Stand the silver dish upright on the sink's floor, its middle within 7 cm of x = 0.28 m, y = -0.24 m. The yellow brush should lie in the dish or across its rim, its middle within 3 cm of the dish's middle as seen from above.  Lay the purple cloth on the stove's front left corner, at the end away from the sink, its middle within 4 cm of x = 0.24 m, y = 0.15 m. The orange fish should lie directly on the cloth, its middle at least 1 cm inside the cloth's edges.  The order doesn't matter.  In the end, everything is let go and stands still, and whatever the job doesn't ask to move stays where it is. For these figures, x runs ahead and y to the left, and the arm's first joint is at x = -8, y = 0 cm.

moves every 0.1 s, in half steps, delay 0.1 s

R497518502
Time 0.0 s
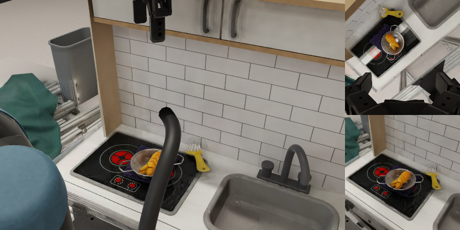C533 R488551385499600501536501407085

R488566503500504500500
R472622503500508500500
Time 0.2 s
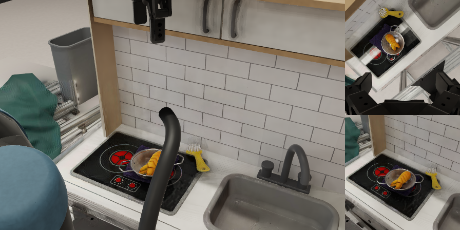C533 R487553386499600501536501407085

R456658496498512501500
R450652490498510501500
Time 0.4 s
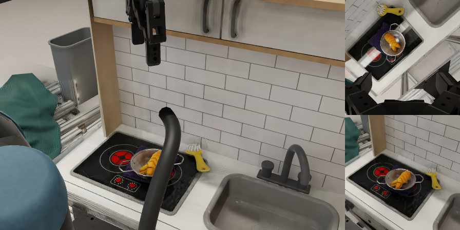C533 R485564386499600501533501406085

R458612488498508501500
R477554493
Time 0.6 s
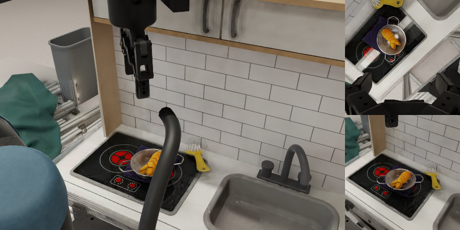C533 R481578385499600501530501405085

R491516496
hold
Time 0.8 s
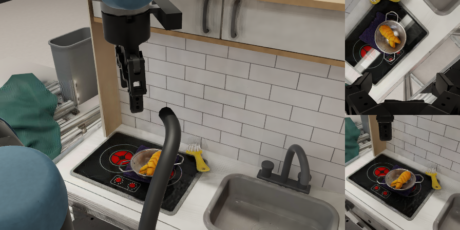C533 R479582385499600501529501404085

R499502498
R499504498
R499504498
hold
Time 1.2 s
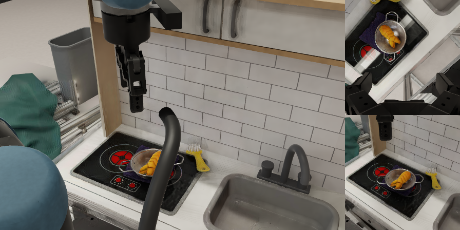C533 R479582385499600501529501404085

hold
hold
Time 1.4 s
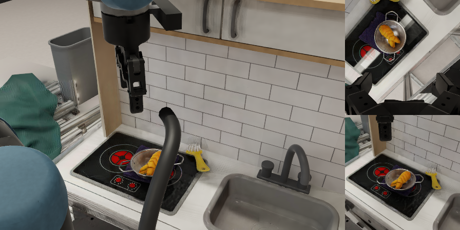C533 R479582385499600501529501404085

R501508502
R504526511
R506552522500502500500
R505580532499506498500
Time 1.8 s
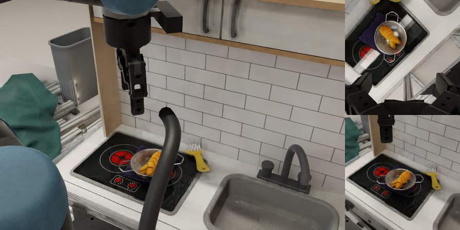C533 R479584386499600501529501404085

R498600536499508498500
R491612536500508500500
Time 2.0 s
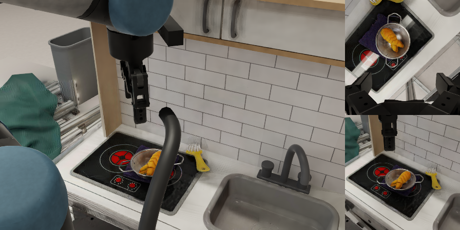C533 R480592389500600501527501404085

R483616529498506501500
R475614520498506501500
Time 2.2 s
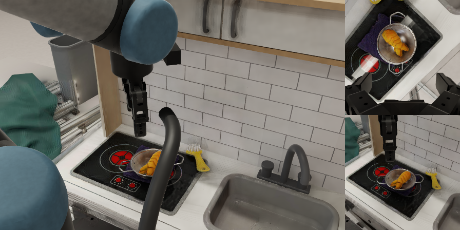C533 R479602392500600501525501403085

R468604510498506501500
R467588503500506500500
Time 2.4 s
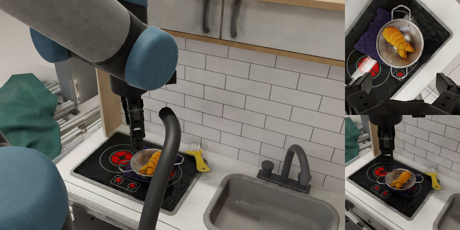C533 R477612394500600500523500403085

R471566499
R478542499500504500500
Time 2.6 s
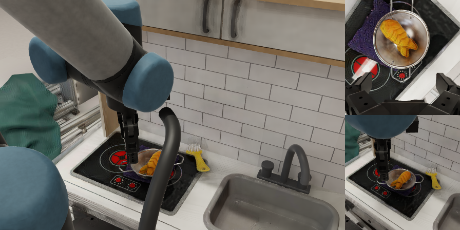C533 R474620394500600500521500402085

R490518499
R496506500
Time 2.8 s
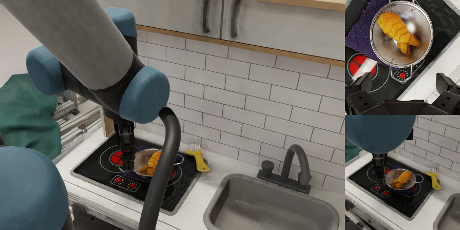C533 R473623394500600500520500402085

hold
hold
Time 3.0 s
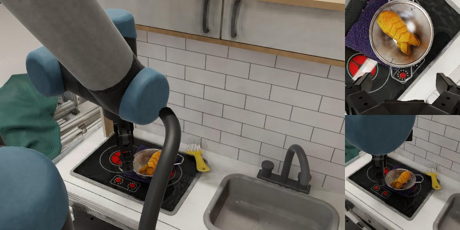C533 R472623394500600500520500402085

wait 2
R497508502500500500463
R494516506500502500463
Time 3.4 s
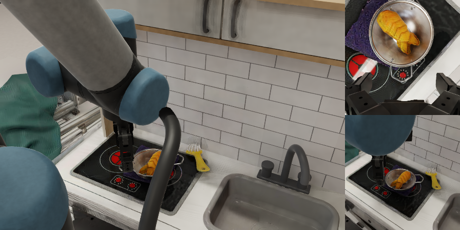C533 R472624394500600500520500402083

R494514506500502500466
R498514504500502500482
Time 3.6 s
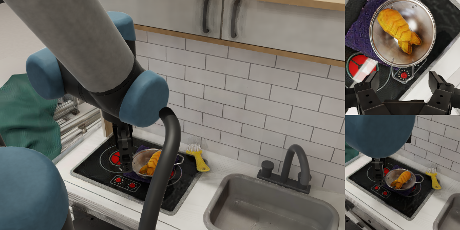C533 R472625394500600500519500402058

R500516500
R502520499
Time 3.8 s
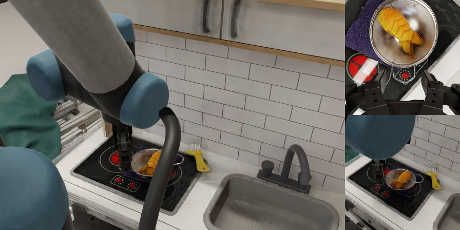C533 R472626395500600500519500402048

R502514499
R500508500
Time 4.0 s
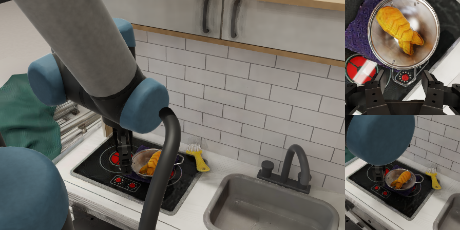C533 R472628394500600500519500402048

R500506500
R499506498500500500460
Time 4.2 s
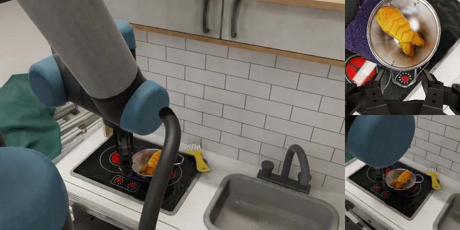C533 R472629395500600500519500402048

R499504498500500500460
R497500499500500500460
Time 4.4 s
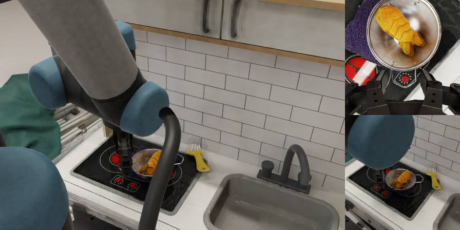C533 R472629394500600500519500402038

R500500500500500500468
R500500500500500500468
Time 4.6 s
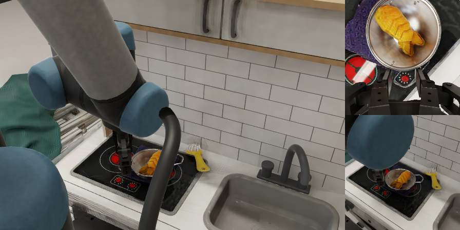C533 R471629394500600500519500402032

R501500502500500500468
R500490500
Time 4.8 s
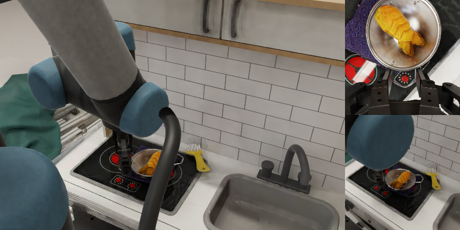C533 R471629394500600500519500402032

R500480500
R501468502
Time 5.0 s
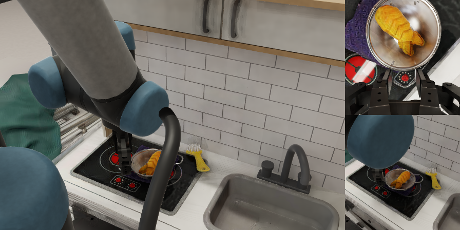C533 R471628394500600500519500402032

R502466503
R504472502
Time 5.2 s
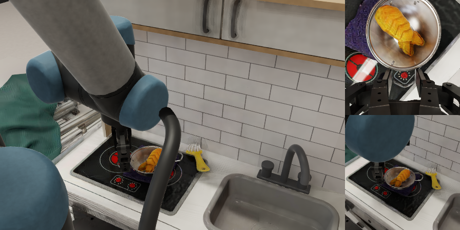C533 R471626394500600499519500402032

R503484501
R504494502
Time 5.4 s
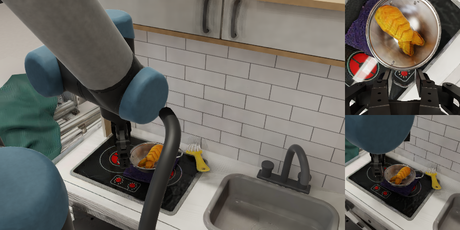C533 R471624394500600499519500402032

R502496503
R502498503
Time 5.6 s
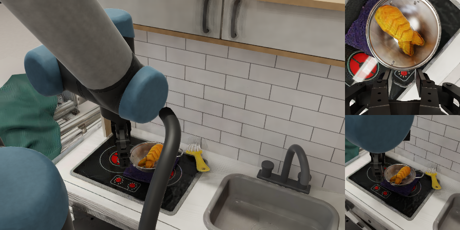C533 R471623394500600500519500402032

R502498503
R502498503
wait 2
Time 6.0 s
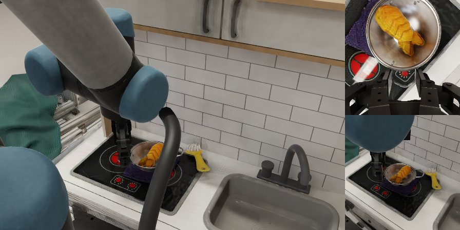C533 R471623394500600500519500402032

hold
R517500501500504500490
R557506501502518499490
R614514495503536501490
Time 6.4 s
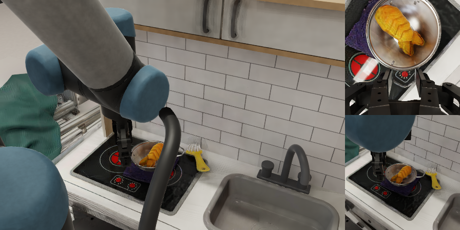C533 R473623394500600500517500401032

R662524482504552500490
R693530461505560501490
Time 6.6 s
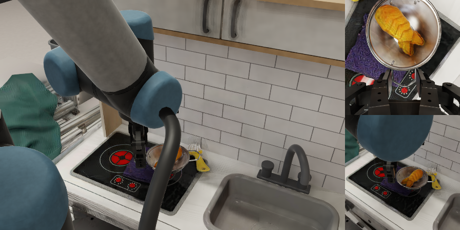C533 R484625394500600501505501400032

R698534437506562499490
R683534420504558500490
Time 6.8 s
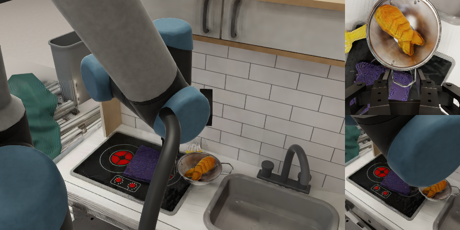C533 R502627390501600503486503401032

R645530419503548498490
R594522439503532501490
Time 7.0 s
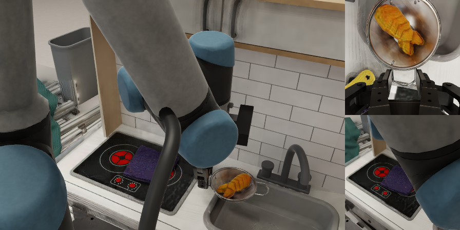C533 R518630383502600504468504405032

R541510471502516499490
R509504492
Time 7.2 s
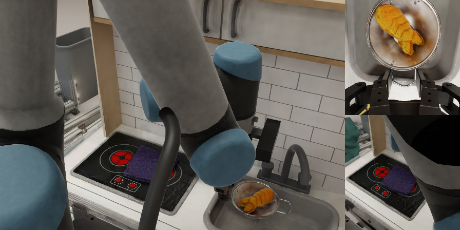C533 R526632378503600505460505409032

hold
hold
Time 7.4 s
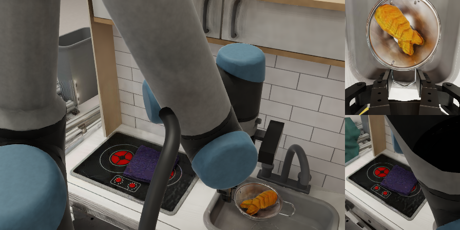C533 R526632378503600505458506409032

hold
R503514498498500504490
R508524498495500503490
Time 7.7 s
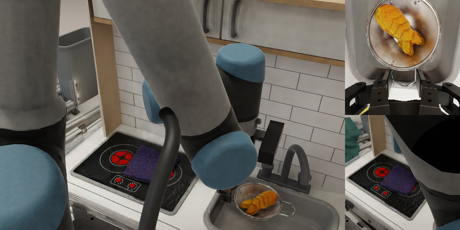C533 R526632377503600505458505409032

R512532497493500504490
R513532499493500504490
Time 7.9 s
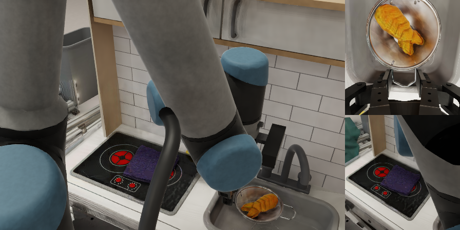C533 R527634377502600503458503409032

R512528500495500503490
R507528500
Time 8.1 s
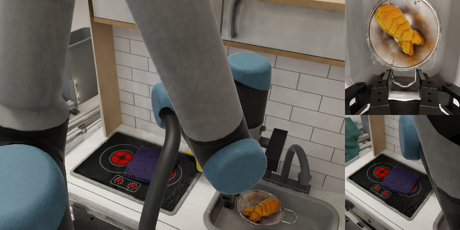C533 R529637377500600501458501409032

R502530499
R500534500
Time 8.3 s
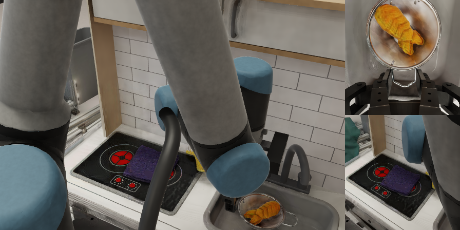C533 R529639377500600500458500409032

R499536498
R497530499
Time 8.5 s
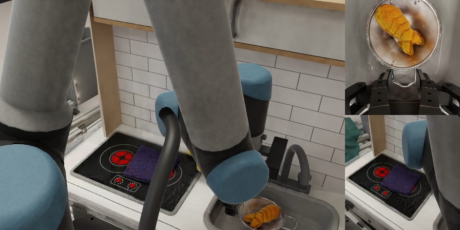C533 R529642377500600500458501409032

R497518499498500501515
R497508499498500501515
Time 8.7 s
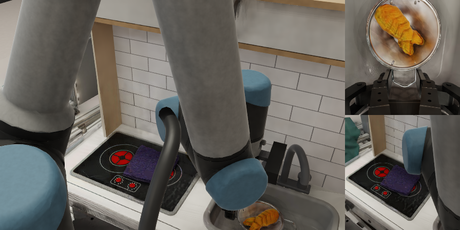C533 R529645377500600500458500409032

R499502498500500500515
R499502498500500500508
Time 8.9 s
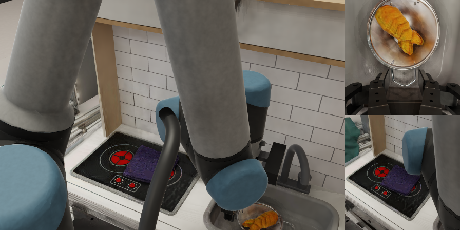C533 R529645377500600500458500409043

R499490498
R497478499
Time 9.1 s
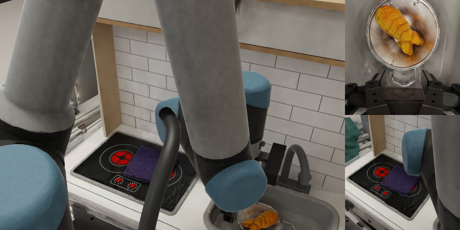C533 R529645377500600500458500409047

R500466500
R500472500
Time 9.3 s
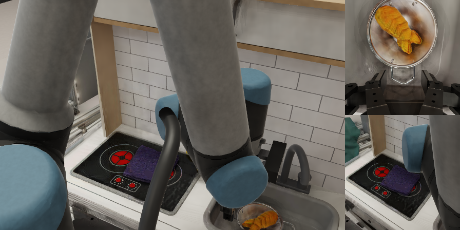C533 R529643377500600500458500409047

R503472501509500495500
R501472502518500491500
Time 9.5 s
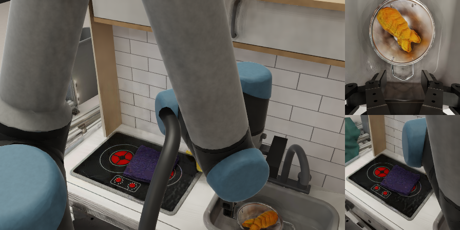C533 R529641377500600500458500409047

R503470501520500490500
R501470502520500490500
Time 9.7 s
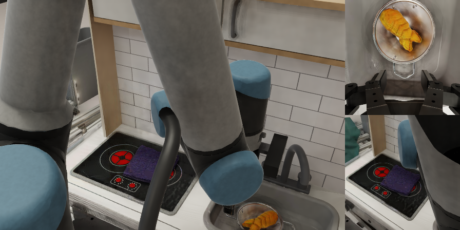C533 R529638377503600506458507409047

R504468502521500488500
R501470502521500488500
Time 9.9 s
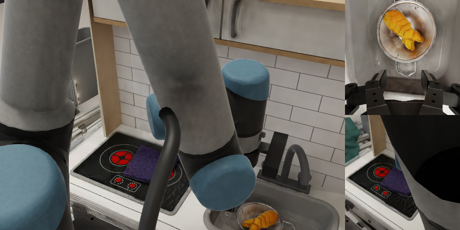C533 R529636377506599512459513410047

R503482501512500493500
R500494500
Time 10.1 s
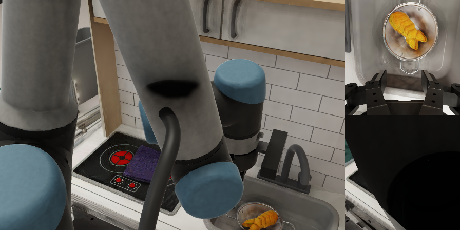C533 R529634378509598518459520411047

hold
hold
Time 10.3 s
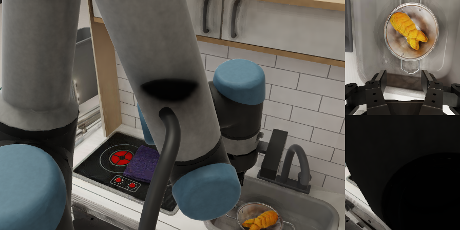C533 R529633378509598518459521411047

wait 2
R495498508497492499500
R478498525493476497500
R452498548489450493500
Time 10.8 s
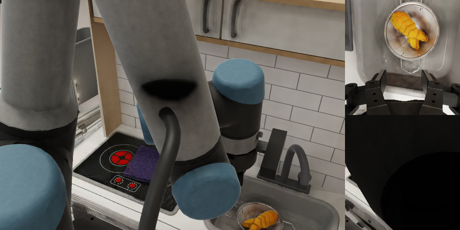C533 R529633378509598518462520410047

R425498569483426491500
R402498582479406489500
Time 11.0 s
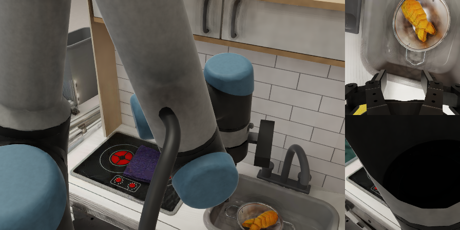C533 R524633383508598516478517404047

R385496588476392487500
R369494586476384484500
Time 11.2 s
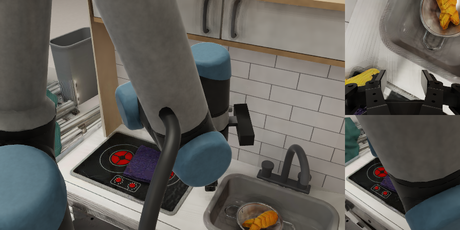C533 R514633390507599511508511401047

R364490577476382484500
R363488564476386484500
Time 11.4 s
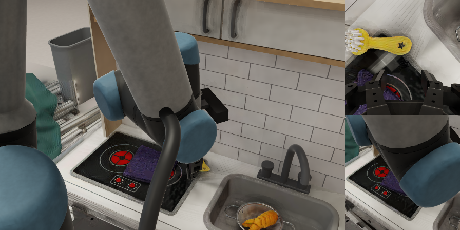C533 R502633398509599507544502410047

R372486551478394483500
R388486539482408485500
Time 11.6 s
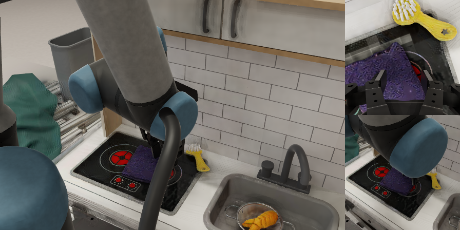C533 R490632403512599503572493431047

R412488528487428489500
R445492517491456493500
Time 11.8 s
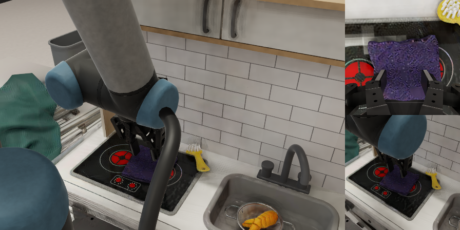C533 R480631407516599501588487455047

R476496507497480495500
R498496504
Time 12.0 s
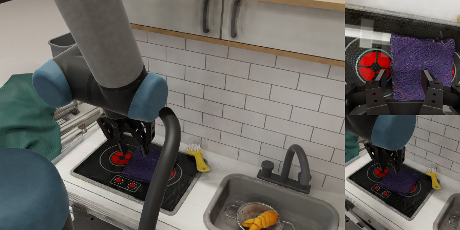C533 R475630408517598501593484467047

hold
hold
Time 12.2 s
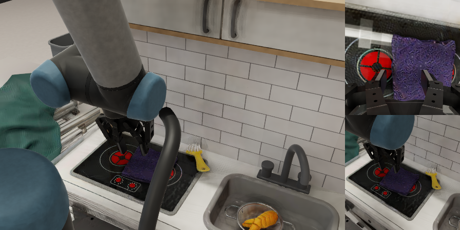C533 R475630408518598501593483468047

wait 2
R500508496501498502500
R498514489
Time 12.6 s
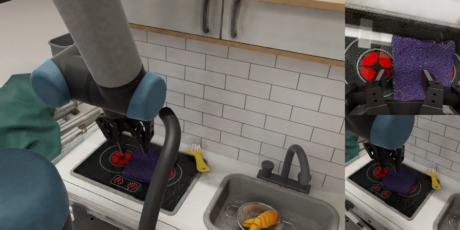C533 R475630408518598501593483468047

R498514489
R500516496
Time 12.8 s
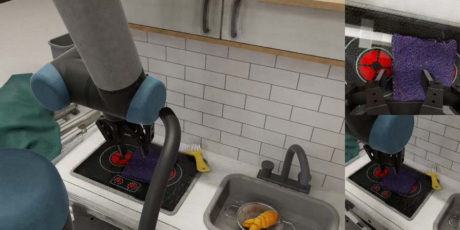C533 R475631407518598502594484469047

R500518500
R500524500
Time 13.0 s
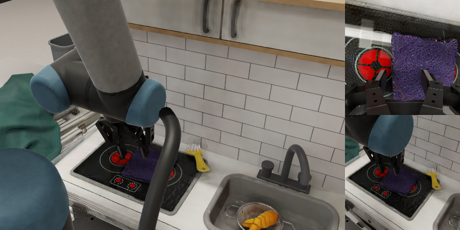C533 R475632407518598502594484469047

R499516498
R499512498
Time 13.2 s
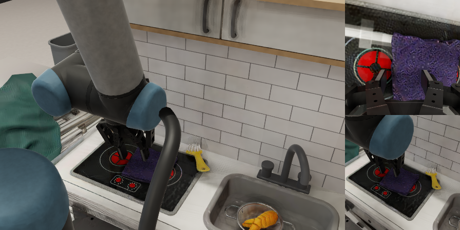C533 R475634407518598502594484469047

R498508497
R500508496498500501460
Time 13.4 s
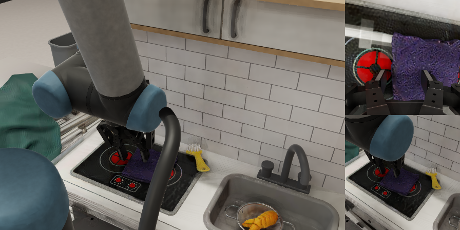C533 R475635407518598502594484469047

R499506494498500501460
R498504497498500501460
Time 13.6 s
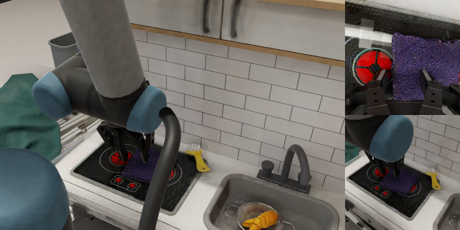C533 R475635407518598502594484469036

R498504497499500503472
R499502498501500502487
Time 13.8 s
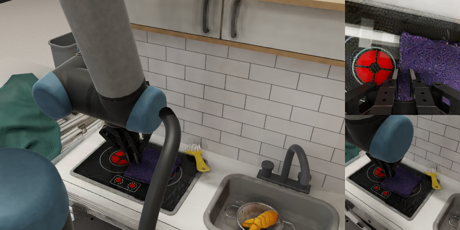C533 R475635407517598502594484469011

R499502498500500500491
R499502498500500500491
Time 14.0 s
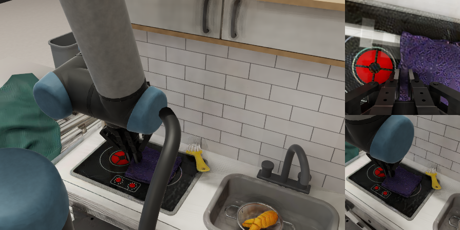C533 R475635407517599502594484469009

R499502498498500501491
R500494500
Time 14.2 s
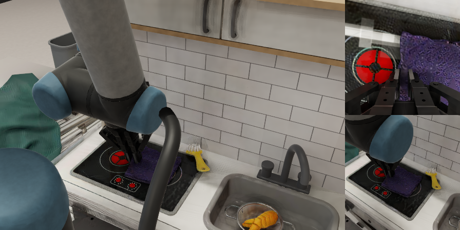C533 R475635407517598502594484469009

R500484500
R500476500502508499491
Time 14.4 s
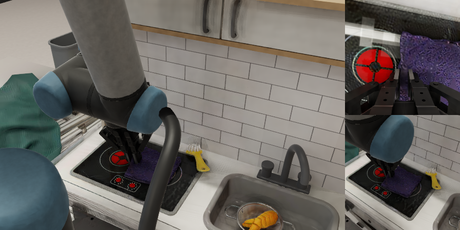C533 R475635407517599501594485469009

R501472502502518499491
R501472502502526499491
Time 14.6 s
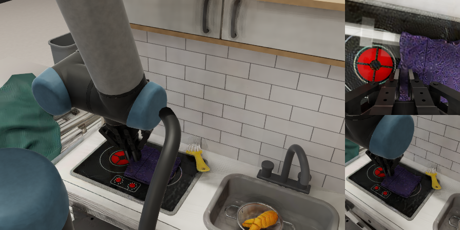C533 R475633406517599501593485466009

R502470503500526500491
R501480502502516499491
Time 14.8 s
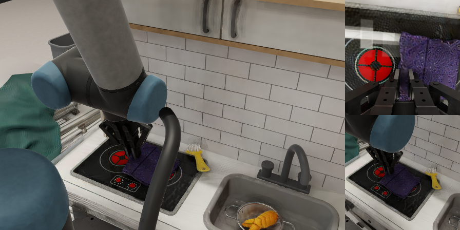C533 R475631406517599499590485459009

R502488503502506499491
R502498503
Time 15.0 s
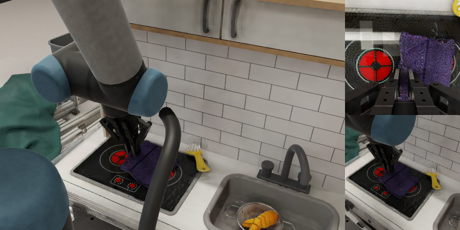C533 R475629406517599499588485454009

R502498503
hold
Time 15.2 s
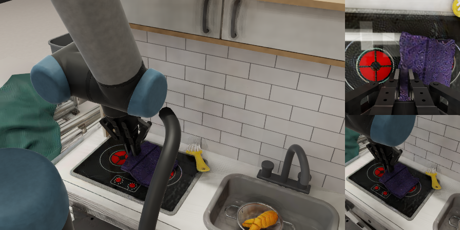C533 R475629406517599499588485455009

hold
hold
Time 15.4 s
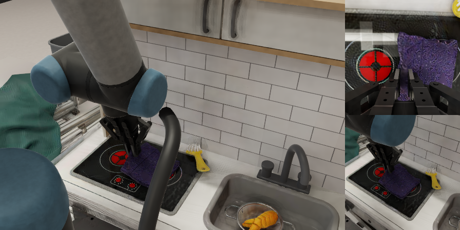C533 R475629407517599499588485455009

hold
hold
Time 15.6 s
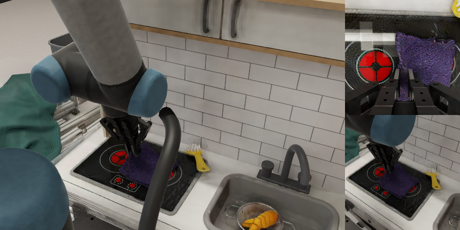C533 R475629407517599499588485455009

hold
hold
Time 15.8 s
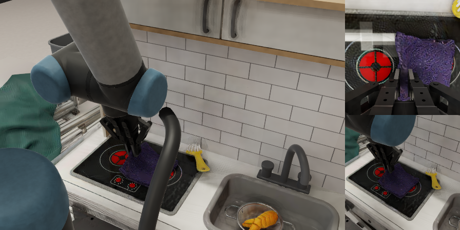C533 R475629407517599499588485455009

R468498505
R398498513
R334500511
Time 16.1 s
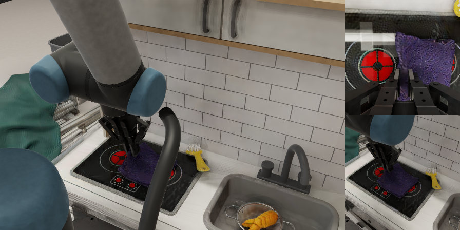C533 R471629407517599499588485455009

R343500503
R415500498
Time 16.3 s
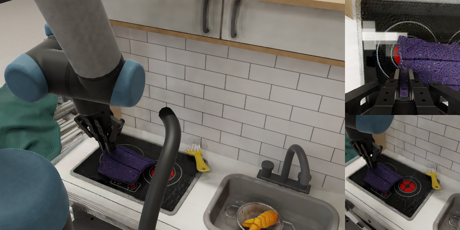C533 R456629408517599499588485455009

R477500497
hold
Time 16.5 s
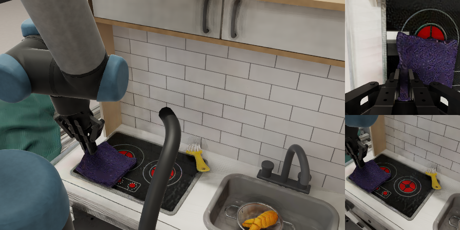C533 R449629408517599500588485455009

hold
hold
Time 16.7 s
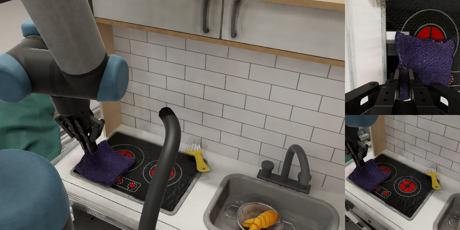C533 R449629408517599500588485455009

hold
R494508501
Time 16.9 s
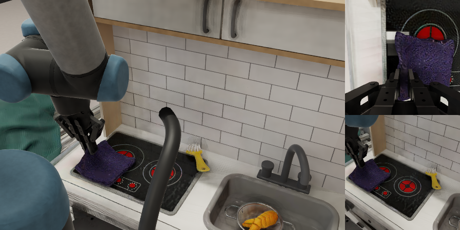C533 R449629408517599500588485455009

R490514503
R487518506
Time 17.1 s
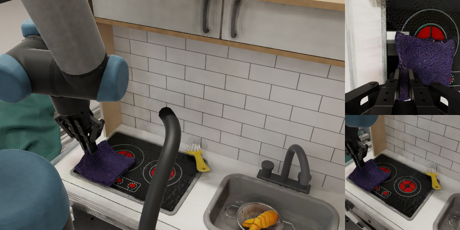C533 R449629408517599500588485455009

R488516507
R488516507
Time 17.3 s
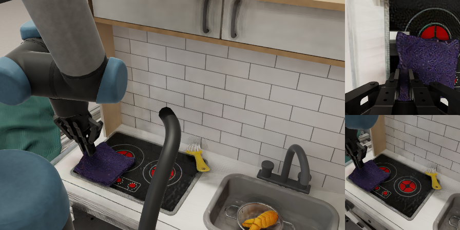C533 R448631409517599500588485455009

R490514506
R490514503
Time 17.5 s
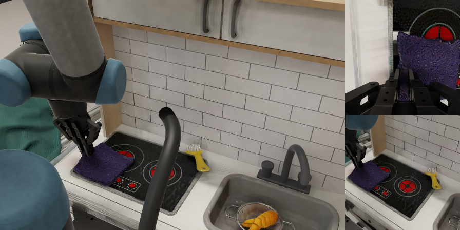C533 R447632410517599500588485455009

R494510501
R496508500498500501532
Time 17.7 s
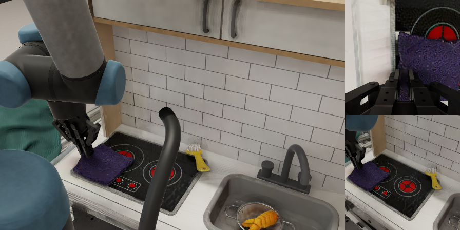C533 R446633410517599500588485455009

R498504501498500501532
R498504501498500501532
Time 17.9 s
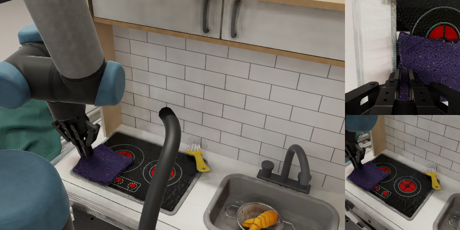C533 R446633410517599499588485455015

R499504498500500500519
R499496498500500500507
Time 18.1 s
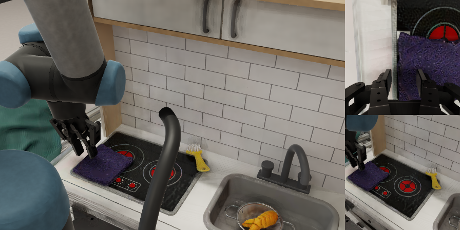C533 R446633410517599499588485455038

R499486498
R500474500509500495500
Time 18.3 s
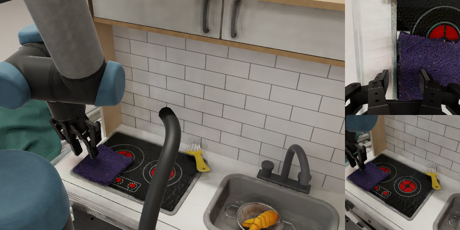C533 R446633410517599499588485455041

R501470502517500490500
R501478502515500491500
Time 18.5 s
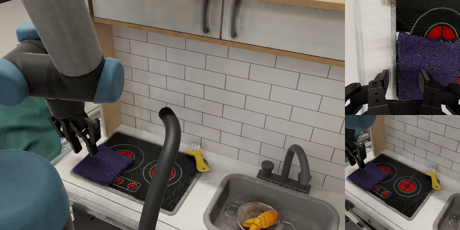C533 R446631410518598502588484454041

R501488502507500496500
R498498501
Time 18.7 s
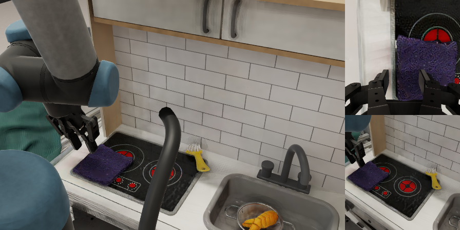C533 R446629410521598506587484453041

hold
R505498501501502502500
R528500504501506502500
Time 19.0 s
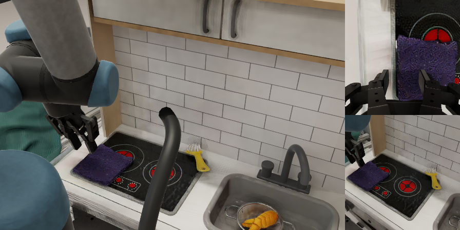C533 R446629410521598506587484453041

R557504505504514502500
R587508506507520503500
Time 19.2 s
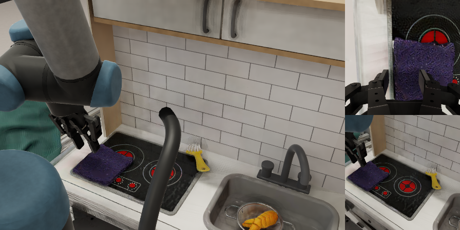C533 R449629411521598507586485451041

R612512500508526505500
R636512493509532504500
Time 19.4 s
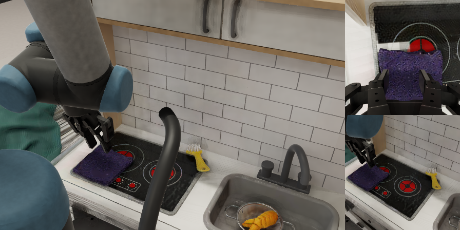C533 R457629411520598508583487445041

R652514481509536504500
R664512466511538503500
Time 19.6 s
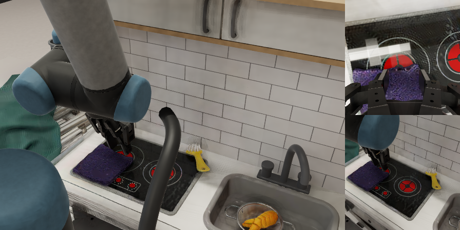C533 R470630411520598508577490437041

R670512449512538500500
R670510433512540497500
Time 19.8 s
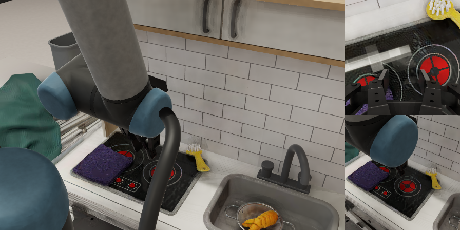C533 R485631408521597509568493427041

R662508416512540497500
R650506407511540496500
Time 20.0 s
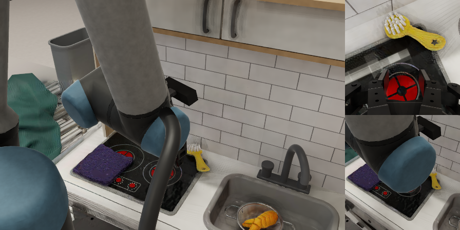C533 R501632401523597511559495419041

R634504401511536496500
R617504399509534495500
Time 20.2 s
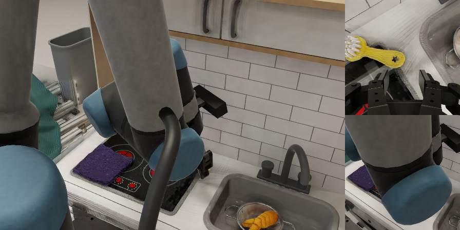C533 R514632393526596511548497412041

R597502404507528496500
R575502415504524495500
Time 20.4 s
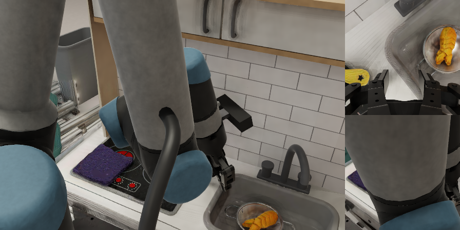C533 R525632384529595511539499408041

R551500434504518495500
R529502459502512496500
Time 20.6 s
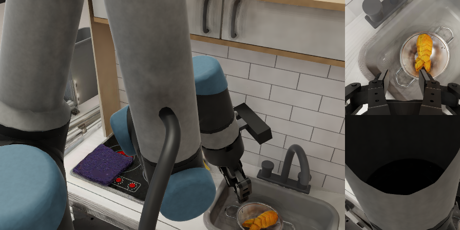C533 R532632376532594510532500405041

R510502482
R501504497
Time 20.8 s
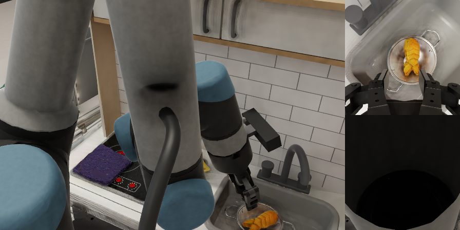C533 R534632373533594510528500404041

hold
hold
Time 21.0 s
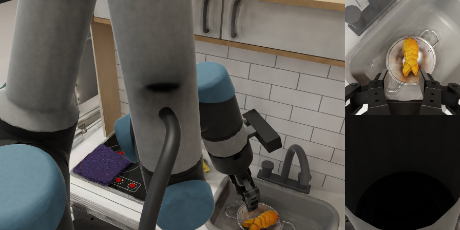C533 R534632373533594510528500404041

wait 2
R517518497
R546552491500498500500
R557568487
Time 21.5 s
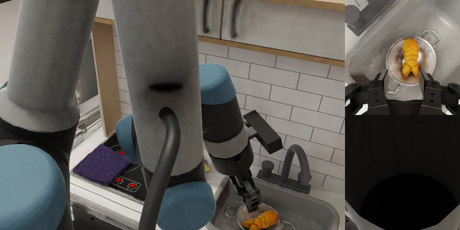C533 R536634373533594510528500404041

R537548492
R512516497
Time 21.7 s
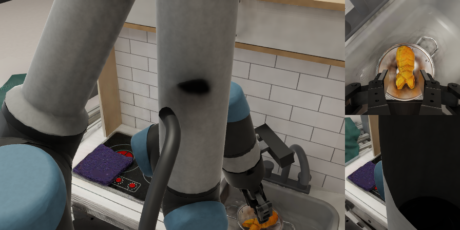C533 R541640371533594510529500404041

hold
hold
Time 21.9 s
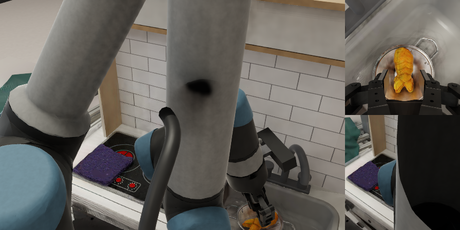C533 R542641371533594510529500404041

hold
R505510501
R509522504
R512530504
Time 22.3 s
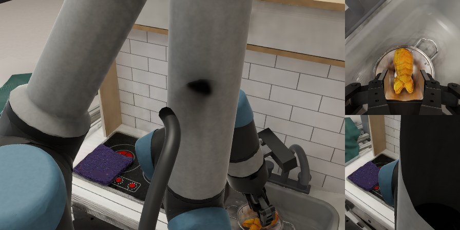C533 R542642371533594510529500404041

R512530504
R508522502
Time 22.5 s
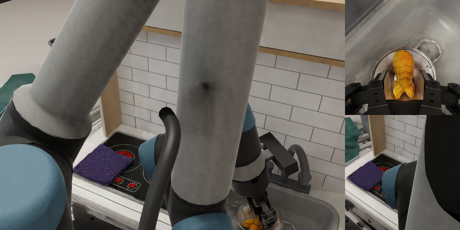C533 R543645372533594510529500404041

R505514501
R500504500500500500460
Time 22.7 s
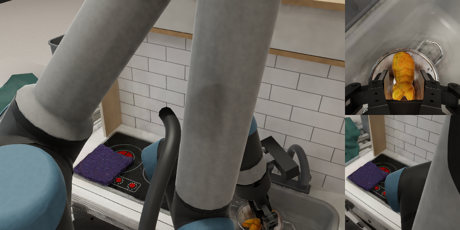C533 R544647372533594510529500404041

R498502501500500500460
R497500499500500500462
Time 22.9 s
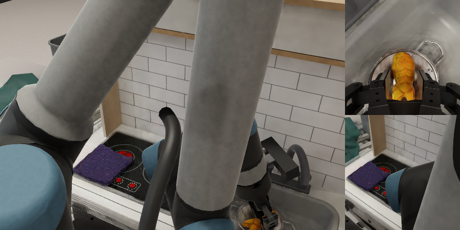C533 R544647372533594510529500404030

R500502500500500500477
R499500498500500500479
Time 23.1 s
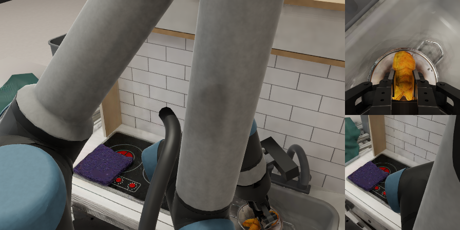C533 R544647372533594510529500404021

R498500501500500500479
R498488501500500500479
R500476500
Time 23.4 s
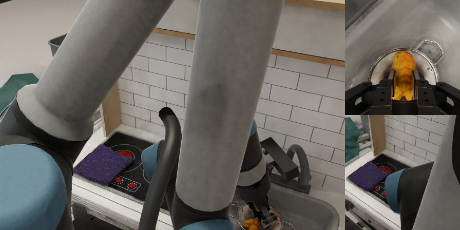C533 R544647372533594510529500404021

R502478499
R495478499498500501490
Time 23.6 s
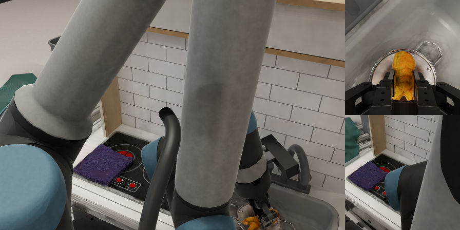C533 R544645372533594510529500404021

R490476499495500503490
R487466498495500503490
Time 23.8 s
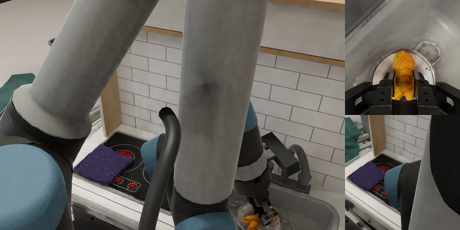C533 R544644372532594509529500404021

R490466499495500503490
R490466499494500501490
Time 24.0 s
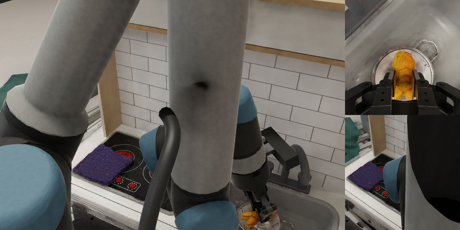C533 R542641372531595508529498404021

R493478500
R493476500496502500490
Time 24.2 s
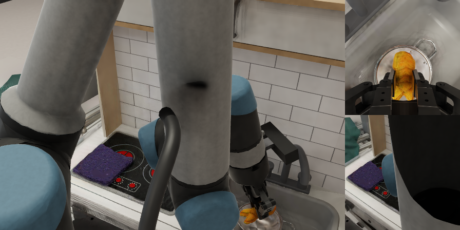C533 R541638372530595506529497404021

R491476501497502502490
R488466500495500503490
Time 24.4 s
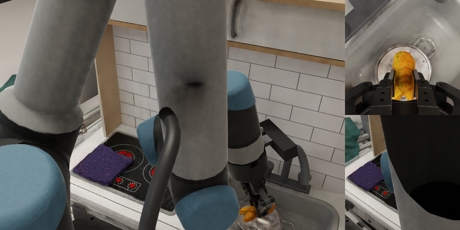C533 R541637372530595505529496404021

R488466500494500501490
R490464499494500501490
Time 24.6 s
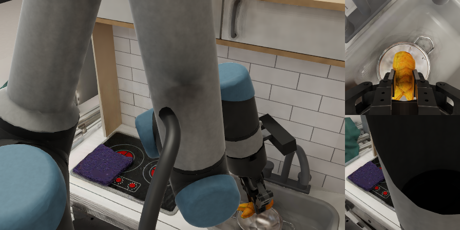C533 R539634372529596503529495404021

R495476499
R500488500
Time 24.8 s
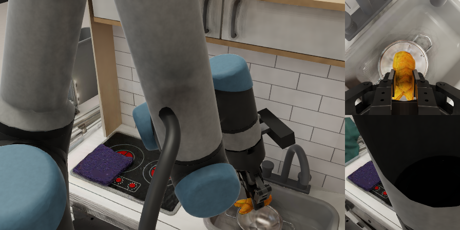C533 R538631371528596501529493404021

hold
hold
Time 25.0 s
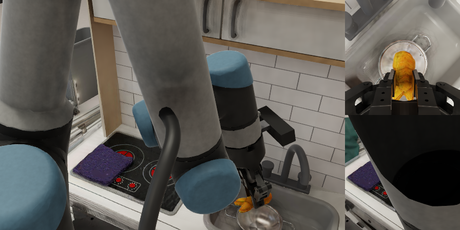C533 R538631371528596501529493405021

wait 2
R492498510498494501490
R468500536498478504490
R432500574495456508490
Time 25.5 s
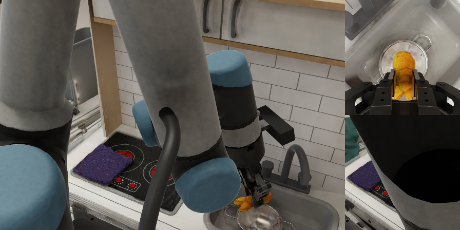C533 R537631373528596501531492405021

R391500605495432510490
R352498619491416512490
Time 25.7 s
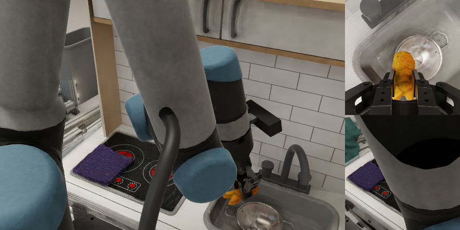C533 R531631380525597504545492411021

R320498620489402513490
R296498607489396513490
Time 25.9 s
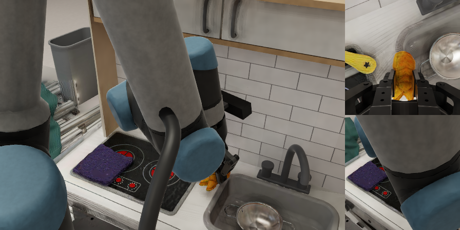C533 R517631390519598507568492427021

R283496586489392513490
R283496558489396513490
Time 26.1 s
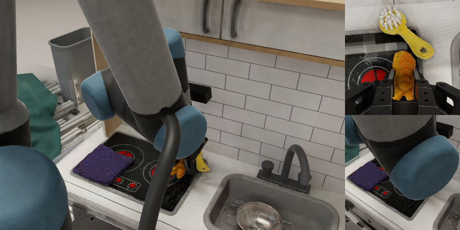C533 R498631400512599509588493453021

R298496533490404511490
R325496512492418510490
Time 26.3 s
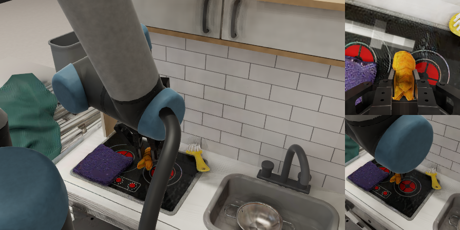C533 R479630405506600508599496484021

R366496499495438508490
R415496495496460505490
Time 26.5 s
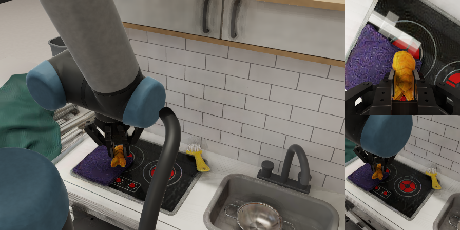C533 R463630406501600506600498509021

R463498497498482501490
R490498499
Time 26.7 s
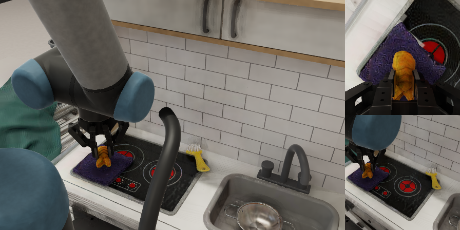C533 R457630405499600505598500521021

hold
hold
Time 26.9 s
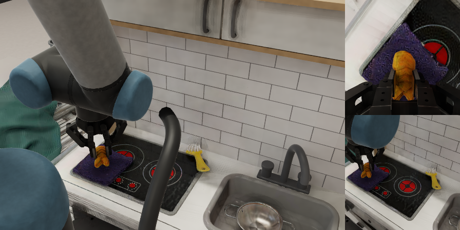C533 R456630405499600505598500522021

hold
R498508501
R498516501
R499522498
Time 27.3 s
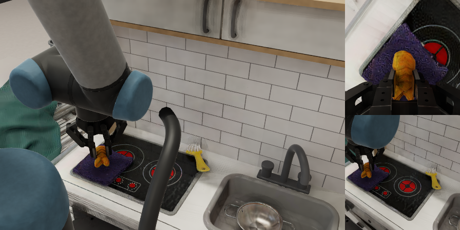C533 R456630405499600505598499522021

R499520498
R498514497
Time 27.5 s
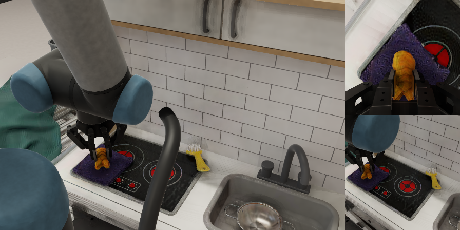C533 R456632405500600505598499522021

R499510498498500501522
R499506498498500501522
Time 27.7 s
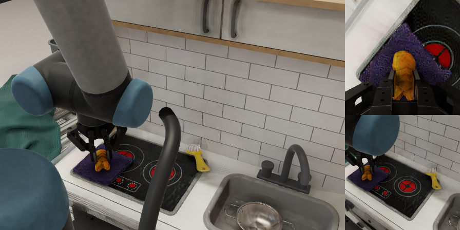C533 R456633405499600505598499522021

R499506498499500503522
R499504498501500502513
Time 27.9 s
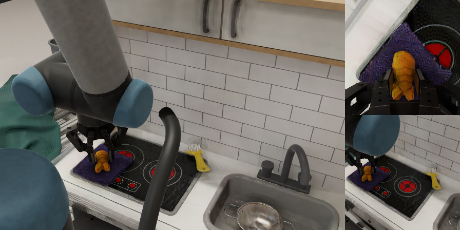C533 R456633405499600505598500522036

R499490498
R499478498
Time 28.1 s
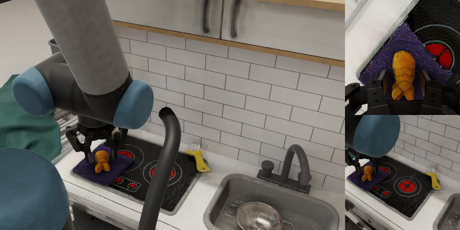C533 R456633405499600505598500522043

R499476498
R500476500510496494500
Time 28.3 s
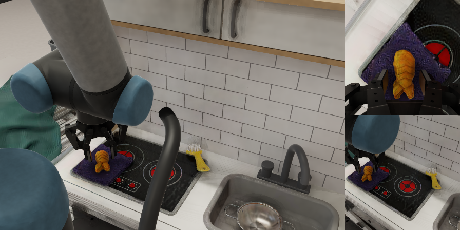C533 R456631405499600505598500522043

R501474502521490488500
R501478502519490489500
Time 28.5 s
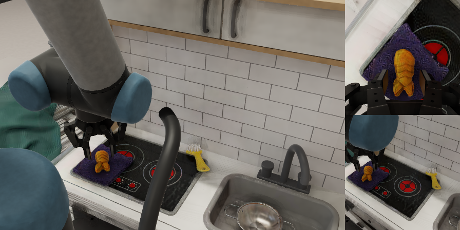C533 R456629405500600509597497523043

R501490502507494496500
hold
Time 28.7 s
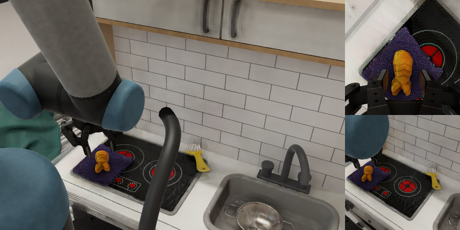C533 R456627405504599514596493526043

hold
hold
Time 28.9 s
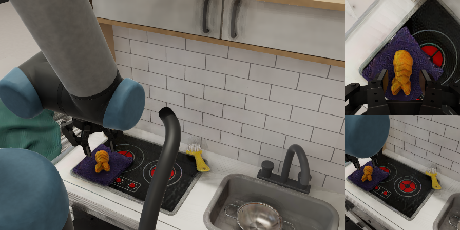C533 R456627405503599514596493526043

hold
R508500502
R527504510502500503500
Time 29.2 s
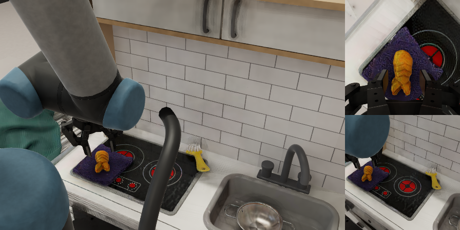C533 R456627405503599514596493526043

R558506519503500510500
R590508525507498515500
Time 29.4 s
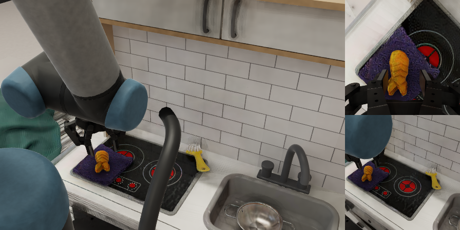C533 R459627406502599515596494526043

R617508528510498517500
R637508522516498516500
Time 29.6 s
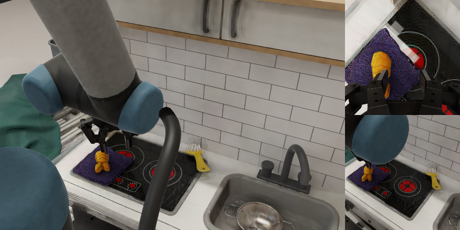C533 R467628409497598517596498527043

R653508513520498514500
R659506500522498510500
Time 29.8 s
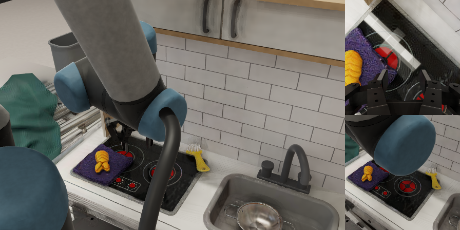C533 R480628411493597522596501527043

R653504490523500507500
R636502481522502505500
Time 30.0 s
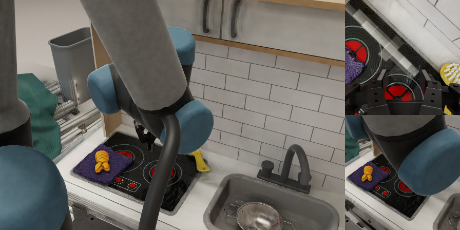C533 R495629411490595529596502528043

R606502478518502503500
R569502482512500500500
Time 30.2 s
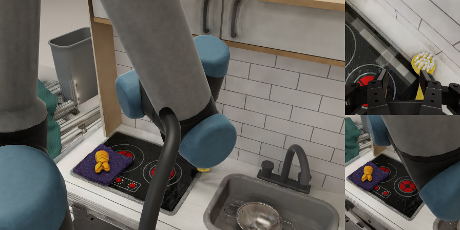C533 R507628409489593536596501528043

R530502491
R508502498
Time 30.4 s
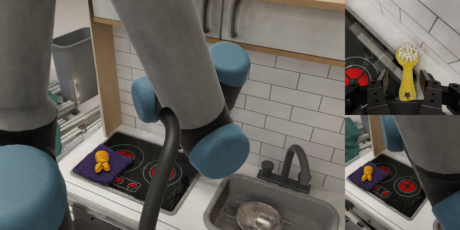C533 R512628407489591539596499528043

hold
hold
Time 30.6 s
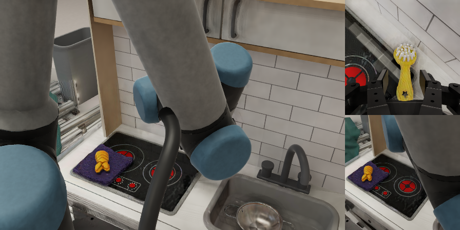C533 R513629407489591539596499528043

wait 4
R503510501
R505522501498502501500
R505528501
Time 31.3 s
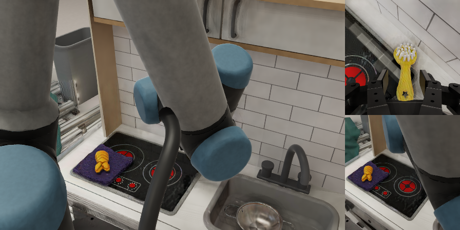C533 R513630407489591539596500528043

R503528501
R501522502
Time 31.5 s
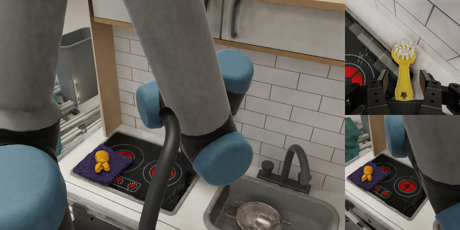C533 R513632408489591539596500527043

R498516501
R498510501
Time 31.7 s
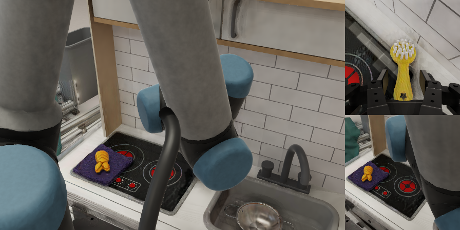C533 R514634408489591539596500527043

R499506498500500500460
R499504498500500500460
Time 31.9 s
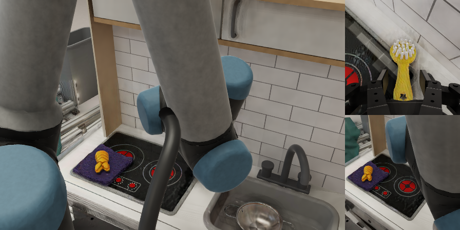C533 R514635408489591539596500527041

R499502498500500500460
R497502499500500500476
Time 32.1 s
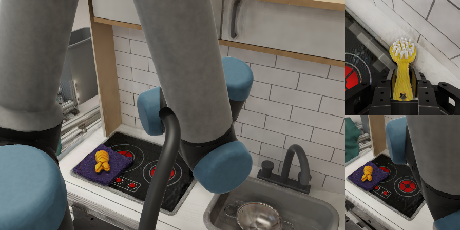C533 R514635408489591539596500527022

R497502499500500500480
R497502499500500500480
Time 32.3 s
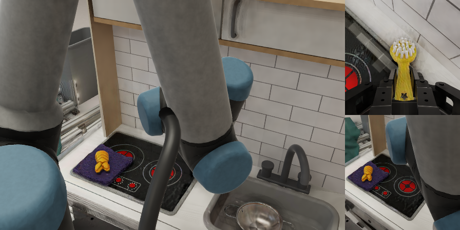C533 R514635408489591539596500527020

R497492499500500500480
R497482499
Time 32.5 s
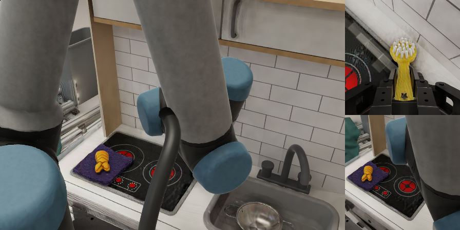C533 R514635408489591539596500527020

R496472493
R494470490
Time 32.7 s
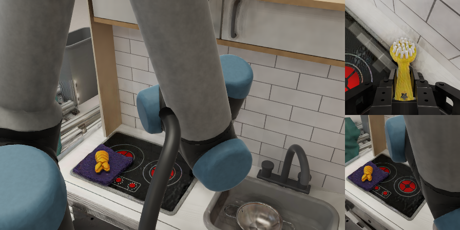C533 R513633408489591539596500527020

R493468485
R493466488
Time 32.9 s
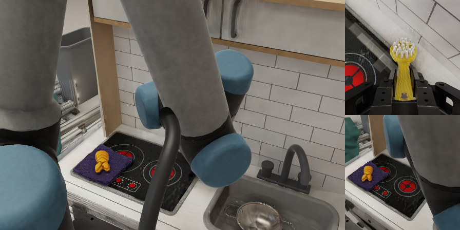C533 R513631406489591539596500527020

R495478491
R498488497
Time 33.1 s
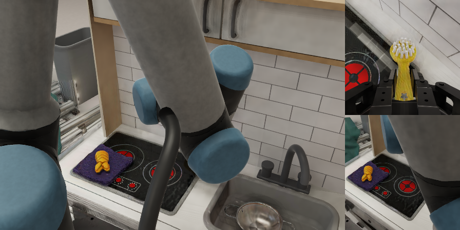C533 R512628405489591539596500527020

hold
hold
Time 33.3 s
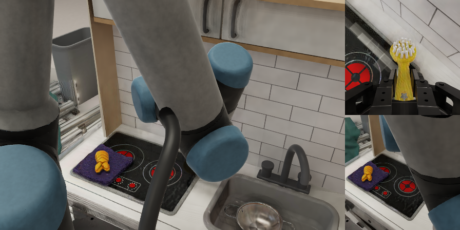C533 R512628405489591539596500527020

hold
R522500482496510500490
R573508431484534500490
R626516361469562500490
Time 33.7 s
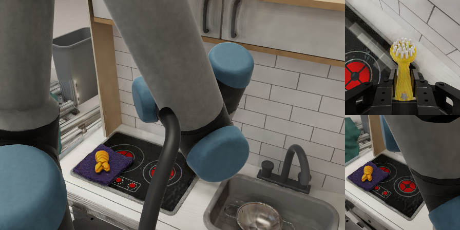C533 R514628403490592538597501523019

R650516307460582499490
R632510301461580500490
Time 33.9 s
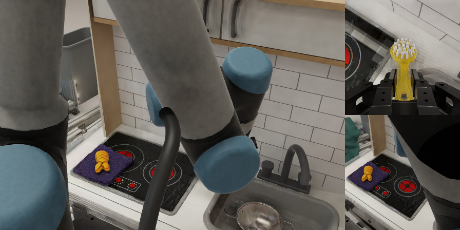C533 R526630390497596529600502502019

R587504350471560501490
R540500427486528499490
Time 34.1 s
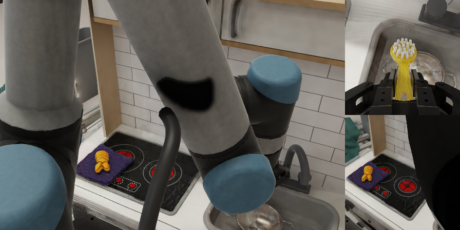C533 R537631372503598518597502478019

R511498479495508499490
R504498500
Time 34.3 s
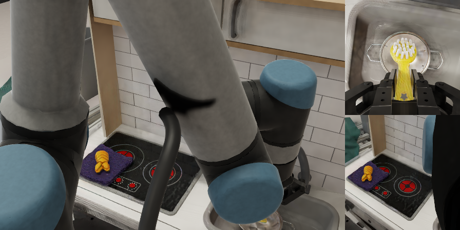C533 R540631366504599513595501470019

hold
hold
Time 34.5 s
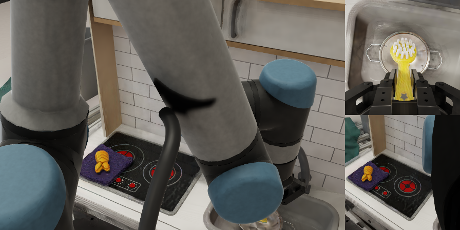C533 R540631366504599513595500470019

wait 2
R500510500
R500522500
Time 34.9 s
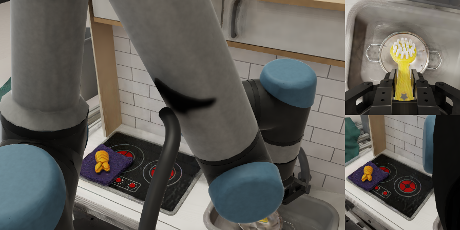C533 R541631366504599513595500470019

R498534501
R498536501
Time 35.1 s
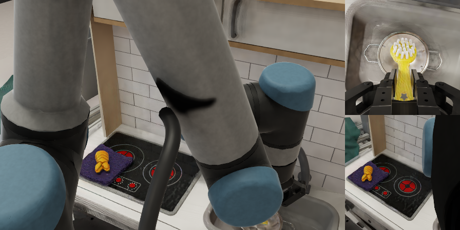C533 R541633366504599513595500470019

R497536502
R496528500
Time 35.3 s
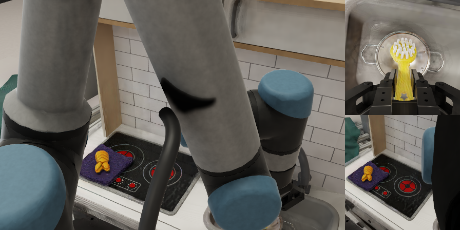C533 R541636366505599513595499470019

R496528500
R496530500
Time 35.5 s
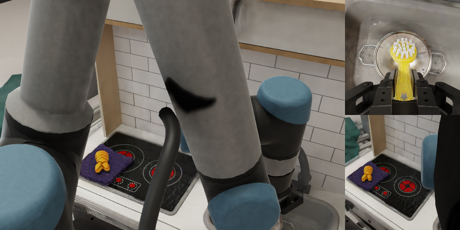C533 R541638366505599513595499470019

R496532500
R495520499501500502516
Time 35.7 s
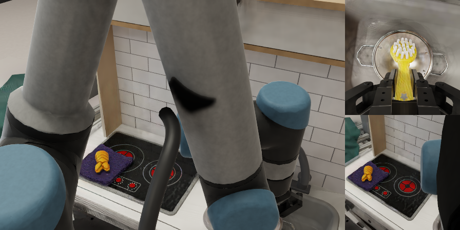C533 R541641367505599513595499470019

R495510499501500502516
R496504498501500502516
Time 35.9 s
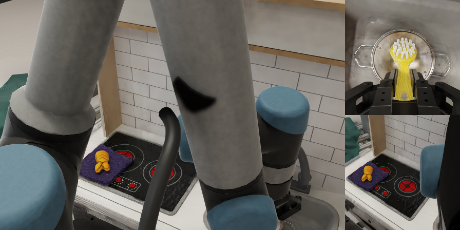C533 R541642366505599513595500470024

R497504499500500500507
R496492498
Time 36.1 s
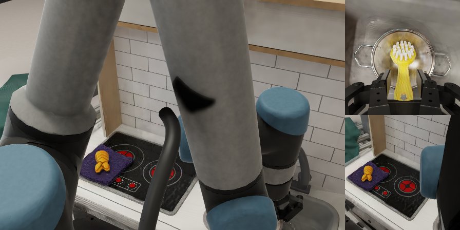C533 R541642366505599513595500470035

R495480499
R495470496
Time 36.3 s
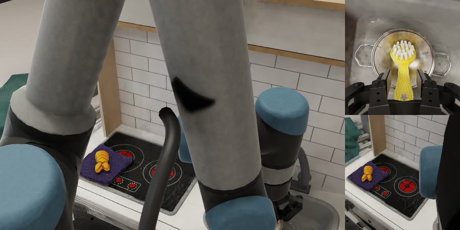C533 R541641366505599513595500470035

R497468495
R499466494
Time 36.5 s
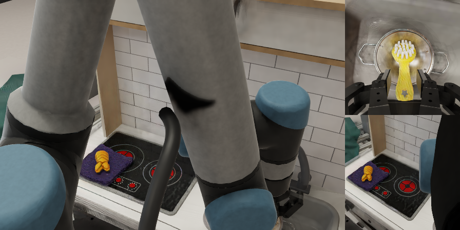C533 R540639366504599513595500470035

R499466494
R500466496
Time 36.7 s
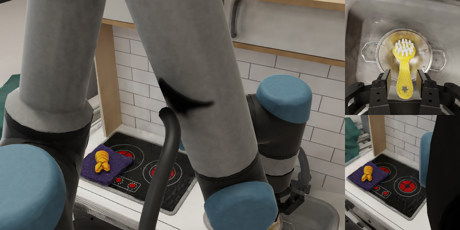C533 R540636365504599513595500470035

R500472496
R501470497500500500540
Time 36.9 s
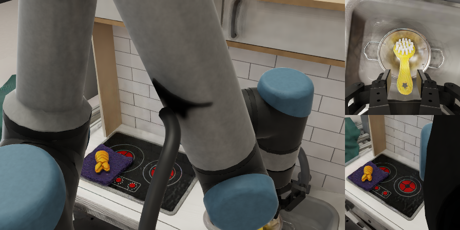C533 R540633365504599513595500470035

R502470499500500500540
R503464501500500500540
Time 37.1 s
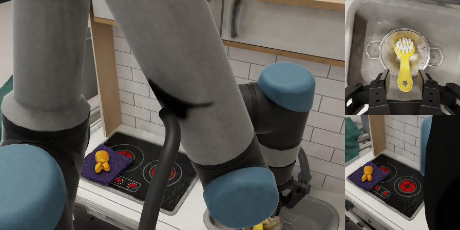C533 R540631365504599513595500470044

R502464499500500500534
R502464499500500500522
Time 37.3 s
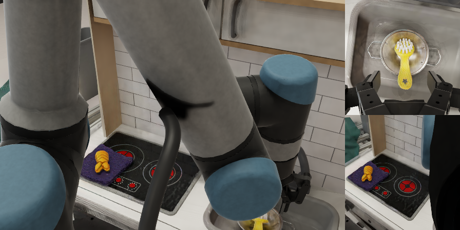C533 R540628365504599513595500470069

R502464499500500500510
R503468501
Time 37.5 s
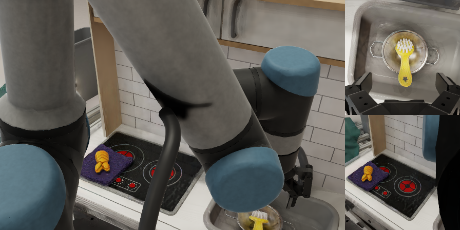C533 R540625365504599513595501470084

R503480501
R503492501
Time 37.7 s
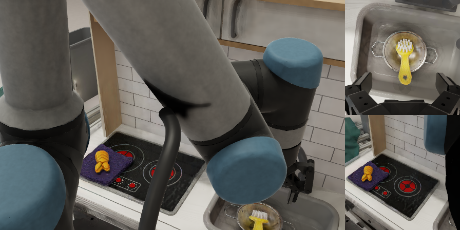C533 R540622365503599513595501470084

hold
hold
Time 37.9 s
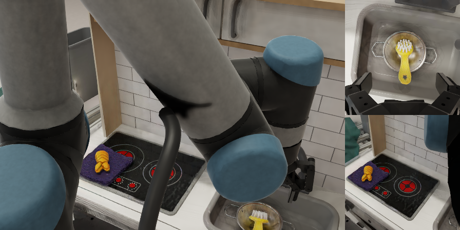C533 R540622365504599513595501470084

hold
hold
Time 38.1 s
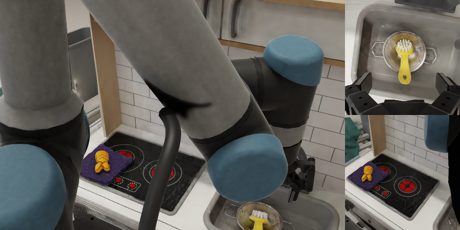C533 R540622365504599513595501470084

hold
hold
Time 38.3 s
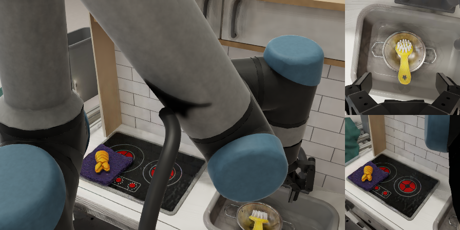C533 R540622365504599513595500470084

hold
hold
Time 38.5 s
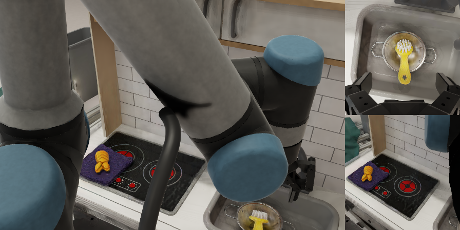C533 R540622365504599513595500470084

hold
hold
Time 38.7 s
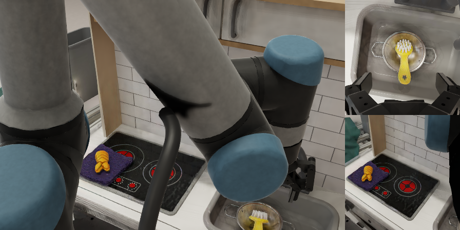C533 R540622365504599513595500470084

hold
hold
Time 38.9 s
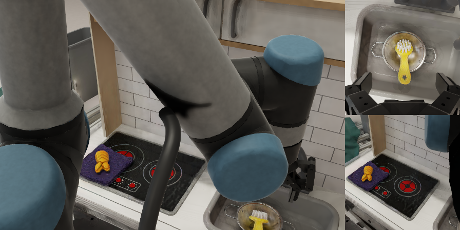C533 R540621365504599513595500470084

done
